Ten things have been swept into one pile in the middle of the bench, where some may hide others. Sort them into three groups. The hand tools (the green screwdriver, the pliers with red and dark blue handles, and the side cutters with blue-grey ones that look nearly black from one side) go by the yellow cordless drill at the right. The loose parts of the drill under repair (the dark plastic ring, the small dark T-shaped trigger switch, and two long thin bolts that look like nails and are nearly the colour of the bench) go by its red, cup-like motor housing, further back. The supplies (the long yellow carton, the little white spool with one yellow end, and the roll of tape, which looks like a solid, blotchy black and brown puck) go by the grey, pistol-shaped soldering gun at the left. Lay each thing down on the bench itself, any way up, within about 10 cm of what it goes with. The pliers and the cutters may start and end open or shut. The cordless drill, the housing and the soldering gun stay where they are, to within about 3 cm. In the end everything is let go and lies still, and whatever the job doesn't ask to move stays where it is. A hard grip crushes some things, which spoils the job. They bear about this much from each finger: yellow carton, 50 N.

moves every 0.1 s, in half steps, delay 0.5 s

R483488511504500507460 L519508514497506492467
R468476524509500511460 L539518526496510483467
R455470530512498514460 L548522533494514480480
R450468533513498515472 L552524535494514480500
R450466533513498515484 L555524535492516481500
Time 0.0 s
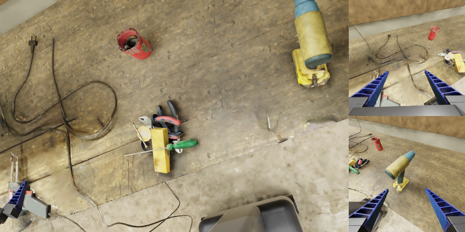C570 R546660300441560555568499573104e571606199 L326660232507556582600498493103e346627116

R449466532511498517495 L558522533491516482500
R450466533512500518500 L557520531487518485500
R452466532513500515500 L559518528487518485500
R452466532511500517500 L559518523484518487500
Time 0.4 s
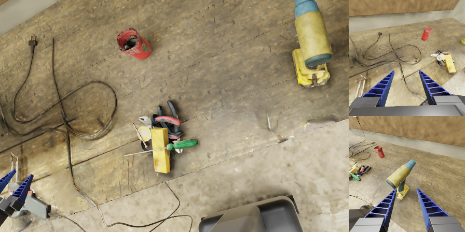C570 R539654305437550558568500573052e571608200 L334664237520557579598486485071e341625121

R450464533511500517500 L561520522481520489500
R452466532511500517500 L561520519477522494500
R451464531513500515500 L553520515478520496500
R472480516507500507500 L530512509484512498500
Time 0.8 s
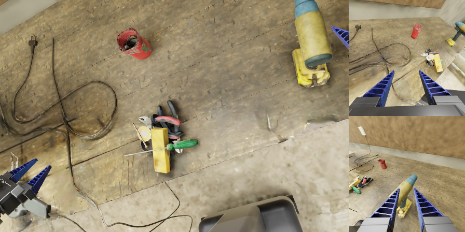C570 R528647312431536563568502574042e571610203 L347668244538559571592472474071e335621132

R471478517506500508500 L522512504478512503500
R461468528509502513500 L531514503470518506500
R451460531512502514500 L523508506470516508500
R452462532511502512500 L509500506472510512500
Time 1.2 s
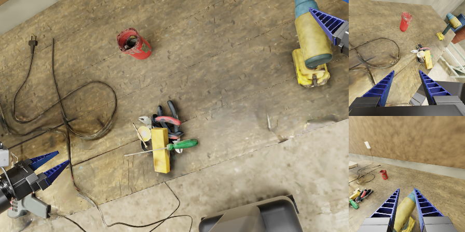C570 R519639319428522566568504573042e570612207 L361672248552565555585460466071e330613147

R451464531509502511500 L487496502471502515500
R449464532508504512500 L474492498472498516500
R445468530505504511500 L467486501480494516500
R444472528502506511500 L468484500483490514500
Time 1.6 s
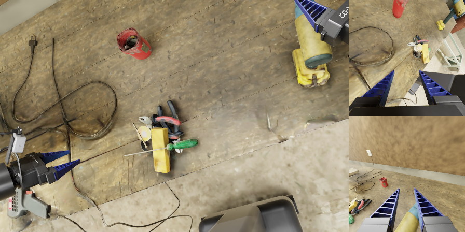C570 R511632324427511568568505573042e570614211 L366676247555576535583456466071e328616160

R442476529499506510500 L470486498485490510500
R440478528497506509500 L473488496488492508500
R436490524492508506500 L476488497492492506500
R432500517488506501500 L482488498493492504500
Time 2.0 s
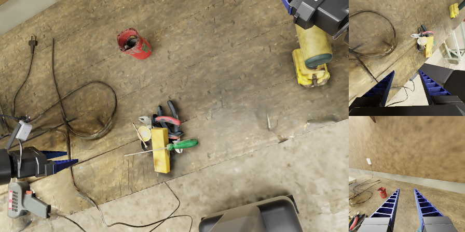C570 R501625331429501570570507571042e568616217 L363676247547587517587458474071e329619173

R434518506482504495500 L484490498495494503500
R442528496482504491500 L484490498496494505500e501480502
R465520495488502493500 L490496499e501478497
R473522492490500492500 L492494498
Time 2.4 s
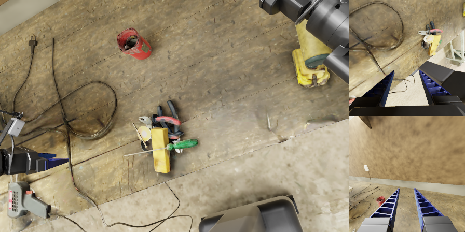C570 R490620338433497574574513566042e565615224 L357673246539591511591463484071e330617178

R483524492490502492500 L494498499
R478522488489500491500 L492496498498496501500
R481524489487500492500 L494496499
R476534478483498485500 L494496499497498502500
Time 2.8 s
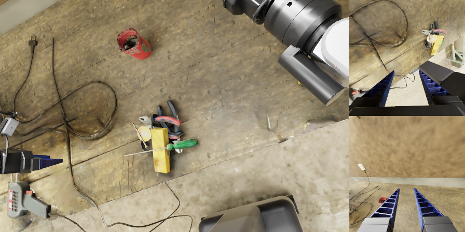C570 R478624339436508577576518562042e560605230 L354671245536593509593465489071e330615179

R472546468479498480500 L492496498497496502500
R471554457477496477500 L492494498e503482501
R474558447476492475500 L492496498497496502500e502480499
R481556443476490475500 L493498500
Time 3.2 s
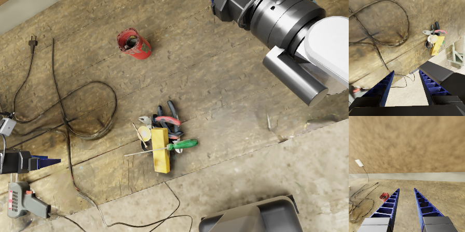C570 R473629337437517576578519560042e558599232 L353670245535593509593466491071e330613178

R485548445480490477500
R490542446484490480500e502510503
R492538445484488480500e502512503
R498538443485488481500
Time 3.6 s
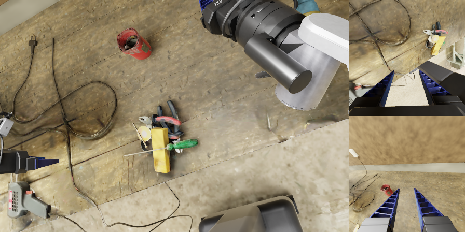C570 R469637331439535572579517559042e554593233 L351670245534594508594467493071e330612179

R501536444485488481500
R505534439485488481500
R504528442486486483500 Le501486497
R505526439486486483500 Le501484497
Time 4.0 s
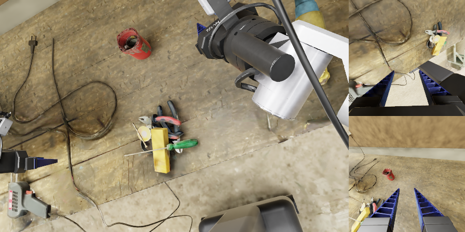C570 R467648319442555560577513562042e554592234 L351669245533594508594467494071e330611179

R508524440486486483500
R508522437487484485500
R512520439486484486500
R506522438488480486500
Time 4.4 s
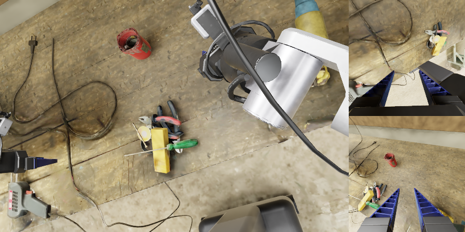C570 R468656307446570548573510568042e554592234 L351669245533594508594467495071e330611179

R499524441491478487500
R484530441494472487500
R473532446496468491500e487512523
R468536449497468492500e483516528
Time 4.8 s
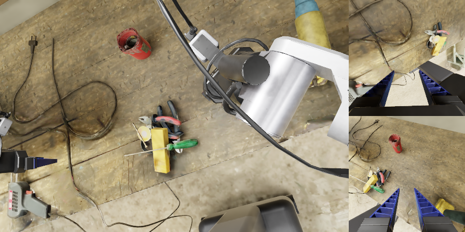C570 R470662293451581534566509574042e554592233 L351669245533594508594467495071e331609179

R464536454500468493500
R460536455503466493500
R458538459502464496500 Le502488499
R456540460502464496500 Le502486499
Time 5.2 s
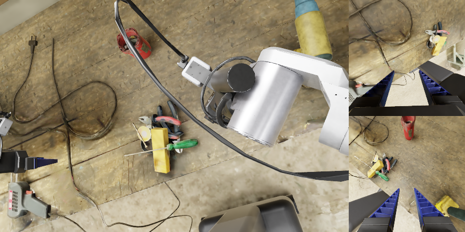C570 R468667281454587520553508585042e552592235 L351669245533594508594467495071e331609179

R457540464502466496500
R455538462502466496500
R460536466502468496500
R474522479502480496500
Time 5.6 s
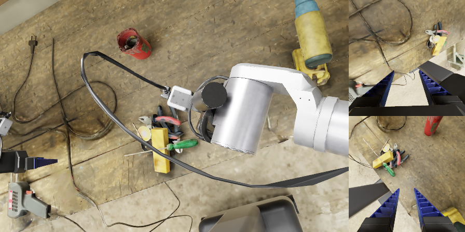C570 R460675272455589510530505595042e547594242 L351669245533594508594467494071e331609179

R480520485501486497500e479520519
R477520484502482499500e477524520
R476518482502482499500
R481514486502486499500
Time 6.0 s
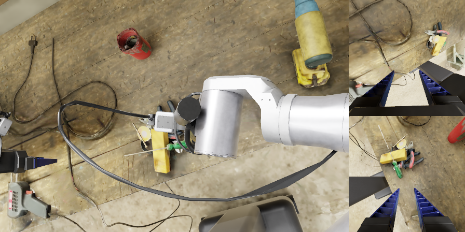C570 R451683264456590500505503600042e540597249 L351669245533594508594467495071e331607178

R490510492502492499500
R491508494502494499500
R490508492500494500500
R491508494499494498500
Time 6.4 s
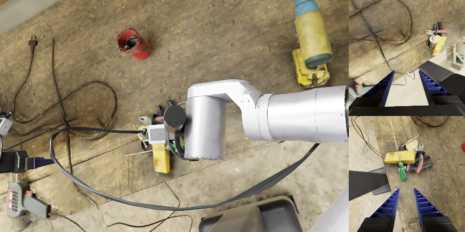C570 R446687260458591495492501600042e534600254 L351669245533594508594467495071e331607178

R494508494501494497500
R494508494502494499500
R494508494
R494506494500494500500 Le502488499
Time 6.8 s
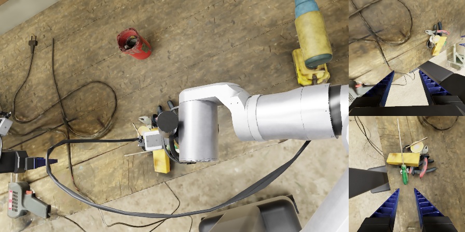C570 R444689258459591493485500599042e531601256 L351669245533594508594467495071e331607178

R496506493 Le502488499
R496504498
hold
hold
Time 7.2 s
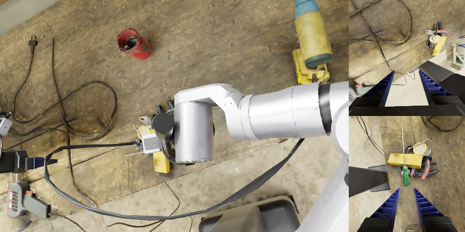C570 R442690257460591492481500598042e529602257 L351669245533594508594467495071e331607178

hold
hold
hold
hold
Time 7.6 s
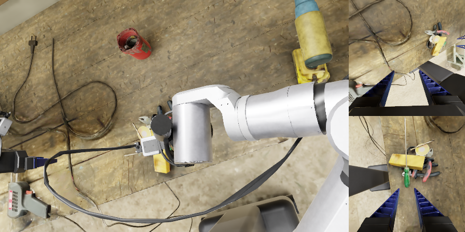C570 R441691256460591491479500598042e528602257 L351669245533594508594467494071e331606178

hold
R498524501
R496546501
R494554494
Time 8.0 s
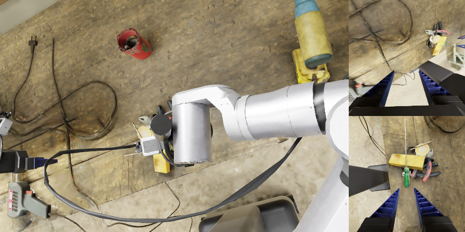C570 R441691256460591491479500598042e528602257 L351669245533594507594467495071e331606178

R488554496
R488544496
R489532495
R489524498
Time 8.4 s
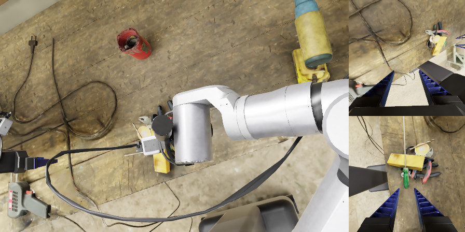C570 R440694256460591492479499598042e527604258 L351669245533594508594467495071e331606178

R491524497e489526505
R494514499500498500460e497520502
R497502499500498500460
R498496501502500499473
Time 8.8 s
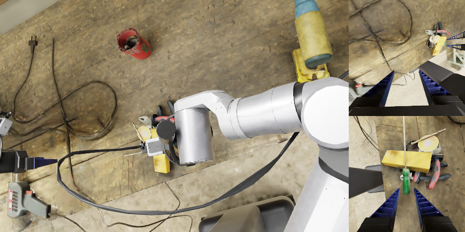C570 R438704256460591491479500598042e523610260 L351669245533594508594467495071e331606178

R500498500500500500477
R498498501500498500477
R498498501500500500477
R498484501
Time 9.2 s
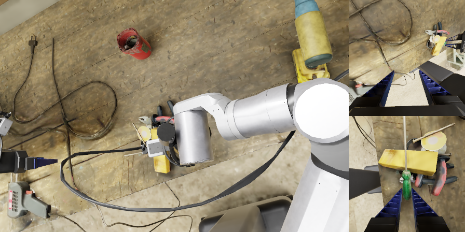C570 R437708255460591491478500598025e521613261 L351669245533594508594467495071e331606178

R500470500
R499454503
R499446503
R498438501
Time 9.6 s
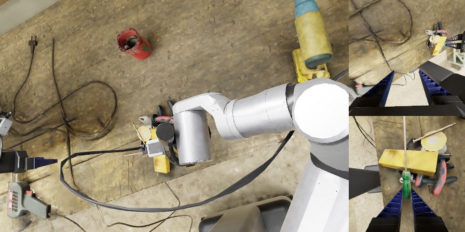C570 R437708255461592491478500598023e521613261 L351669245533594508594467495071e331606178

R498434501
R498460501e511492495
R499488503e506506498
hold
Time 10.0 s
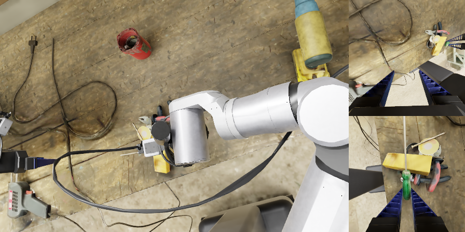C570 R437701255461592491479501598023e522610261 L351669245533594508594467495071e331606178

hold
hold
R522502507503502498490 L522506507505494504460
R543504514506504494490 L543512514508486509460
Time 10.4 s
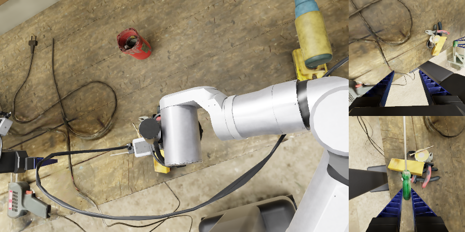C570 R436691255461591491478500598023e523605259 L351669245533594508594467495071e331606178

R558506519505506489490 L557518513508486512464
R562508521505506489490 L561520515507484514483
R563506523506506491490 L563518515509484513493
R565506521507506488490 L569518516509486513500
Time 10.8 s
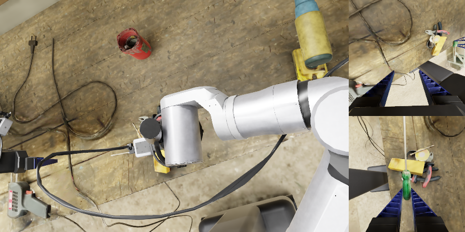C570 R437691256461592492479499598023e524606259 L351669245532594509595468496064e331605178

R564508520507504488490 L568520515509484513500
R562508521505504489490e535506481 L569520516509484513500
R565506521505506489490e537508480 L566520516509484513500
R562506521506506491490 L566518516509486513500e517526558
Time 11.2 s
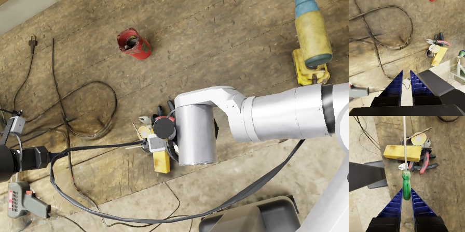C570 R448692260466594497483496598023e531604256 L362673249522596519597476508021e331604177

R562506521508506490490 L559516513508486512500e521528563
R564506520507506488490 L558516514508486509500
R563506518505506489490 L547514512507488510500
R564508520506506491490 L543512510505490511500
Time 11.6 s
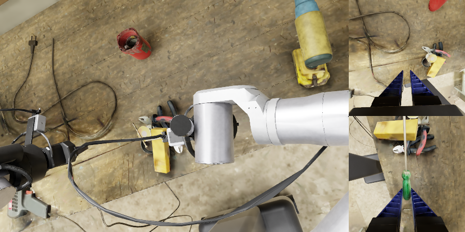C570 R462694265474597503486493599023e538603252 L375677254508596528597485521021e333605183

R564508520506506491490 L537510509506490508500
R566508519505506489490 L534510508504492507500
R564506520507506488490 L527508508504492507500
R564508520507506488490 L524506508504494507500
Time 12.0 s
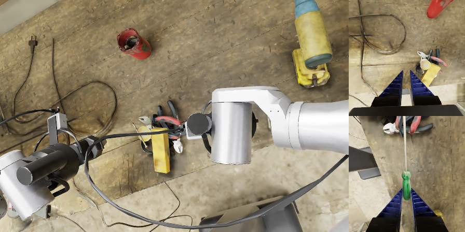C570 R475694269481598509490489599023e544602248 L387680257497594535594491532021e337609195

R566508519505506489490 L521506505503494505500
R566508519505506489490 L519506507503494505500
R565512521507508488490 L514506507503494505500
R562518521507508488490e515512487 L513504506502496503500
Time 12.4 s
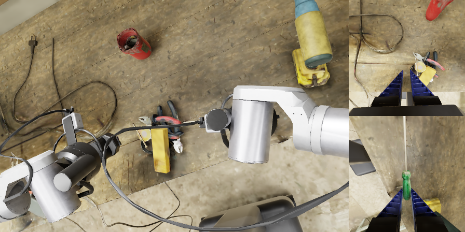C570 R488695274488598515493484598023e549601243 L394682259489592537592495539021e344612205

R550534517507508488490e506524501 L512504504501496502500
R534548515507508488490 L511502505502496503500
R513548506502504492490 L508502504e519484514
R507540500499504496490 L509502503501496502500e517480510
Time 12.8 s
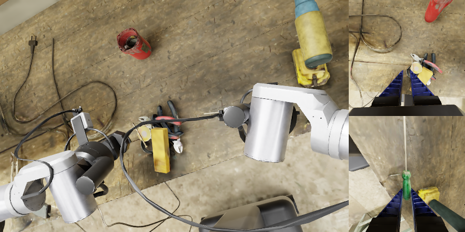C570 R501697279497598521495479598023e553601239 L398683260484590539590498543021e349613211

R504530499 L508502504
R502526496 L511504505502496503500
R501516497500500500522 L511504505502496503500
R501506497500500500522 L512502504502496503500
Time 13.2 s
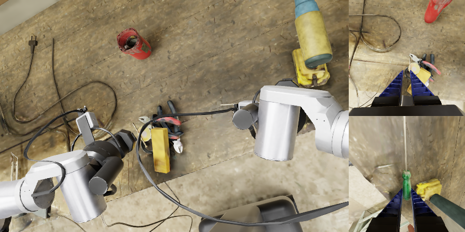C570 R510704283506596526498474597023e554604239 L401684261481590540589499545021e353613215

R499488496499500498517 L505500504e514482507
R498474494 Le508476502
R498458497
R498456497
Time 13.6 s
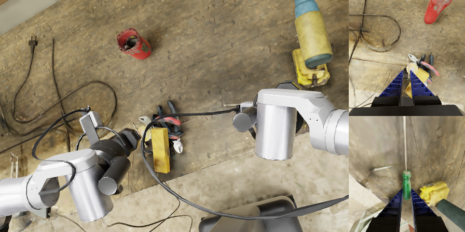C570 R510709283507596526500474596025e552607241 L403685262478589540588500548021e356611217

R496462498
R496478498
R499482498
R501482497 Le502486499
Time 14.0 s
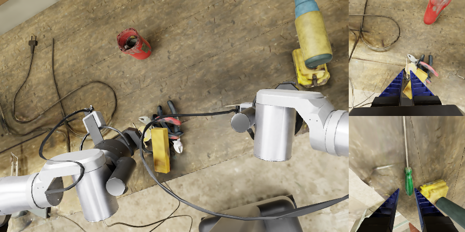C570 R510706282508596525500475597044e552606241 L404685262477588541587500549021e359609218

R499482498 Le502484499
R499484498
R499486498
R500488500
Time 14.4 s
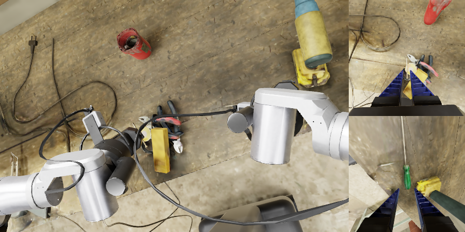C570 R510700281508596526500474597044e553603239 L404685262477588541587500549021e359608218

R499490498
R499490498
R499490498
R500492500
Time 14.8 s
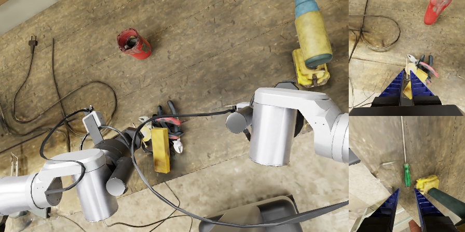C570 R510696281508596526500474597044e554602238 L404685263477588541587500549021e359607218

hold
hold
hold
hold
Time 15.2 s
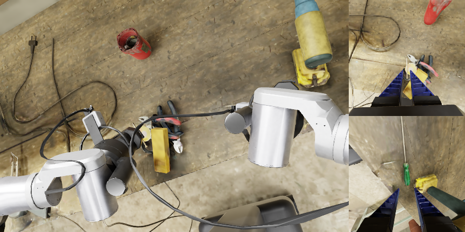C570 R510694280508596526500474597044e554601237 L404685262477588541587500549021e359607218

L496520508
L492538517
L488546518
L490544517
L492538513
L493530512
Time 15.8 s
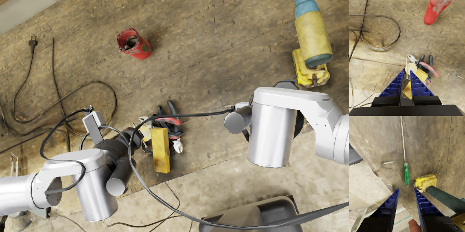C570 R510694280508596526499474597044e554601237 L404685263477588541587500549021e359607218

L495524511
L496524508e496524498
L498514504500502500480e496518498
L500504500499502498480
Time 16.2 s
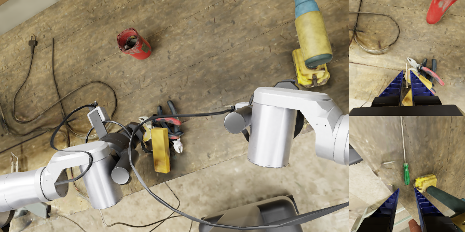C570 R510694280508596526499474597044e554601237 L402694267477588541587500550021e359612219

L503500501500502500493
hold
hold
hold
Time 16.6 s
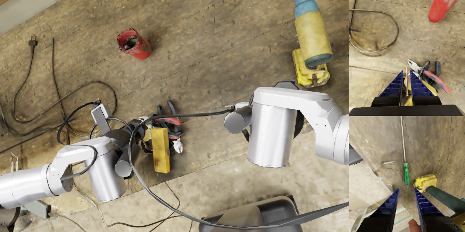C570 R510694280508596526499474597044e554601237 L400699269477588541587500550014e359615219

L502484499
L500466500
L501444502
L501434502
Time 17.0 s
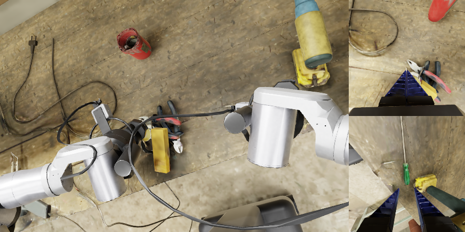C570 R510694280508596526499474597044e554601237 L400699269477588541587500549003e358616219

L502458503
L499486503
L499500498
hold
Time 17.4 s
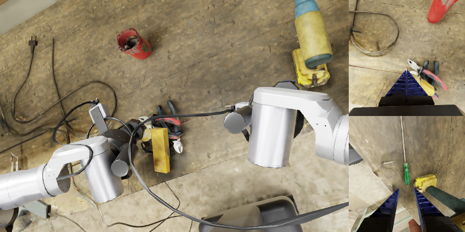C570 R510694280508596526499474597044e554601237 L400694269477589540587500549003e358614219

hold
hold
L493502522502502499498
L486506543504506499498
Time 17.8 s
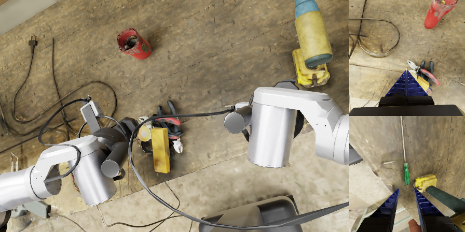C570 R510694280508596526499474597044e554601237 L401688269477588541587500549003e357610218

L478506561506504501498
L477508563506504501498
L477508566507506500498
L476510564507506500498
L477510566506504501498e502528503
L479510565504504499498e504530507
L479508565506504498498
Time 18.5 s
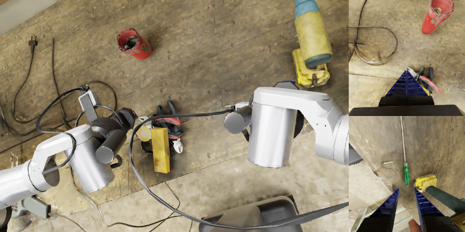C570 R510694280508596526499474597044e554601237 L398688278479587545589499545003e357611218

L475506567507506500498
L477508566507506500498
L476508564507504500498
L476510564506504501498
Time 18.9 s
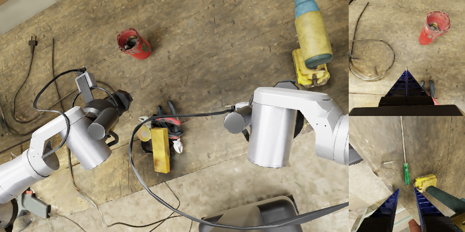C570 R510694280508596526499474597044e554601237 L393690292480585549592498540003e358614218

L474510566506506501498
L476516564506506498498e522534512
L476520562506504498498e528538513
L483538550506504498498
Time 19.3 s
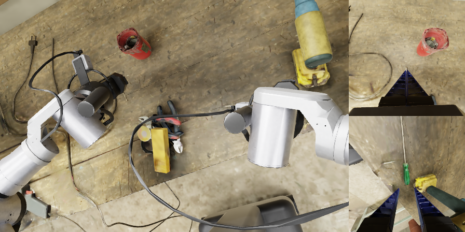C570 R510694280508596526499474597044e554601237 L389691306484582554594496535003e360618220

L486550541507504500498
L488550522506504501498
L491542511
L493532504
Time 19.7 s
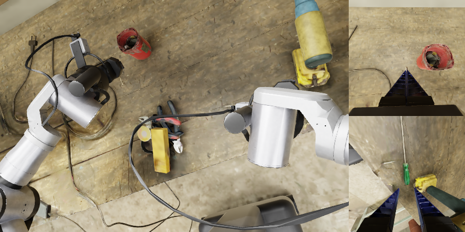C570 R510694280508596526499474597044e554601237 L385694319486580559596495529003e365623222

L498526501
L498514501500500500514
L500504500500500500514
L500500500502500499509
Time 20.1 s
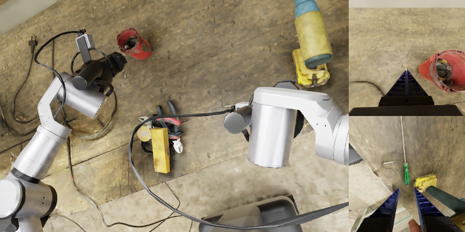C570 R510694280508596526499474597044e554601237 L383703326489577563597493525003e369630224

hold
hold
hold
L501486494
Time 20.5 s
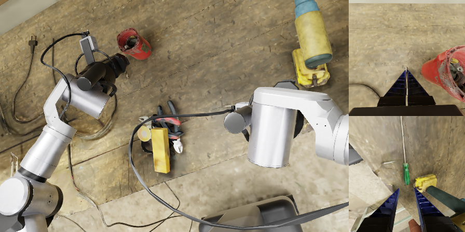C570 R510694280508596526499474597044e554601237 L382707327489577563597494525010e371633224

L501472490
L503452483
L507440481
L508434480501502502540
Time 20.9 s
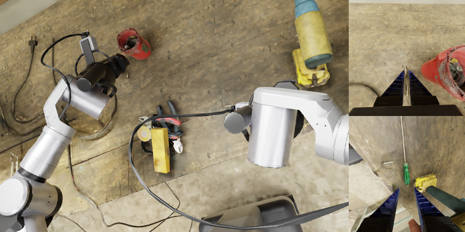C570 R510694280508596526499474597044e554601237 L382707327489577563597493525015e370632224

L510436479500502500540
L509462489500502500529e484492491
L506488498502500499510e495508496
L505504497
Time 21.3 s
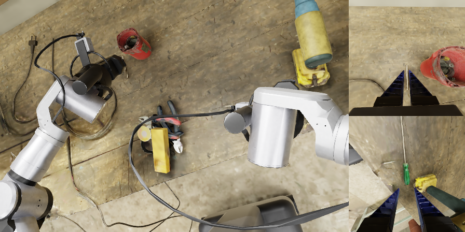C570 R510694280508596526499474597044e554601237 L382701324489577563596493526015e366629223

hold
hold
hold
hold
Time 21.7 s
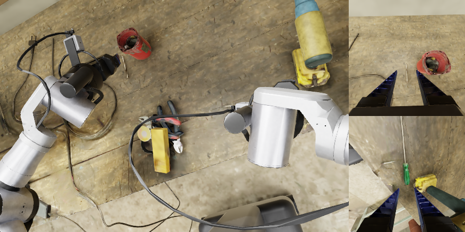C570 R510694280508596526499474597044e554601237 L383691321489577563597494525056e361624221

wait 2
R487494499494510506500 L508500480497504499500
R473486499489520512500 L517500460493506497500
R463478506487526516500 L526500446492510496500
R460478505485530517500 L529500442491512494500
R460476505485530517500 L529502439489510495500
R459476503485530517500 L529500439491510497500
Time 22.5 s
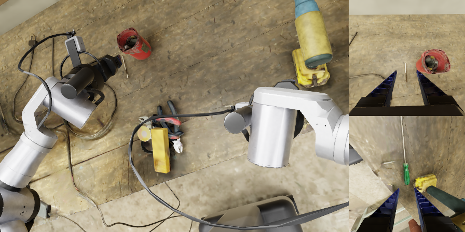C570 R509693280508597524501475597044e554601237 L384691320489577563597493525057e361624220

R460478505485530517500 L532500440491512494500
R459478503485530517500 L529500439491512494500e477508480
R462478504487528516500 L529500439491510497500e479510480
R465480505487526513500 L532500440491510497500
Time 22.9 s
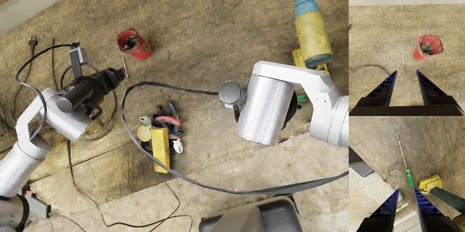C570 R502690279500599512522488597044e552600240 L388691309496581559598491519057e355623216

R471484503489522512500 L529498439491512494500
R472484502489520512500 L526500439491510494500
R475486502491518511500 L528500441492510496500
R478490503492516510500 L529500439491512497500
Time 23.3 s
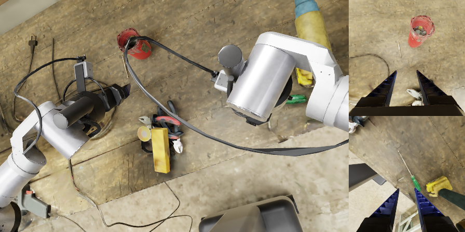C570 R494685279489599502543503590044e549601242 L394691297503585553599489512057e350622212

R479492502493514507500 L528498441489512495500
R482492502494512506500e497514507 L528498441491510494500
R484492501494510506500e501512504 L526500439492510496500e488512486
R487494502494510506500 L528500438491512497500e491514487
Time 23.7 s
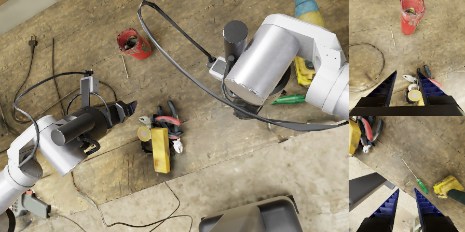C570 R488681279480598495556516581044e548601244 L400690284510588547599486506057e346622208

R488496501496508505500 L531500438489512495500
R488496501496506505500 L525498444492510496500
R493498500497504502500 L515500466495506496500
R494500502498504501500 L513500469496504498500
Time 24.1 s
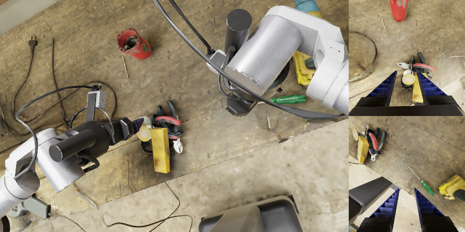C570 R484679279474596493563523575044e548602245 L406690272516590541599483499057e344621205

R496498501498504501500 L515500468494506499500
R496498501498504501500 L515500468494506499500
R494498502499504503500 L510500476496504498500
R496500501 L507500486
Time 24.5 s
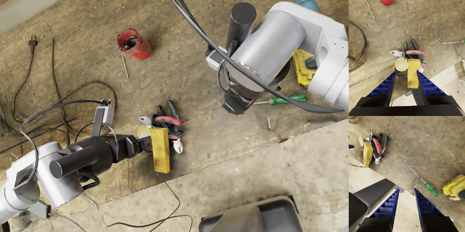C570 R482678279470595491565527571044e548603245 L411690260522592534598480493057e342622203

R496500501 L505500489
R496498501498502501500 L506498487499502498500
R496498501 L506500487
R496500501498502501500 L505500489497504499500
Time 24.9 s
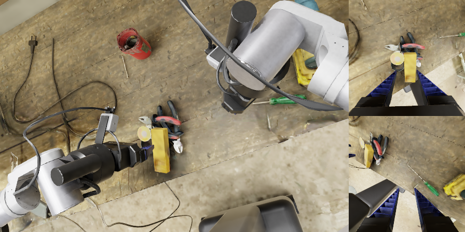C570 R481678279469595491567528569044e547603245 L414690254524592530597478491057e341622203

R496500501 L505500489
R496498501498502501500 L506500491
R496498501 L506500491499502498500e499510498
R497500499498502501500 L503500493e499510498
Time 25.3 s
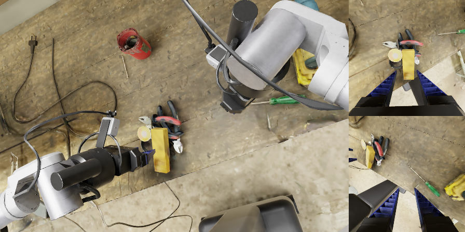C570 R481678279468594491567529568044e547603245 L415690252525593529597477490057e341622202

L502500496
hold
hold
hold
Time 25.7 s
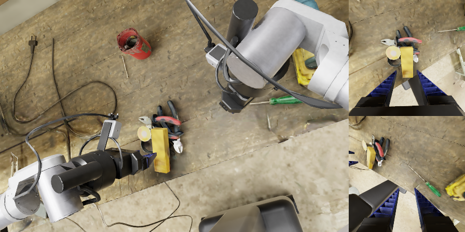C570 R480677279468594490568530567044e547603245 L416690250526593527597477489057e341622202

L508520502
L514540507499498498500
L514548510
L512548511
L511540509
L509532506
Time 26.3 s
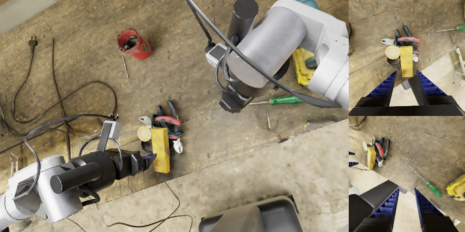C570 R480677279467594490568531566044e547603245 L416690249526593527596476488057e341624202

L507526507
L504524507
L502514503498498501492
L500506500498498501492
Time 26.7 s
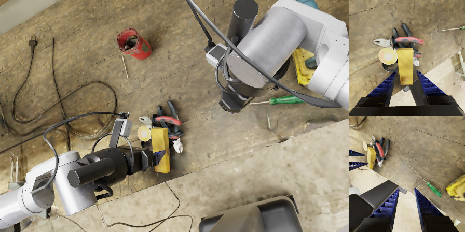C570 R480677279467594490568531566044e547603245 L419699251527593527596476489057e343629204

L498502501500500500484e501510497
L498500501500500500486
L501500502500500500492
L501500502500500500494
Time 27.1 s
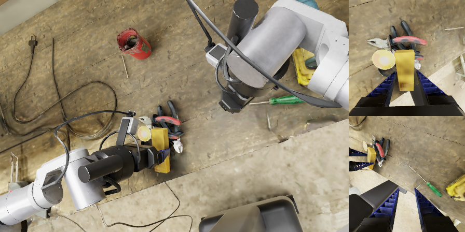C570 R480677279467594490568531566044e547603245 L420704253527593527596475490056e345632205

L500500500500500500494
L500500500500500500494
L500488500500500500504
L500474500
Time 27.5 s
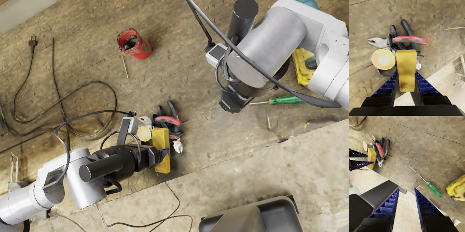C570 R480677279467594490568531566044e547603245 L420704253526593526596476490044e345633205

L499456503
L499448503
L499440503
L499436503
L499460503
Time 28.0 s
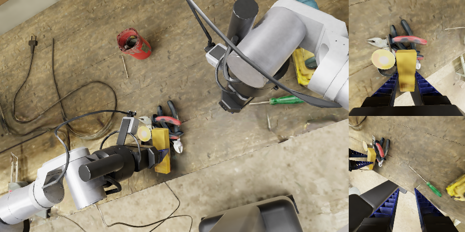C570 R480677279467594490568531566044e547603245 L421703252526593526596476490043e345633205

L499486503e500504500
Le500510500
hold
hold
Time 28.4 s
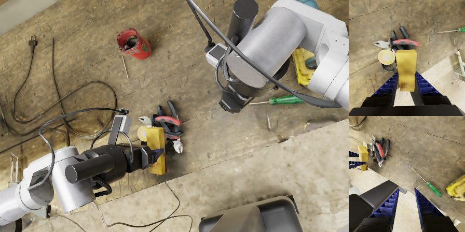C570 R480677279467594490568531566044e547603245 L420692252526593526596475490043e345628206

hold
L477502498498500501500
L455504497498498504500
L437504496
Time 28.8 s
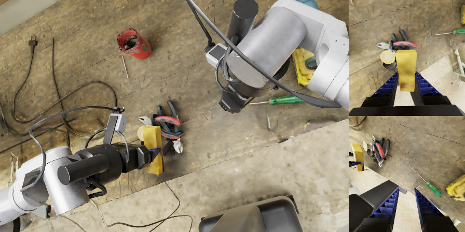C570 R480677279467594490568531566044e547603245 L420689253526593526596475490043e345626206

L435502496498498504500
L433502497496498505500
L433504497496498505500
R479504497503508498472 L430504496496496505500
R455508494507514496472 L433504497495498503500e481502465
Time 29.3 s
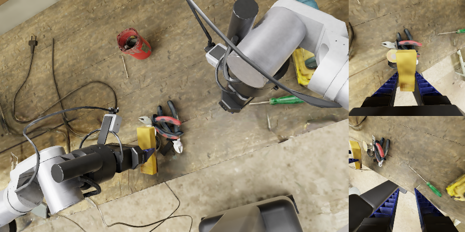C570 R480677279467594490568531566044e547603245 L414689252525594526597477490043e342625203

R441508487507512496484 L432502500497498502500e484504465
R439510488508514494500 L430504496496496505500
R436512487508516494500 L430504496496496505500
R435512486508516494500 L432504495496496505500
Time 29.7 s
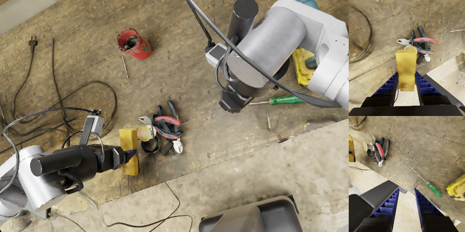C570 R479678279467594491570530565038e547603246 L400690251521595523598481491043e337623195

R436510487508516494500 L430504496496496505500
R436510487508514494500e447518533 L431502498
R436512487508514494500e440520533 L431502498498496504500
R435510486508516494500 L431504498496496505500
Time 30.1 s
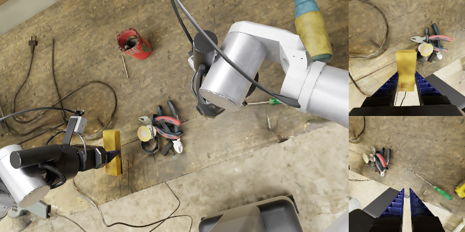C570 R467679278470595500579524557016e541603250 L386691251518596521598484492043e333622188

R437510489510516493500 L432504495496498505500
R439512488507516493500 L427504496496496505500
R443510490507516493500 L430504496496496505500e496506486
R442510493510516493500 L432502495496496505500e497508488
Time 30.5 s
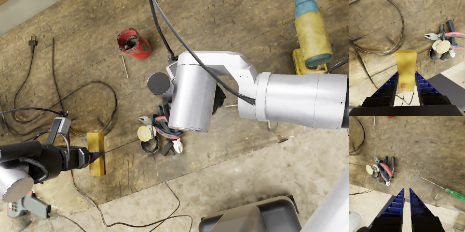C570 R453682276475596510587518546016e531605256 L371691250514597519599487494043e331619183

R448510494508514494500e426516509 L432504495
R453508495507512496500e431516505 L430504496498498504500
R459506496507512496500 L430504496496496505500
R463504496507512496500 L430502496496496505500
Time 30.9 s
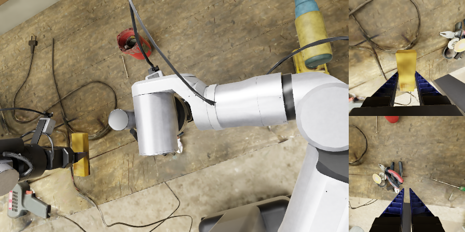C570 R439684273481596518593512535016e515607262 L357692249510598517599491495043e330618179

R469506497505510497500 L429502495496496505500
R473506499505508497500 L429502495496496505500
R478504500504508495500 L430504496496498505500
R479502502504506495500 L433504497496498505500
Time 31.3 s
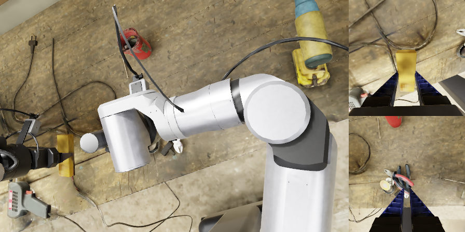C570 R428686271486596525597507525016e500609263 L343693249507599515600493496043e330619177

R482502502503506498500 L432504495496496505500
R486504500503506498500 L430504496496496505500
R488502501503504498500 L432504495496496505500
R488502501503504498500 L433504497
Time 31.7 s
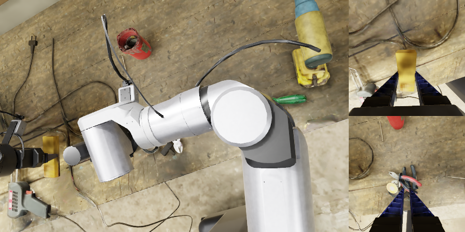C570 R421687270490595529598505518016e490610262 L328694248503599512600497497043e330619178

R492502503 L433508497496498505500e509520528
R491502501503502498500 L432514495496496505500e513522534
R492500503 L454532500498496504500
R494500502502504499500 L464546497496494505500
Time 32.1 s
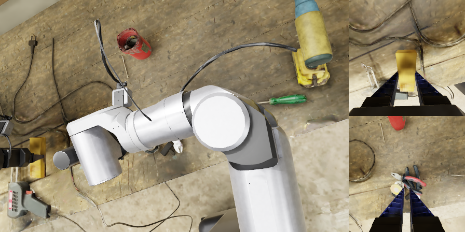C570 R417688269493595531599503514016e484610261 L314695247499600510600501498043e331620181

R494502502 L486548500
R491502501502504496500e482510495 L493540500499498503500
R491502501502504496500 L497530499
R488502501502504499500 L501526497
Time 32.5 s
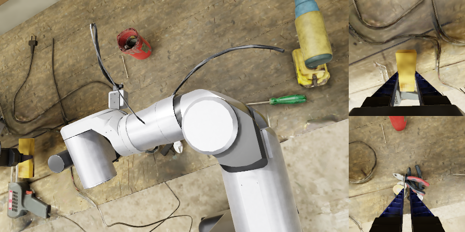C570 R414688269494594532599502512016e480610260 L300697246495600507600505499043e333624187

R494500502 L502514499500500500522
L501506497497500499522
R502498503 L499502498498500501514
R502498503
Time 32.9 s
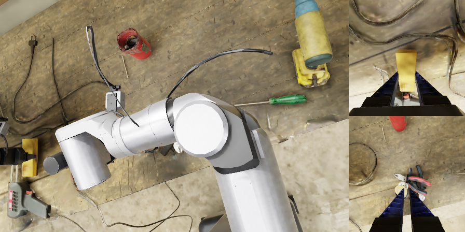C570 R413689269496594533600501509016e477611259 L297706246493600506600507500043e335627190

R502498503
hold
hold
L500474500
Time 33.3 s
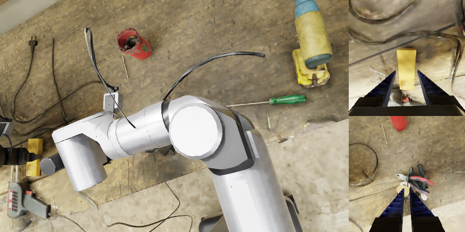C570 R411689268497594534600501508016e475612258 L297708246493600505600507500063e335629190

L502452499
L502462503
L505470504
L506468501
L504468502
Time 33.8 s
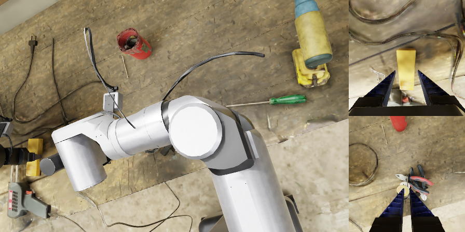C570 R411689269497594534600500508016e475612258 L297708246492600505600508500064e335628190

L504476502
L504480502
L504482502
L504486502
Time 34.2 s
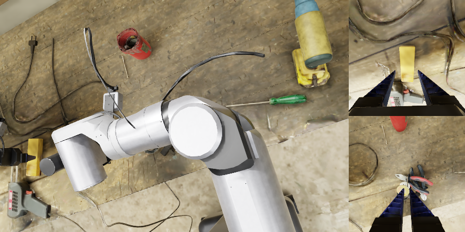C570 R411689269497594534600500508016e475612258 L297700245492600504600508500064e334625189

L502488503
L501488502
L503488501
L503488501
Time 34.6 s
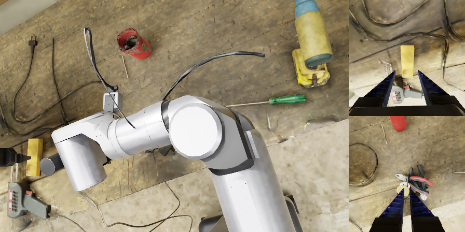C570 R411689269497594534600500508016e475612258 L297696245492600505600508500064e333623188

L504492502
L502494503
L501496502
L501498502
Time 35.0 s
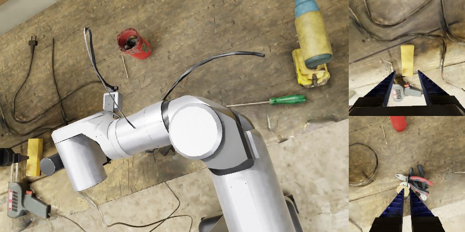C570 R411689269497594534600500508016e475612258 L298694245492600505600508500064e333622188

hold
hold
R502520506
R502540513
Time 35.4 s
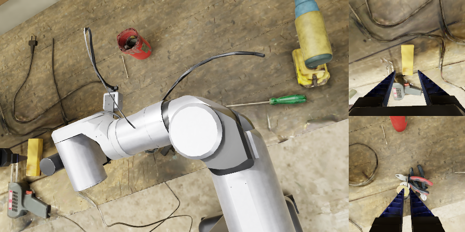C570 R411689269497594534600500508016e476612258 L298692245492600505600508500064e333621188

R501550512
R498548511
R498540508
R499534506
R498528504
R498524504
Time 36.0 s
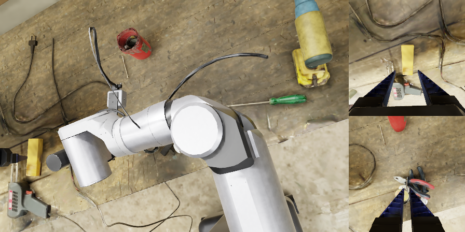C570 R412693271497594535600500507016e476614259 L298692246492600505600508500064e333621188

R497514499500498500483
R498506497500498500483
R497504495500498500494
R497504495498498501494
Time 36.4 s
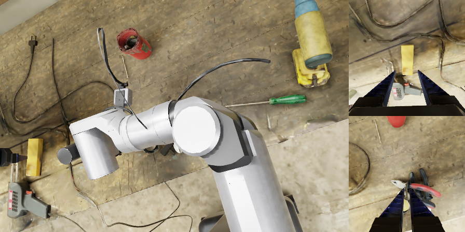C570 R412701274497594535600500507016e475618258 L298692246492600505600508500064e333621188

R497502495498500501494
R502498503
R506492513
R508488519
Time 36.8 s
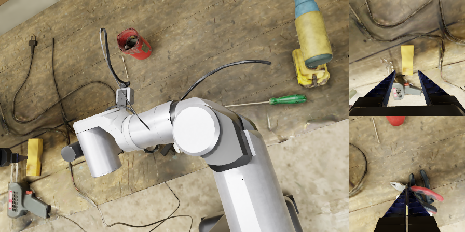C570 R412703275497594535600500508006e475619258 L298692246492600505600508500064e333621188

R508486519
R508486519
R506486520e512504504
R505482518e511502505
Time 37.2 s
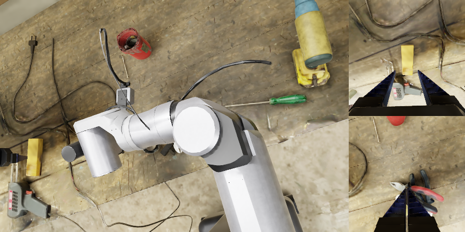C570 R412703275497594535600500508006e476619259 L298692246492600505600508500064e333621188

R507478514
R503456508
R499436503
R496458501
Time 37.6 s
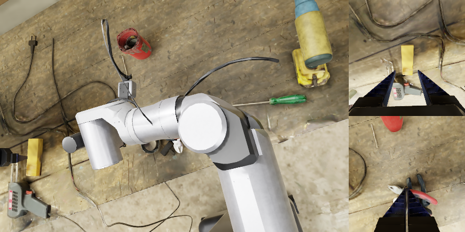C570 R414701279497594535600500508006e478618260 L298692246492600505600508500064e333621188

R497486502
hold
hold
R501502523501498502494 L524498503501490497496
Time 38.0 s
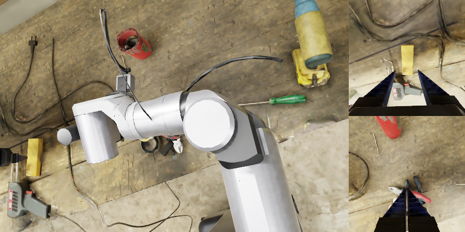C570 R415694281498594534600500507006e480617260 L298692246492600505600508500064e333621188

R505504547501496502494 L548498506502482496500
R509504567501496504494 L560498508502480496500
R508504569502496506494 L564496505502478496500
R509504571502498506494 L565496507502478496500
R506504570502496506494 L565496507502476496500
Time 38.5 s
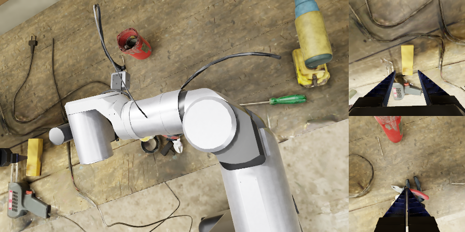C570 R415691282497594535600500508006e480614260 L299692246493600505600507502064e333621188

R507504572502498506494 L568496508502476496500
R507504572501498504494e497522499 L568496508502478496500
R506506570501496504494e492524498 L567498506502478496500
R504508567502498506494 L565498507502476496500
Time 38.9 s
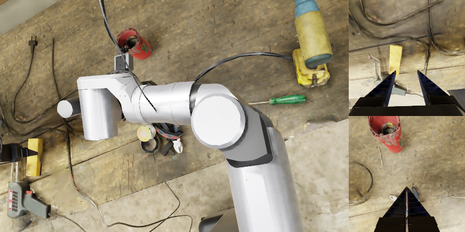C570 R416691295493593535599503513006e483616261 L311691248495600506598504520061e332621185

R505510569502498506494 L567498506502476496500
R504512567502496506494 L568498508502478496500
R503528558502496506494 L569498509502478496500
R501544548502498506494 L569498509502476496500
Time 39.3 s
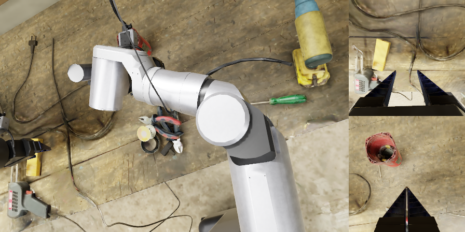C570 R418692310488592536598506517006e483619261 L326690250497600507592500538061e332621184

R501548526501500504494 L569498509502476496500
R501542512499500503500 L569498509502478496500e503496512
R498532504 L569498509505478497500e504496514
R498526501 L568500508503478498500
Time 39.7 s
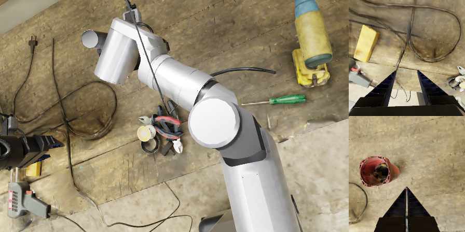C570 R418695324483591537597509522006e478622259 L339690251499600509583496555061e332622184

R501512502499502503517 L568502508502478496500
R499504498499502503517e508504504 L566500509502476496500
R502484499500500500512 L566500509502476496500
R502472492 L568500508503478498500
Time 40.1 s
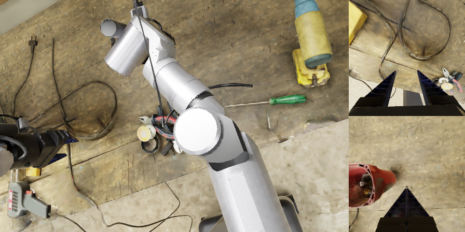C570 R418704329480591537596511524003e471627256 L354689254500599510571493571061e333623187

R503452491 L568502508503478498500
R504442488 L568502508504478495500
R503438486 L563500508502478496500e517498529
R504438485 L560500508502478496500e520496533
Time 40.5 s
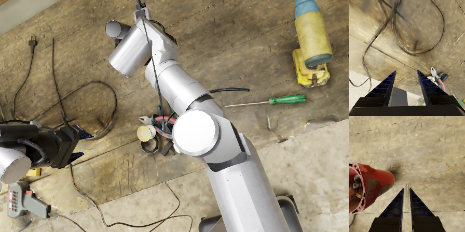C570 R418706329480591537597512523018e471628256 L368689256501599512555489583061e335624192

R502464492 L556500508503482498500
R496488498 L549502505503484498500
L544500504502486499500
L537500504502488499500
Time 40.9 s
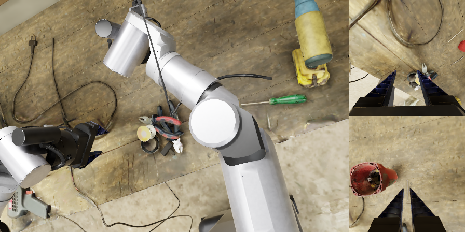C570 R420696327480591537597512523019e479624260 L382689257501599515539486591061e339627198

L532500505502488499500
L528502503501490497500e510488515
L526502502501492497500e509484513
L518500502502492499500
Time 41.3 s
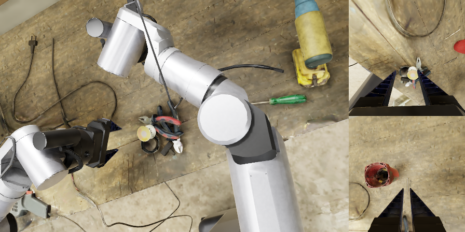C570 R420690326480591537597512523019e483620261 L393689259502599517525483595061e343627204

L520500501502494499500
L518500502500494500500
L516502502500494500500
L511502502502494499500
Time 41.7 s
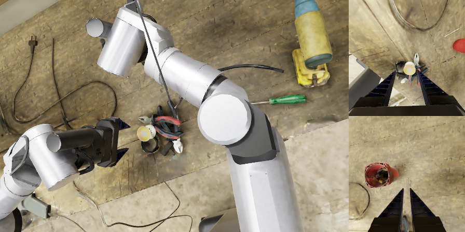C570 R420690325480591537597512523019e483620261 L400689260502598518516482597061e346627208

L508502502e503488505
L510500501500498500500e504484507
L508500502501496502500
L508502502500494500500
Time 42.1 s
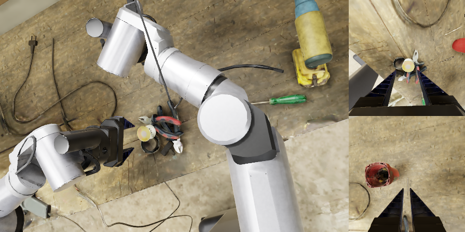C570 R420690325480591537596512523019e483620261 L404689260502598518511482598061e348626210

L510502501
L508500502500496500500
L507500500
L503502501
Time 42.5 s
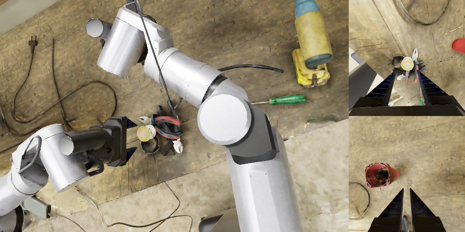C570 R420690325480591537596512523019e483620261 L406689261501598519508481598061e349625211

hold
hold
hold
L499522506
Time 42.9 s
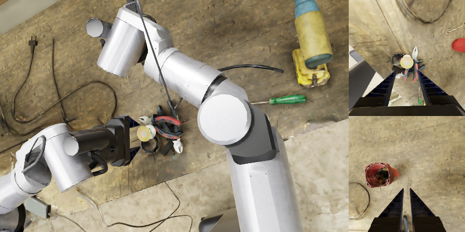C570 R420690325480591537596512523019e483620261 L408689261501598519505481598061e351625213

L497542509
L497554507
L500552507
L501542504
L501534504
L501528504
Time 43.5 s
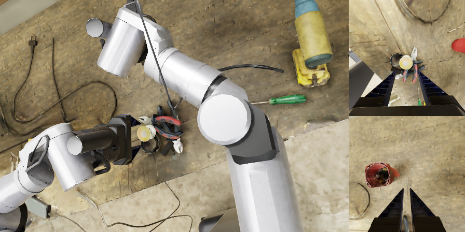C570 R420690325480591537596512523019e483620261 L408692262501598519505481598061e351626213

L499526503
L498516501500498500460
L500506500500498500460
L502502499502500499460
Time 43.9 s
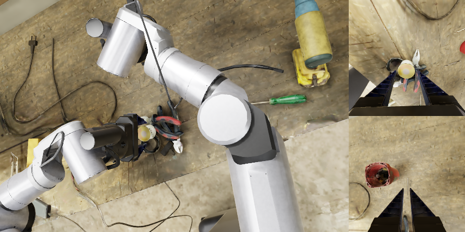C570 R420690325480591537596512523019e483620261 L408701264501598519505481598061e352631213

L502502499502500499460
L502502499500500500460
L502500499500500500460
L502484499
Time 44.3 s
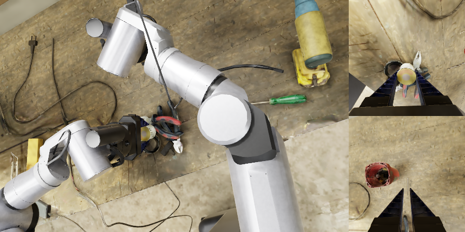C570 R420690325480591537596512523019e483620261 L408705264500598519504481598046e353633213

L500468500
L499444503
L499432503
L501456504e499490503
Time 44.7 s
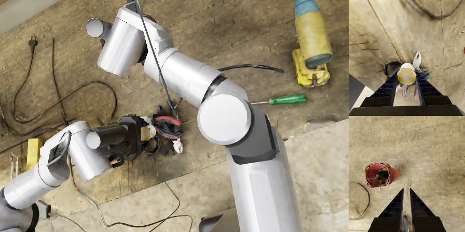C570 R420690325480591537596512523019e483620261 L408705264501598520504480598045e352632213

L498486504e500504500
hold
hold
hold
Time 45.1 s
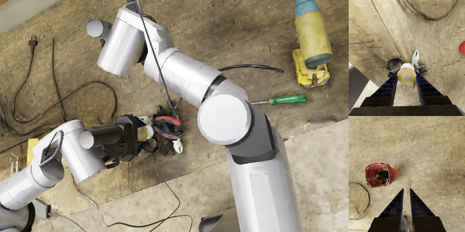C570 R420690325480591537596512523019e483620261 L409698264501598519504481598045e352630213

L479500490498502501490
L455500480
L440502475497498499490
L439502471
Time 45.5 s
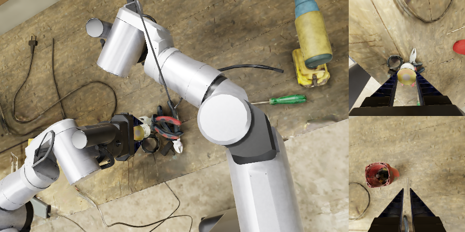C570 R420690325480591537596512523019e483620261 L408694264501598519504481598045e351628213

L438502469497500499490
L438504469496500501490
R494502477499488496519 L438504472
R489504455498474489519 L438502472497500499490
R487504441497466485510 L438502472496500498490
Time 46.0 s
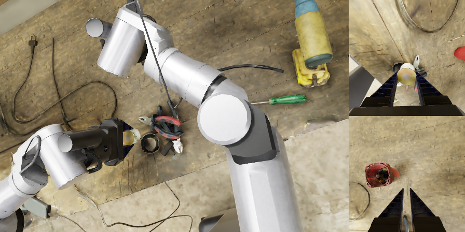C570 R420690325480591537596512523019e483620261 L399694260500598518504482598045e346627207

R488504438499466484500 L438502472497498499490
R485504435499466484500 L437502470496498501490e478496450
R487504434499464484500 L437502470e481496450
R485504435499464484500 L435504471497498499490
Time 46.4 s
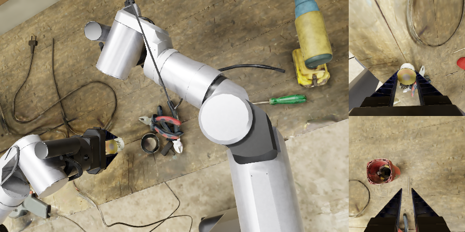C570 R419690322480591535595510529032e483620261 L385695254500599515505485599045e338625196

R484506433498464482500 L435504471497498499490
R485506435498464482500e478510493 L435502471496498501490
R486504440497466485500e480512492 L435502471
R484504443497470488500 L436502473497498499490
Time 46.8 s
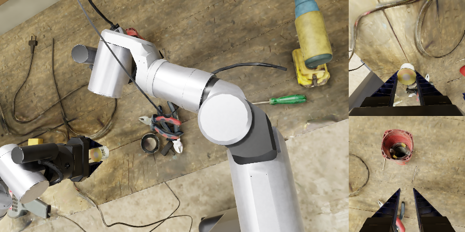C570 R416692308482594529585500552037e483619261 L372695248501599513505487599045e332622186

R488504450498474489500 L435504471
R491504458499478491500 L433504472498496501490
R493504464501480490500 L432502471496496501490
R493502468501482490500 L433502472
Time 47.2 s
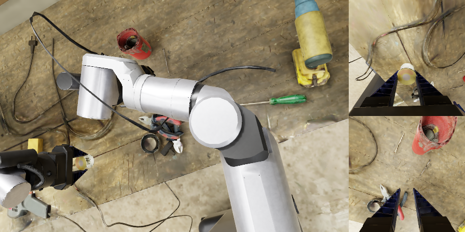C570 R413693295487597523568492573037e479620260 L359696241501599510505490599045e329618176

R493502471500482493500 L432502474497498502490
R497502478498486494500 L434502470
R497502478498488494500 L435502471497498499490
R496500483501490494500 L432504471496498501490e500500483
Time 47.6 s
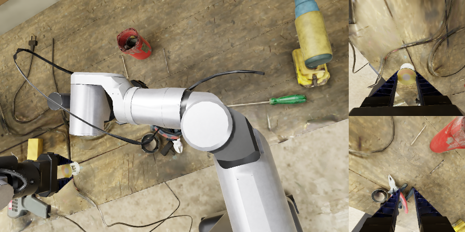C570 R411694285491598519553489584037e476620259 L346697235501600508505492600045e328614168

R497500485501490494500 L432504471
R498500487499492496500 L434506470497496499490
R499502488501492497500 L434508470496496501490
R499500491501494497500 L446526476
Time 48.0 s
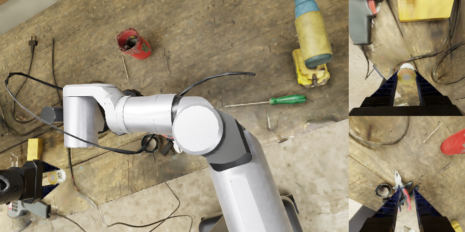C570 R409694278493598517542487590037e473620257 L332697229500600506505494600045e328610163

R499500491501494497500 L457544479496498501490
R500500493501494497500 L479548487
R499502491499494496500e492486496 L492542496
R498502489499494496500e489484495 L500534500
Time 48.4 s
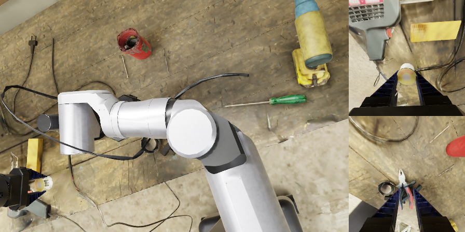C570 R408695275495599516536487592037e471620256 L319698223500600503505497600045e328610160

R498500494502494496500 L499526498
L497514499497498499516
L497504499497498499516
L499504498500500500513
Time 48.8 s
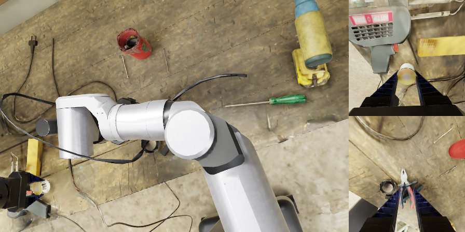C570 R408695273496599515532487594037e470620256 L312706220500600501504499600045e328614161

hold
hold
hold
hold
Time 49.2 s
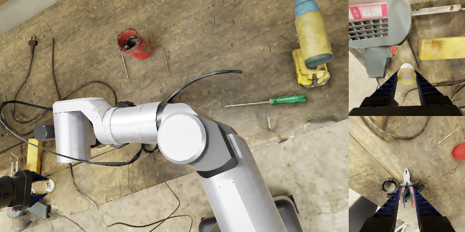C570 R407695271498599515529486595037e468618255 L312710220500600500504500600052e328617162

L500474500
L500452500
L498462504
L499472503
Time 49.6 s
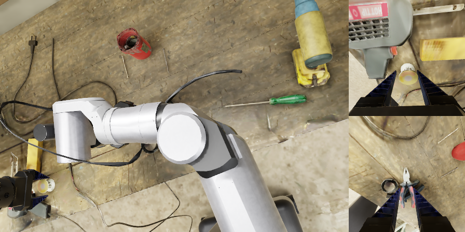C570 R408695271498599516529486595037e468618255 L312711220500600500504500600060e328617162

L502470499
L498468501
L501476502
Re500488500 L501480502
Re500486500 L501484502
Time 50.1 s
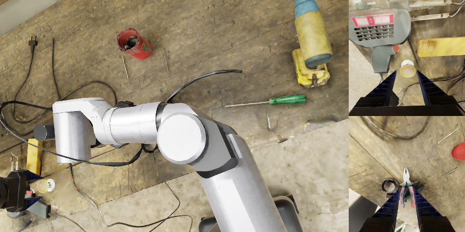C570 R408695271498599516529486595037e468618255 L312704220500600500504500600060e328613161

R499498506 L498488501
L501488502
L500488500
L500488500
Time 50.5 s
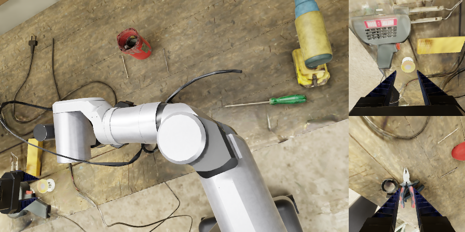C570 R408695271498599515529486595037e468618255 L312699220500600500504500600060e328611161

L500490500
L499494503e499508498
hold
hold
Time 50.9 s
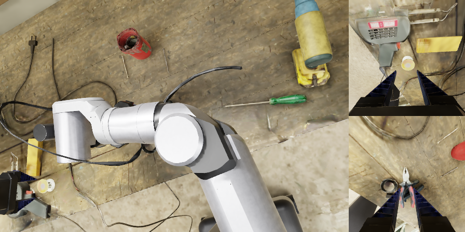C570 R408695271498599516529485595037e468617255 L312696220500600500504500600060e328610160

hold
hold
hold
hold
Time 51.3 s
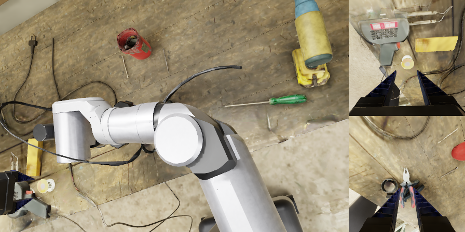C570 R408695271498599516529486595037e468616255 L312694220500600501504499600060e328609160

R501520502
R501542504
R502554503
R501552502
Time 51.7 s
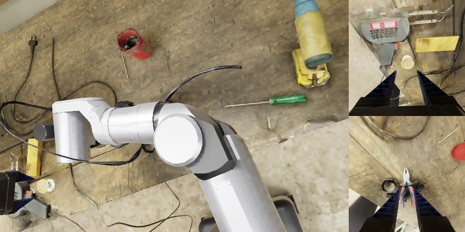C570 R408695271498599516529486595037e468617255 L312694220500600501504499600060e328610160

R501542502
R499534503
R499528503
R501526502
R500516500500498500462
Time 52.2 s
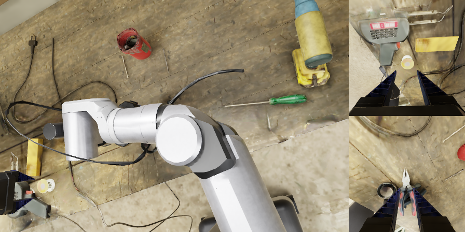C570 R408703273498599516529485595037e468620255 L312694220500600501504499600060e328610160

R499506498500498500462
R499502498500500500476
R501502497500500500476
R501502497500500500476
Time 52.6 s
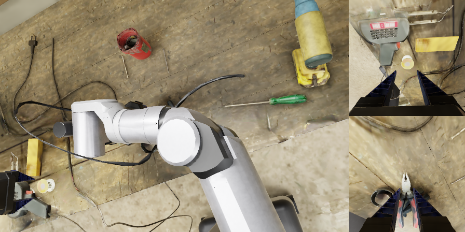C570 R408709274498599516529485595037e467624254 L312694220500600501504499600060e328610160

R499484498
R499466498
R498440501
R498428501
R498454501
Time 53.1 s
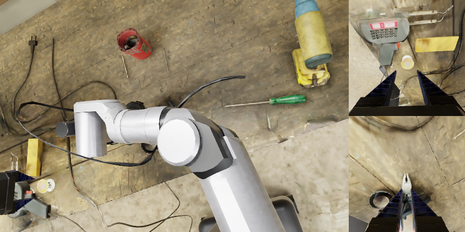C570 R407710274498599516528485595024e467624254 L312694220500600501504499600060e328610160

R497484499
hold
hold
R521498513499498503490 L523500506499504503514
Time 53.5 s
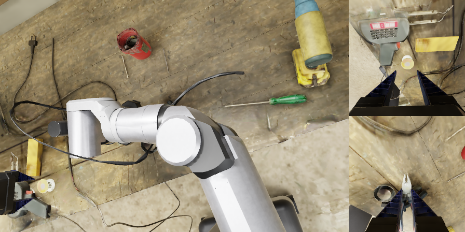C570 R408703273498599515528486595024e467621254 L312694220500600501504499600060e328610160

R540496524499494503490 L546500515501510504514
R552498535501494504490 L562500521503516505508
R553498532499492506490 L563500523504516507500
R558498536499492506490 L569500524504516507500
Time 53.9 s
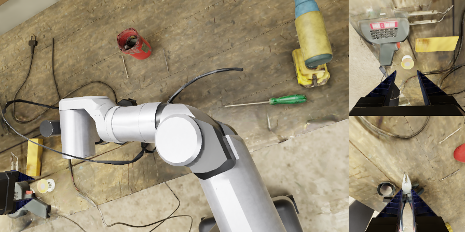C570 R407699273498599516528485595024e469618255 L312694220500600501504499600060e328610160

R557498534500492507490 L569500524504516507500
R557498534500492507490 L572500524503518505500
R555498535499492506490 L571500522503518505500
R555498535499492506490e567512506 L571500522504516507500
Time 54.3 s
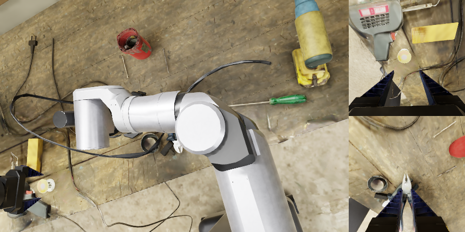C570 R416699279495599516525486596024e478618259 L321695223497600501510499599073e328610160

R554496534499492506490e567514503 L569502521502516506500
R557498534499494506490 L569502521502518506500e502542535
R555496535500494507490 L568500522503516505500
R555498535500492507490 L571500522503516505500
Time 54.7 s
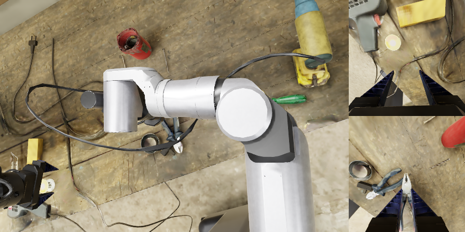C570 R429698287490598515520488597024e494618263 L334695228492600505521497598073e328612163

R556498537499494506490 L568500522504516507500
R556496537499494506490 L569500521504516507500
R557496539500494507490 L569500521502516506500
R557496539500494507490 L568502522502518506500
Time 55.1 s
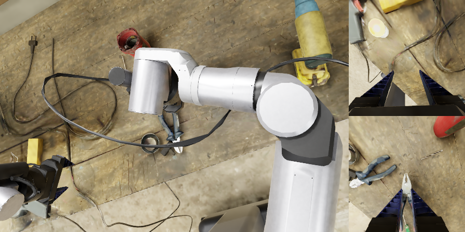C570 R441698294485598513515489598024e507619264 L348696232487599507531497595073e328618169

R557496539502494506490 L565502521504516507500
R556496540502494506490 L567500520504516507500e527498561
R557496539499494506490e531514489 L568500519502516506500e530490566
R558500540499496506490e527518489 L565500521503516508500
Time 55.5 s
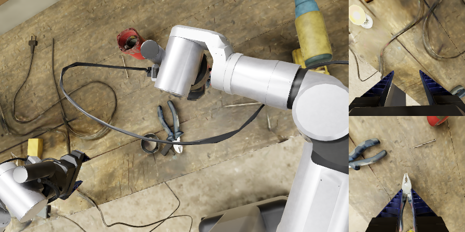C570 R452698301480597512509490599024e518619262 L362696237484598511541496591073e331625180

R557504541500496507490 L565502521503516508500
R544522533500494507490 L561500519502514506500
R531540528500494507490 L556500518502514506500e537480552
R512544514499494506490 L547500516503512505500e533468545
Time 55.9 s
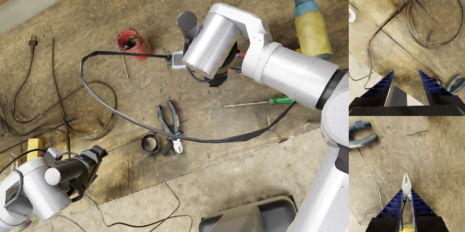C570 R464698309476596510503490599024e526619259 L376696241481597515550496586073e336630193

R499538506 L542500515503510505500
R492528503 L537502512501508504500
R498524501 L532500512501508504500
R501514502501500502522 L527500511502506503500e525466527
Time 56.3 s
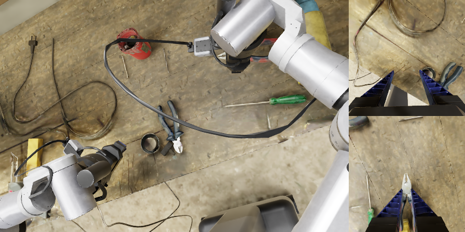C570 R475701316471595508498490600024e530623258 L389697245478596519559498580073e345631205

R500504500501498502522 L524500508502506503500e523456523
R503486501500498500517 L518498509501506504500
R504470499 L521500505499506503500
R507450500 L516500506e519472514
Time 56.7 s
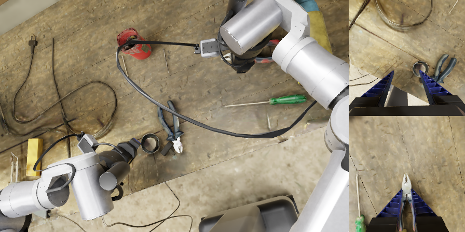C570 R475708317469595507496491600024e529627258 L398697248476595522565498576073e352628213

R509442499 L513500506501504502500e516464513
R506462501e509496496 L505498504
R503468501e508500497 L504502499
R501468494 L506502501
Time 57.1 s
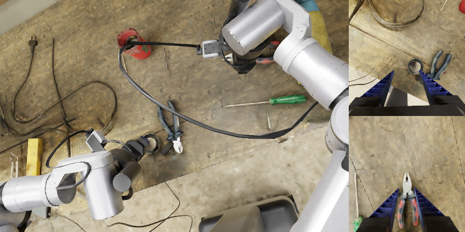C570 R476708317469595507496491599045e529627258 L403697250475594524568499573073e357623218

R504464499 L507500503e512474507
R503474501 L506500501500502500500e512468507
R500486500 L505498504
R500494500 L507500503499502503500
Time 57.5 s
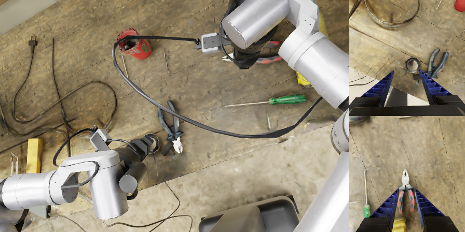C570 R478699317469595507495491599045e532623257 L405697251475593525569499572073e360619220

L511500502
L511500502501504502500
L509500503e514484507
L508500504e514480507
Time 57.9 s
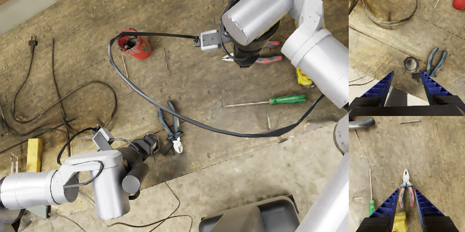C570 R478694317469595507495491599045e533622257 L407697251475593525570499571073e361616221

L507500503501502502500
L508500502
L508500502499502503500
L507500503
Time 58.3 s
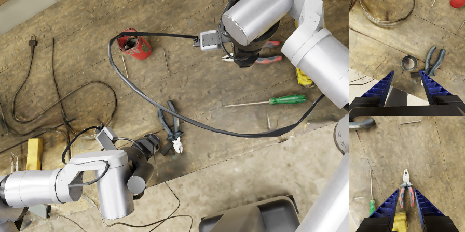C570 R478694317469595507495491599045e533621257 L409697252475593526571499570073e364615222

hold
hold
hold
hold
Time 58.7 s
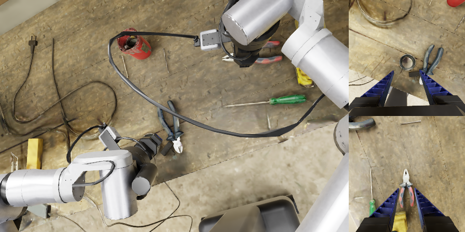C570 R478693317468595507495491599045e533621257 L411697253474593527572500569073e366613223

L493520504
L488538511500502500500
L487548509
L488546511
L491538508
L492530506
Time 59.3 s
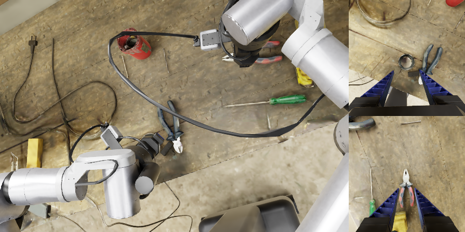C570 R478693317468595507495491599045e533621257 L411698253474593527572500569073e367614224

L494526506
L494524506
L498514504499500498460
L500506500499500498460
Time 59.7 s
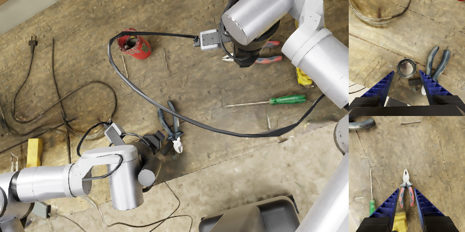C570 R478693317468595507495491599045e533621257 L409706256474593527573500569073e366618224

L502502499500500500460
L502502499500500500460
L502502499500500500460
L502492499
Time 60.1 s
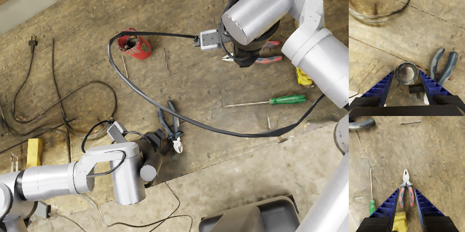C570 R478693317468595507495491599045e533621257 L407711257474593527573500569067e366621224

L501482497
L502474499e492496496
L503472501e492496496
L503458498
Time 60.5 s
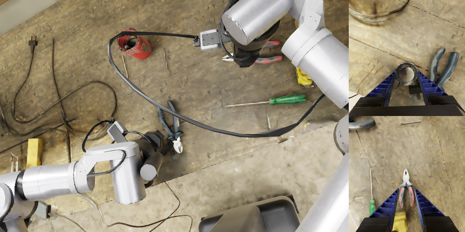C570 R478693317468595507495491599045e533621257 L407711257474593527573500569060e366621223

L500442500
L502460506
L502488503
hold
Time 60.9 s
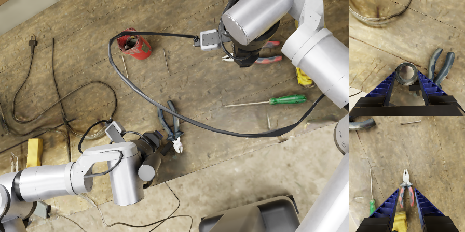C570 R478693317468595507495491599045e533621257 L408708257474593527573501569060e365620223

hold
L497498524500504500490
L492496546
L489496563502502499490
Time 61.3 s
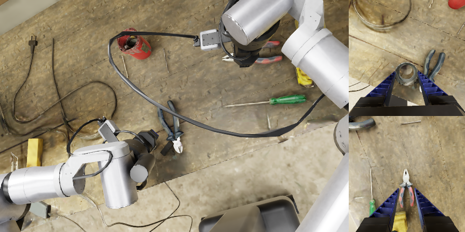C570 R478693317468595507495491599045e533621257 L408700257474593527572500569060e365616223

L491496569502504499490
L490496572502504499490
L490496572502504499490
L490496572500504500490
L490496572e522520512
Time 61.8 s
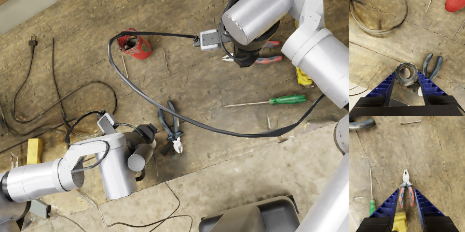C570 R478693317468595507495491599045e533621257 L407700263474593527574501567060e365616223

L489494573502502499490e524522510
L488498568502504499490
L489498570
L489496570500502500490
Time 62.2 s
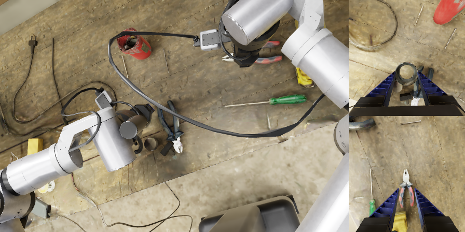C570 R478693317468595507495491599045e533621257 L404700277476593528578501563060e368617224

L487498571500504500490
L485502571502504499490
L486522558
L485538549502502499490
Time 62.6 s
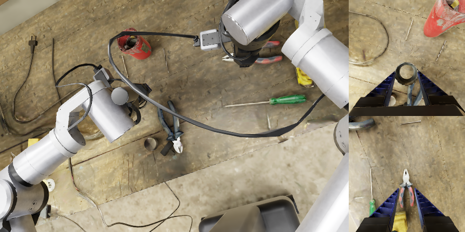C570 R478693317468595507495491599045e533621257 L402699291477593529580501560060e374620227

L489542527
L489538509
L497532502
L497526499
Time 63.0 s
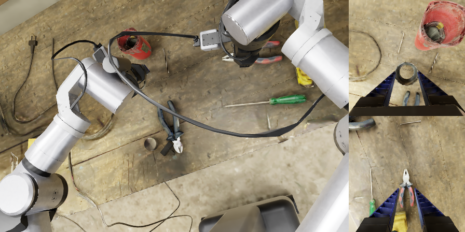C570 R478693317468595507495491599045e533621257 L400700306478593530583501556060e384623229

L497514499500502500514
L498504501500502500514
L498500501500500500511
hold
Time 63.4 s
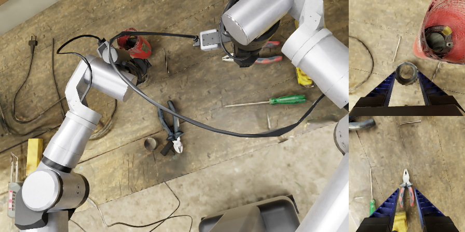C570 R478693317468595507495491599045e533621257 L399708311479593531583500555060e393628230

hold
hold
hold
L503486498
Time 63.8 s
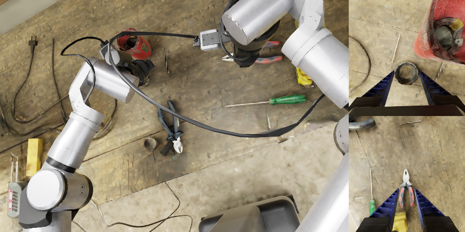C570 R478693317468595507495491599045e533621257 L399711310480593531584500555071e394630230

L504470495
L506452494
L509442492
L511438491
L509438489
L506462494
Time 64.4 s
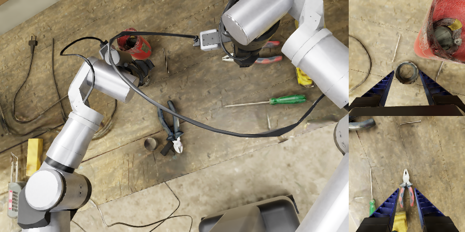C570 R478693317468595507495491599045e533621257 L399709310480593531583500555072e393628230

L503488501
hold
hold
L503502476496500498482
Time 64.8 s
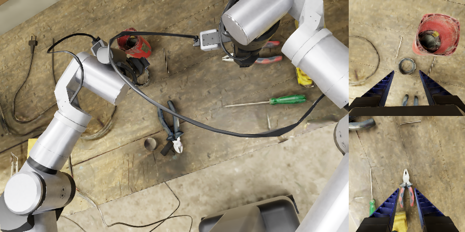C570 R478693317468595507495491599045e533621257 L400698308479593531583500555072e387622230

L506502452492498496482
L508502440488498493490
L511502435488500493500
L510504433490500492500
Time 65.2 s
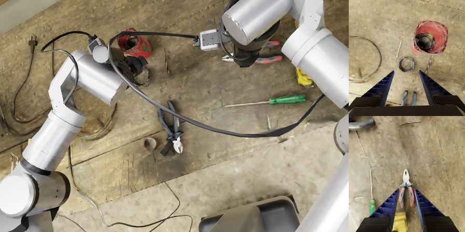C570 R478693317468595507495491599045e533621257 L401695308480593531584500555072e385620230

L512504432489500491500
L510504433487498492500
L510502436488498493500
L509502434490498492500
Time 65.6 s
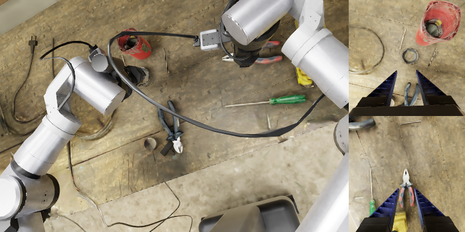C570 R478693317468595507495491599045e533621257 L402695298483595525583500556055e379619228

L510502433490498492500e464516483
L510504433488498493500e469518482
L511504437489498491500
L505502461494500494500
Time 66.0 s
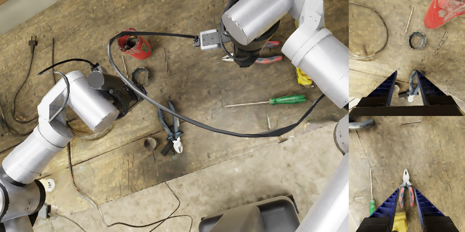C570 R478693317468595507495491599045e533621257 L404696284488598517582500558055e370619225

L503500469495500496500
L505500465493498497500
L502502467493498497500
L503502472
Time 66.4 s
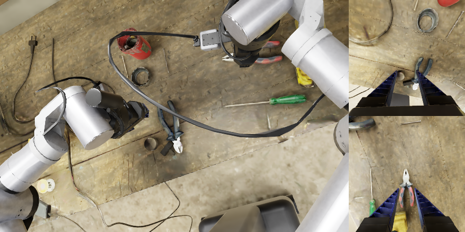C570 R478693317468595507495491599045e533621257 L407696270494599509581500559055e364621222

L499500484
L503500486498500497500
L503500486
L501500487497498499500
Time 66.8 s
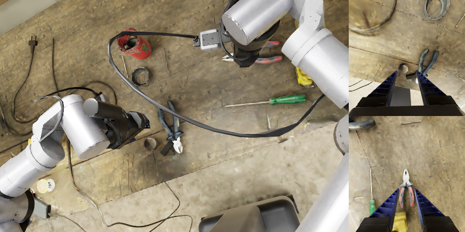C570 R478693317468595507495491599045e533621257 L408696263497600504580500560055e360621220

L502500489
L501500490499500498500
L499500488
L499500488497500499500e495490496
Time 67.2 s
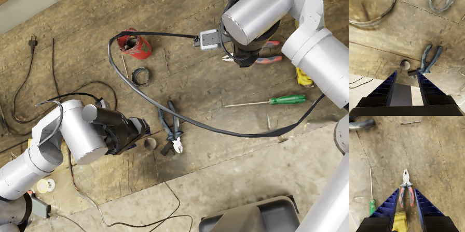C570 R478693317468595507495491599045e533621257 L408696259498600502580500560055e358621219

L502500492e497488499
hold
hold
hold
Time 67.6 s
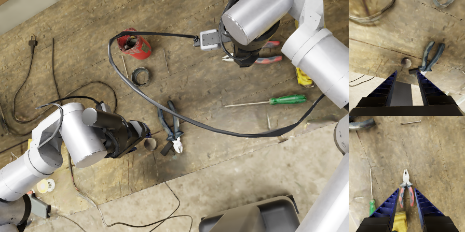C570 R478693317468595507495491599045e533621257 L408697257499600501580500560055e358621218

hold
L500520500501498497500
L501542502
L499552498
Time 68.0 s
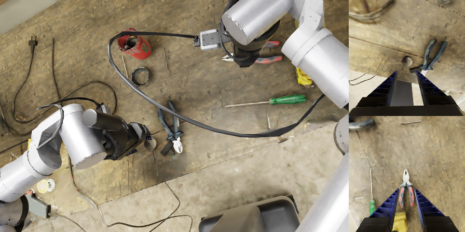C570 R478693317468595507495491599045e533621257 L409697255499600500580501560055e357621218

L502550499
L499540498
L499532498
L500528500
L500526500
L500516500500500500460
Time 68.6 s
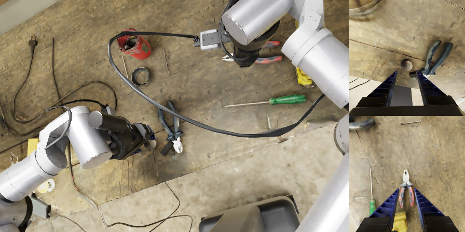C570 R478693317468595507495491599045e533621257 L409704256500600500580499561055e357624218

L500506500500500500460
L500502500500500500460
L500502500500500500462
L500502500500500500462
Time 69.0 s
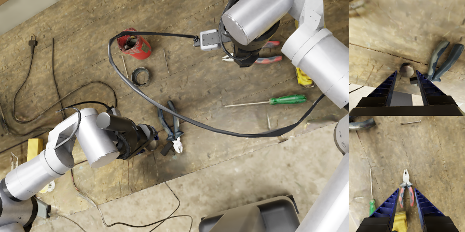C570 R478693317468595507495491599045e533621257 L409711256500600500579500561055e358627218

L500502500500500500462
L500484500
L500466500
L501444502
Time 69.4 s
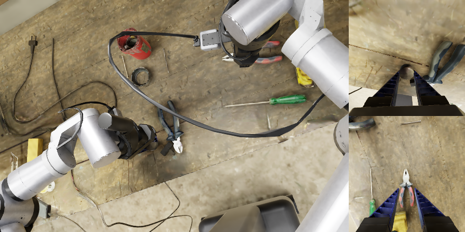C570 R478693317468595507495491599045e533621257 L409712256500600500579500561039e358628218

L499432503e496478501
L499456503e497490499
L501486502
hold
hold
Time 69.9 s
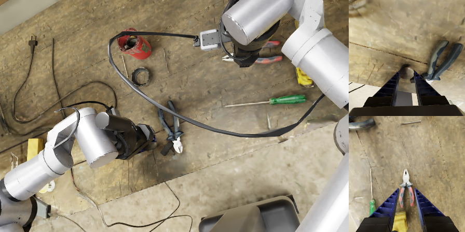C570 R478693317468595507495491599045e533621257 L409708255500600500579500561039e357626218

R483502485497512499519 L479498487
R464502469495524496519 L458498477
R452504457494526494510 L448498472
R447504454494528494500 L446498469
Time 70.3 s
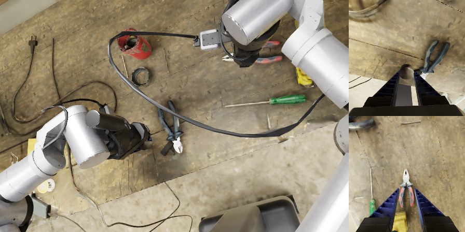C570 R478693317468595507495491599045e533621257 L409701256500600500580499561039e356624217

R448506451493530493500 L443498469
R446504452493530493500 L443498469
R446504452493528493500 L446498469
R448504451493530493500 L444498467
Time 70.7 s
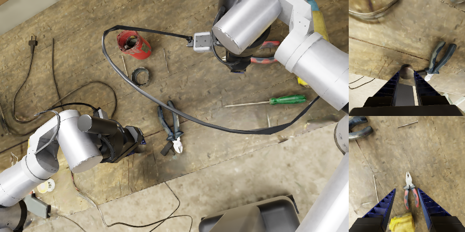C570 R474693313471595509509493599063e532621257 L403700253500600500579500561039e352623214

R449504452492530496500 L443498469
R449504452492530496500e455516511 L443498469e469498446
R450504454493530493500e449518510 L443498469e472498447
R444502453494530494500 L443500469
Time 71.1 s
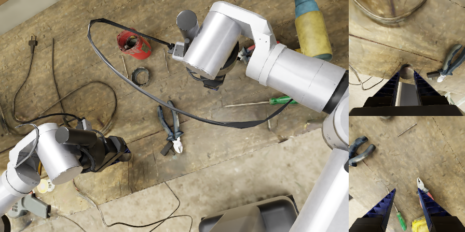C570 R463694304478597510533498594063e527621259 L391700246500600500579500561039e343621204

R448502455494530494500 L444498470
R453504455493528493500 L443498469
R456504460494528494500 L441498470
R458502463495526496500 L443498469
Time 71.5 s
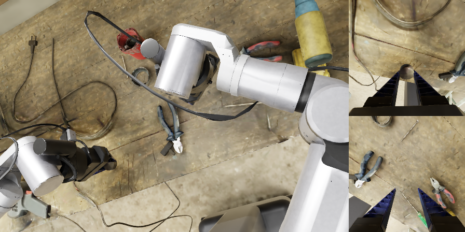C570 R453695294485598509555501583063e518622262 L378700240500600500580500561039e336619193

R466504467494522494500 L443498469
R469504472495518496500 L443498469
R474502476495516496500 L441498470
R477502477495514496500e471486500 L439498471
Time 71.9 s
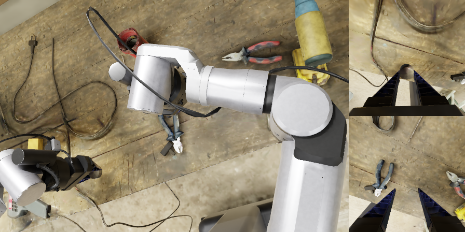C570 R443695284491599507573502568063e507624263 L366700233500600500580500561039e331615182

R479502480498514497500e476484500 L439500471
R481502486501512497500 L439500471
R483504485499510498500 L440500468
R486504486496508498500 L440500468
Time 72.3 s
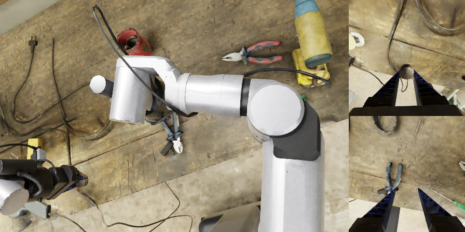C570 R435695278494600505584502555063e499624263 L354699227501600500580500560039e329610171

R489502488496508498500 L440504468
R489502488499508498500 L438508469
R491502489499506498500e487484499 L452526475
R492502491e487482499 L464544483
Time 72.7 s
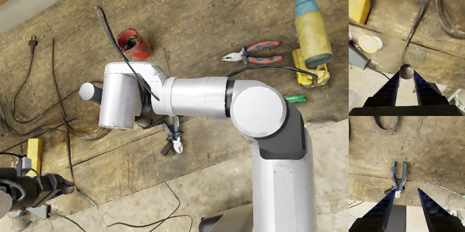C570 R431695274497600503589501546063e494623263 L341699221501600500580499560039e329606163

R493502497501504497500 L483544490
R493502493499506498500 L494538494
R491502489499506498500 L500530500
R492502491499506498500 L502524499
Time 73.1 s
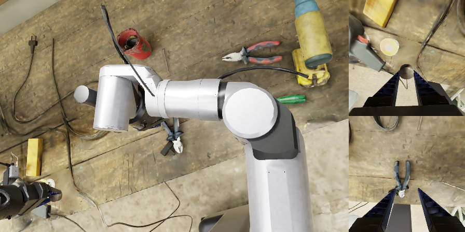C570 R429695272498600501591501541063e491623263 L329701215501600500580499560039e330603158

R491502489499506498500 L500512500500500500514
R492502491499506498500 L499504498500500500514e499510496
R494502494 L497476499500500500511e502496489
L500454500
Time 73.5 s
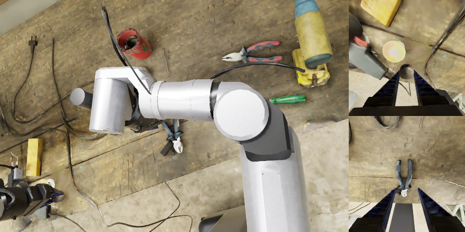C570 R427695270499600501593501538063e489621262 L326709213500600500580499561039e329605159

Re498486501 L499462503
Re498486501 L501470504
R502500503 L501468502
L499468503
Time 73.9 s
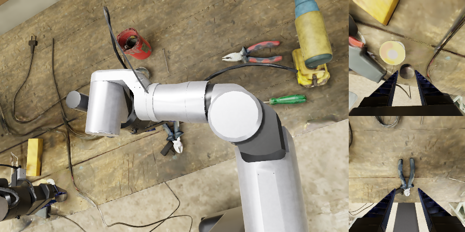C570 R425695269499600500594500534063e487621262 L326710213501600500580499561050e329607159

L501476502
L501480502
L499482503
L498486501
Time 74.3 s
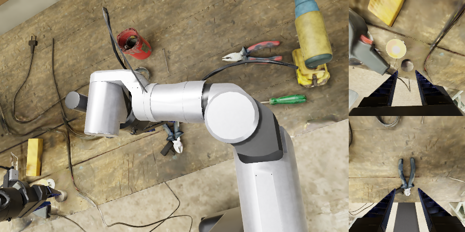C570 R425696269500600500594500534063e486619262 L326703212501600500579500561051e330604157

L498488501
L500488500
L501488502
L501488502
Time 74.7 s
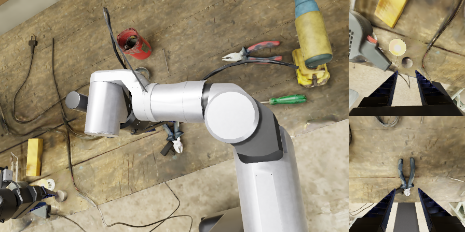C570 R425696269500600500594500534063e486619262 L326699213501600500579500561051e330601156

L501492502
L501496502
hold
hold
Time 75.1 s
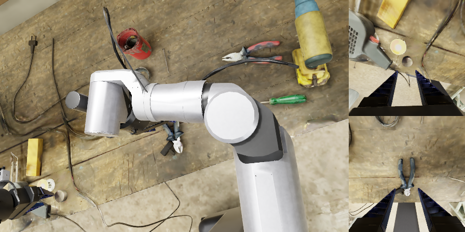C570 R425696269500600500594500534063e486619262 L326696213501600500579500561051e330600156

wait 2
R502522496
R506542494
R507552493
R503552493
R501542494
R502534499
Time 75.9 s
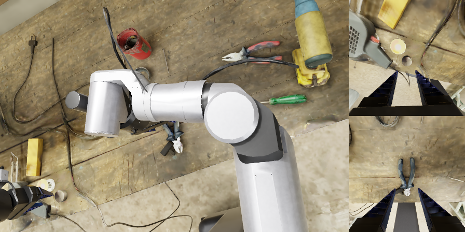C570 R425696269500600500594500534063e486620262 L326695213501600500579499561051e331600156

R500528500
R501526497
R499516498498500501460
R499506498498500501460
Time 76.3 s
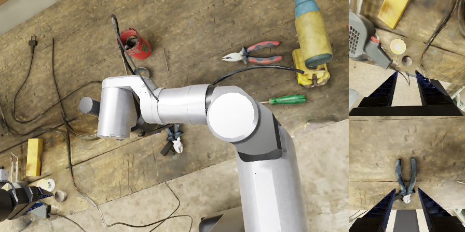C570 R426706268500600501594500534063e487624262 L326695213501600500580499561051e331600155

R500502500499500498460
R500502500499500498460
R500502500500500500460
R500484500
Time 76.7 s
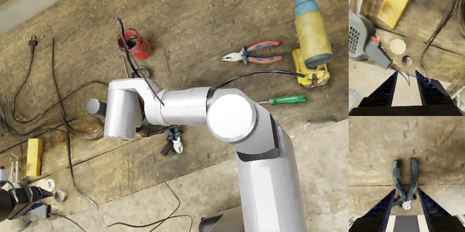C570 R426711268500600500594500533056e486627261 L326695213501600500580499561051e331600155

R500466500
R498442501
R497428502
R497454502e501488502
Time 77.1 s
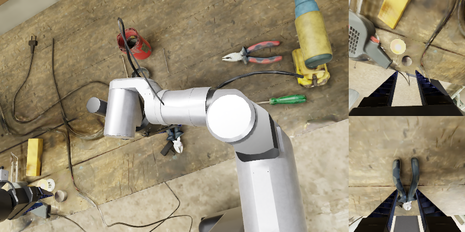C570 R426711268500600500594500533049e486627261 L326695213501600500580499561051e331600155

R496484501e500504500
R499500496
R498498497
hold
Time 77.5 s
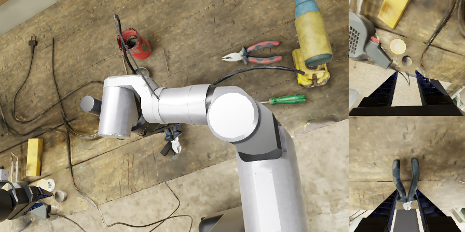C570 R427704268500600499594500533049e487624262 L326695213501600500580499561051e331600155

hold
hold
hold
hold
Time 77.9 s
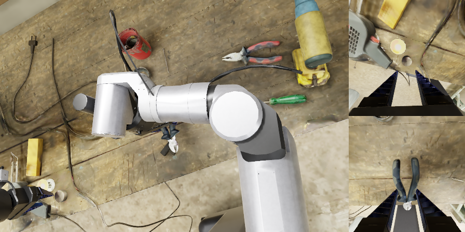C570 R426700268500600500594500533049e488622262 L326695213501600500580499561051e331600155

R519500511502486499490 L522500507503510501479
R539500519502476499490 L544500516507518500479
R556498530502472499490 L560502525509524499489
R559498530502468499490 L564502524507526500500
R562500531503468498490 L568502526509528499500
R562500531503468498490 L568502526510528501500
R561500529501466497490 L568502526510528501500
R559500530501466497490 L571502527509528499500
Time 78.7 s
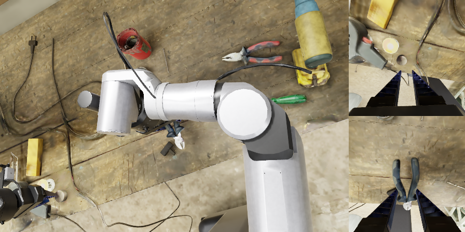C570 R431699270500600500590500545049e492622263 L332695215501600503585498553031e331600156

R562500531503468498490 L568502526509528499500
R562500531503468498490 L570502525509528499500
R561500529502468499490 L569502524509528499500
R561500529502468499490 L569502524509528499500
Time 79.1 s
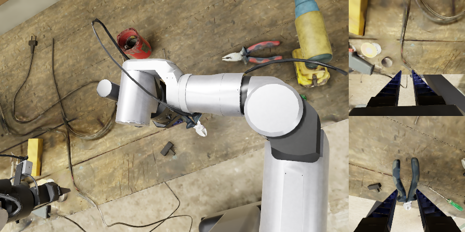C570 R443699277500600502575499566049e502621264 L346695220501600509594496535031e330601158

R562500531502468499490 L567502525509526499500e496546534
R559500530502468499490 L567502525509526499500e497550538
R560498532503468498490 L569502524509526499500
R559498530503468498490 L569502524508528502500
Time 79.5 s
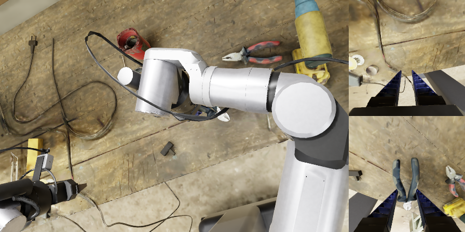C570 R456698283501600504556497583049e512619263 L360696225504599515599494515031e329606162

R559500530502468499490 L569502524507528500500
R561502529502468499490 L569502524509528499500
R558506529502466499490 L564502524509526499500
R552510528502466499490 L564502520507526500500
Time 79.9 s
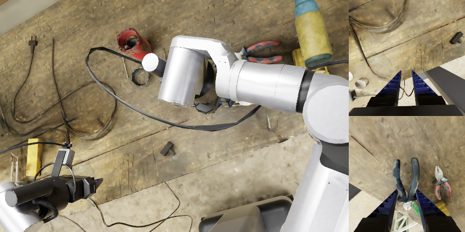C570 R468698289501600505533495594049e521617261 L374696231508598520600493494031e329614170

R538528520502468499490e527518487 L556502518507522500500
R527542515503468498490e519528489 L552502516506520498500e519536535
R511542505502476499490 L543502514504518499500e520534533
R501536502501486502490 L539502515504514499500
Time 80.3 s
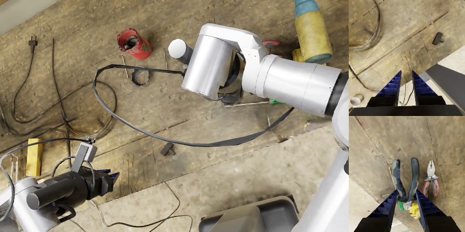C570 R480698295500600506508494599049e530616258 L388696236512596525596494474031e330622180

R498530501500492500490 L533502514506512501500
R503526498 L529502512503512501500
R500514500500500500516 L524502508503510501500
R503506501500500500516 L520502508503508501500
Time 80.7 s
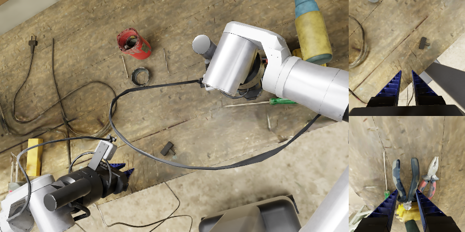C570 R487704299500600508484492598049e535619256 L399697240517595527591496458031e334628188

R503476501500500500513 L521502505502508499500
R502450499 L519502507502508499500
R501432502 L513502506
R500430500 L511502505502504499500
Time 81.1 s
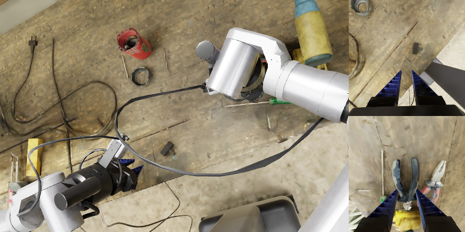C570 R487710299499600508479492597050e535621256 L406697242519594528586498450031e337632194

R500430500 L508502504
R500458500 L505502504
R501464502501500502506 L505502504
R503460498500500500506 L507502503500502500500
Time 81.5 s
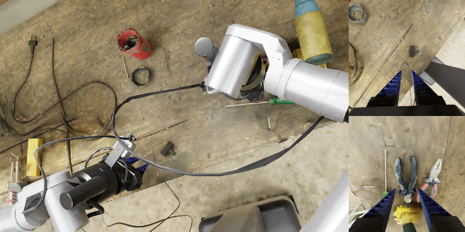C570 R487703299499600508479492597064e535619255 L410697243521594528583498445031e339633196

R501456502e503492498 L507502503
R500466500e502496499 L504502502
R500474500 L503502501501502502500
R502482499 L501502502
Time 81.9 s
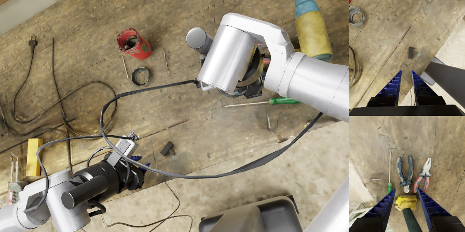C570 R487692298499600508479492597065e536613255 L411697244521593529582499443031e340633197

R503490501 L508500502
L512500504502504499500
L511502505
L511502505502504499500
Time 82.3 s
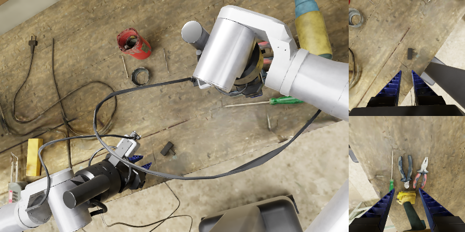C570 R487684298499600508479492597069e537612254 L412697244522593529582499442031e340634198

L509502503
L509502503500504500500
L511502505
L509502503502502499500
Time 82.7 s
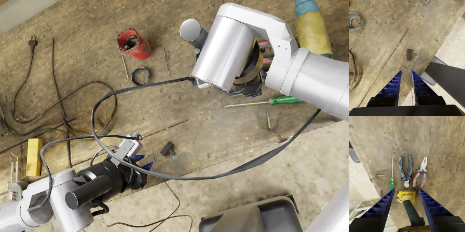C570 R487683298499600508479492597069e537611254 L413697245522593529580500441031e341634199

Re499488498 L506502501
Re499488498
hold
hold
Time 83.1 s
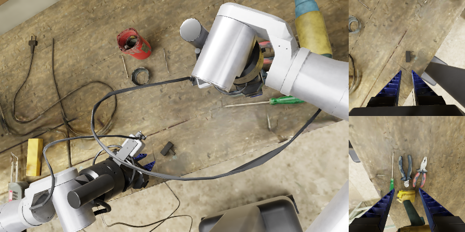C570 R487683298499600508479491597069e537611254 L415697245523593529579500438031e342635200

hold
hold
hold
hold
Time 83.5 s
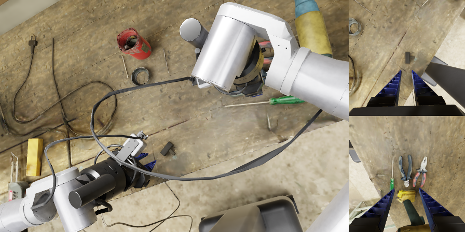C570 R488682298499600508479492597069e537609254 L416697246523593530578500438031e342635201

hold
L505520504498504501500
L510540508498506501500
L509546511
L509546511500502500500
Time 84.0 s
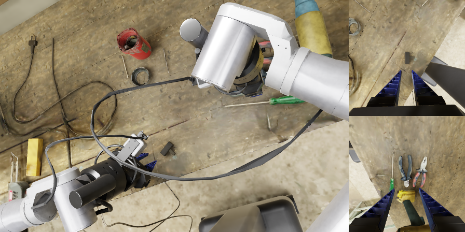C570 R487683298499600508479491597069e537609254 L416697246523593530578500438031e342635201

L508538509
L506532506
L506524508
L504522507
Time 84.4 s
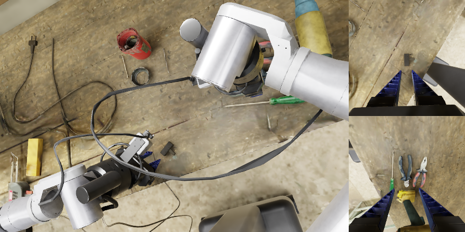C570 R487683298499600508479491597069e537609254 L418702247524593529577500436031e344638201

L501512504498500501469
L498504501498500501469
L498500501500502500484e499508496
L498500501500502500485e499508496
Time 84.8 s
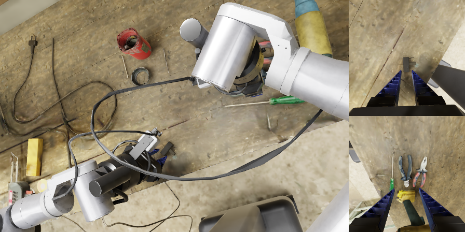C570 R487683298499600508479491597069e537609254 L419709249524593529576500435031e346642202

L498500501500498500485
L498482501
L498464501
L499440503
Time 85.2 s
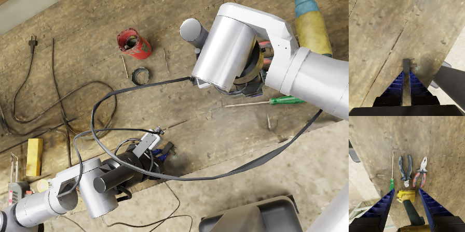C570 R487683298499600508479491597069e537609254 L420711250524593528576500435016e347643202

L499426503
L501452504
L501484504
hold
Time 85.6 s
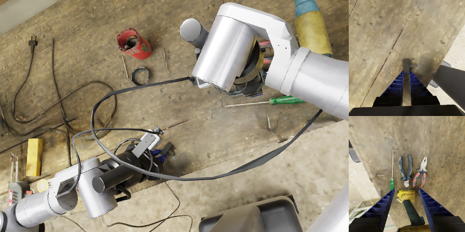C570 R487683298499600508479491597069e537609254 L420710249524593528576500435016e347643202

hold
L486498519502494499490
L474498537502488499490
L465500552502484499490
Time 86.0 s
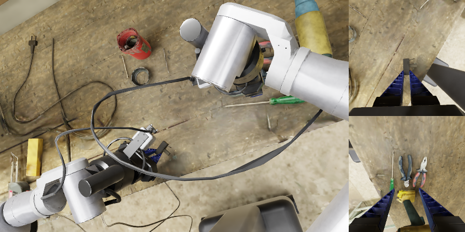C570 R487683298499600508479491597069e537609254 L420699250524593528576500435016e346638205

L463500556504484499490
L461498557504482499490
L461498557503482498490
L462498559503482498490
L462498559504482499490
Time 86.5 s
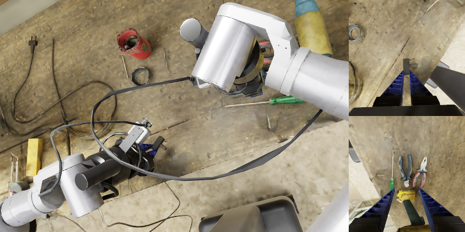C570 R487683298499600508479491597069e537609254 L417699255523593530579500439016e346638204

L462496559504482499490
L464496558504482499490e510512508
L464496561504484499490e513514508
L465500555503484498490
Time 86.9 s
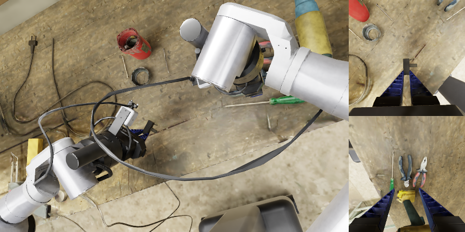C570 R487683298499600508479491597069e537609254 L409699266519592535587501450016e346637204

L460500556503482498490
L464498558503482498490
L462498559504482499490
L462496559504482499490
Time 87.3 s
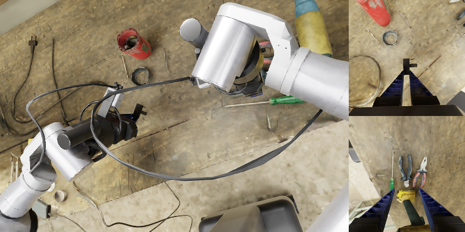C570 R487683298499600508479491597069e537609254 L401698278515590540592502461016e347638206

L463496556504482499490
L464498558504482499490
L463498556503482498490
L461498557503482498490
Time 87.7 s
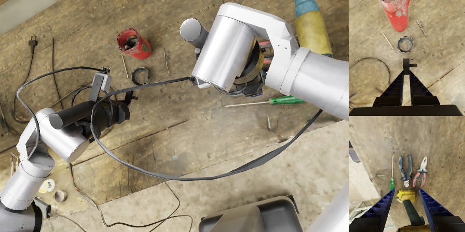C570 R487683298499600508479491597069e537609254 L394699290510589544596502474016e350638208

L460498558504482499490
L463500556504482499490
L462504554503482498490
L462510554503480498490
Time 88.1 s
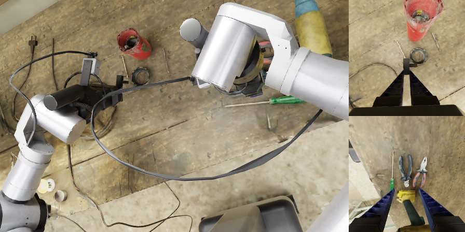C570 R487683298499600508479491597069e537609254 L386699301505588547599502487016e354638213

L469528547503478498490
L478542536504480499490
L488544518502486499490
L493538507500490500490
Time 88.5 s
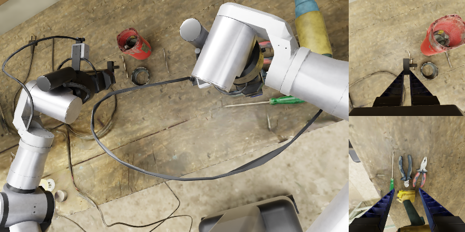C570 R487683298499600508479491597069e537609254 L379699313499587550600501499016e361636218

L497530502
L500526500
L499516498500500500516
L498508497500500500516
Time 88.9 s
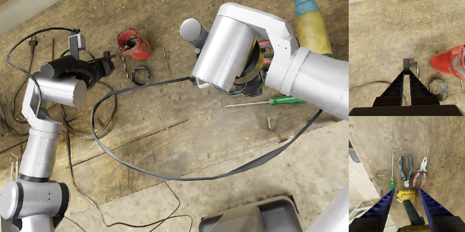C570 R487683298499600508479491597069e537609254 L374705322493585552599500513016e371636223

L499502498500500500512
hold
hold
hold
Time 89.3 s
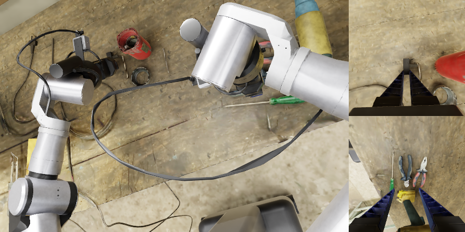C570 R487683298499600508479491597069e537609254 L373710323491585552599500516018e375638224

hold
L501484494
L501468490
L504446485
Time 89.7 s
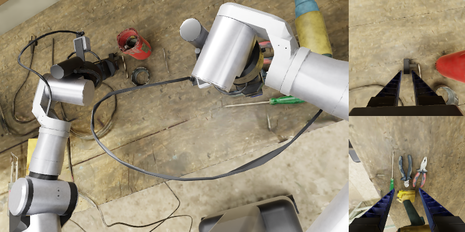C570 R487683298499600508479491597069e537609254 L373710323491585552599500516030e374638224

L508434480
L508422480
L509416477e469486487
L508418480502502499539e476486490
L511428481501502497539
L505460489500500500525
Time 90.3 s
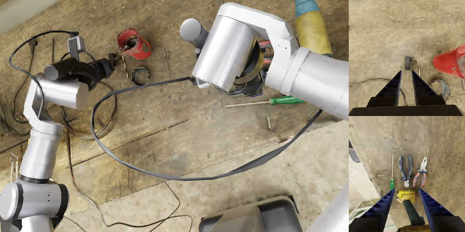C570 R487683298499600508479491597069e537609254 L373702320491585552599500517030e369637222

L506484501502500499506
hold
hold
hold
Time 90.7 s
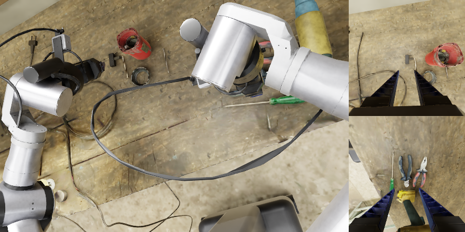C570 R487683298499600508479491597069e537609254 L374687315491585552599500517054e362633220

hold
hold
hold
hold
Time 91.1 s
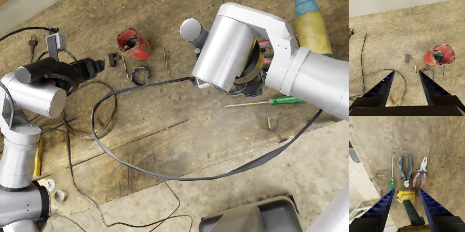C570 R487683298499600508479491597069e537609254 L374683315491585552599500517069e361631219

hold
hold
hold
hold
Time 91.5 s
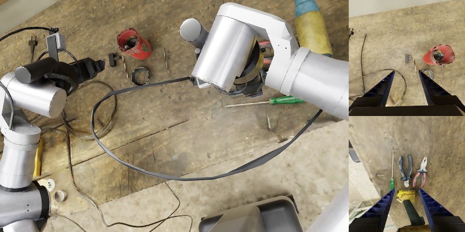C570 R487683298499600508479491597069e537609254 L374683315491585552599500517069e361631219

hold
hold
hold
hold
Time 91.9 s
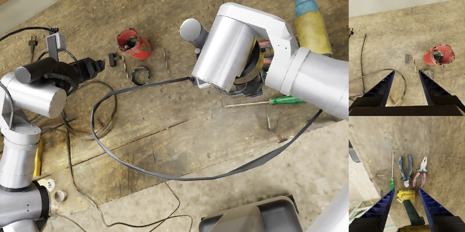C570 R487683298499600508479491597069e537609254 L374683315492585552599500517069e361632219

done
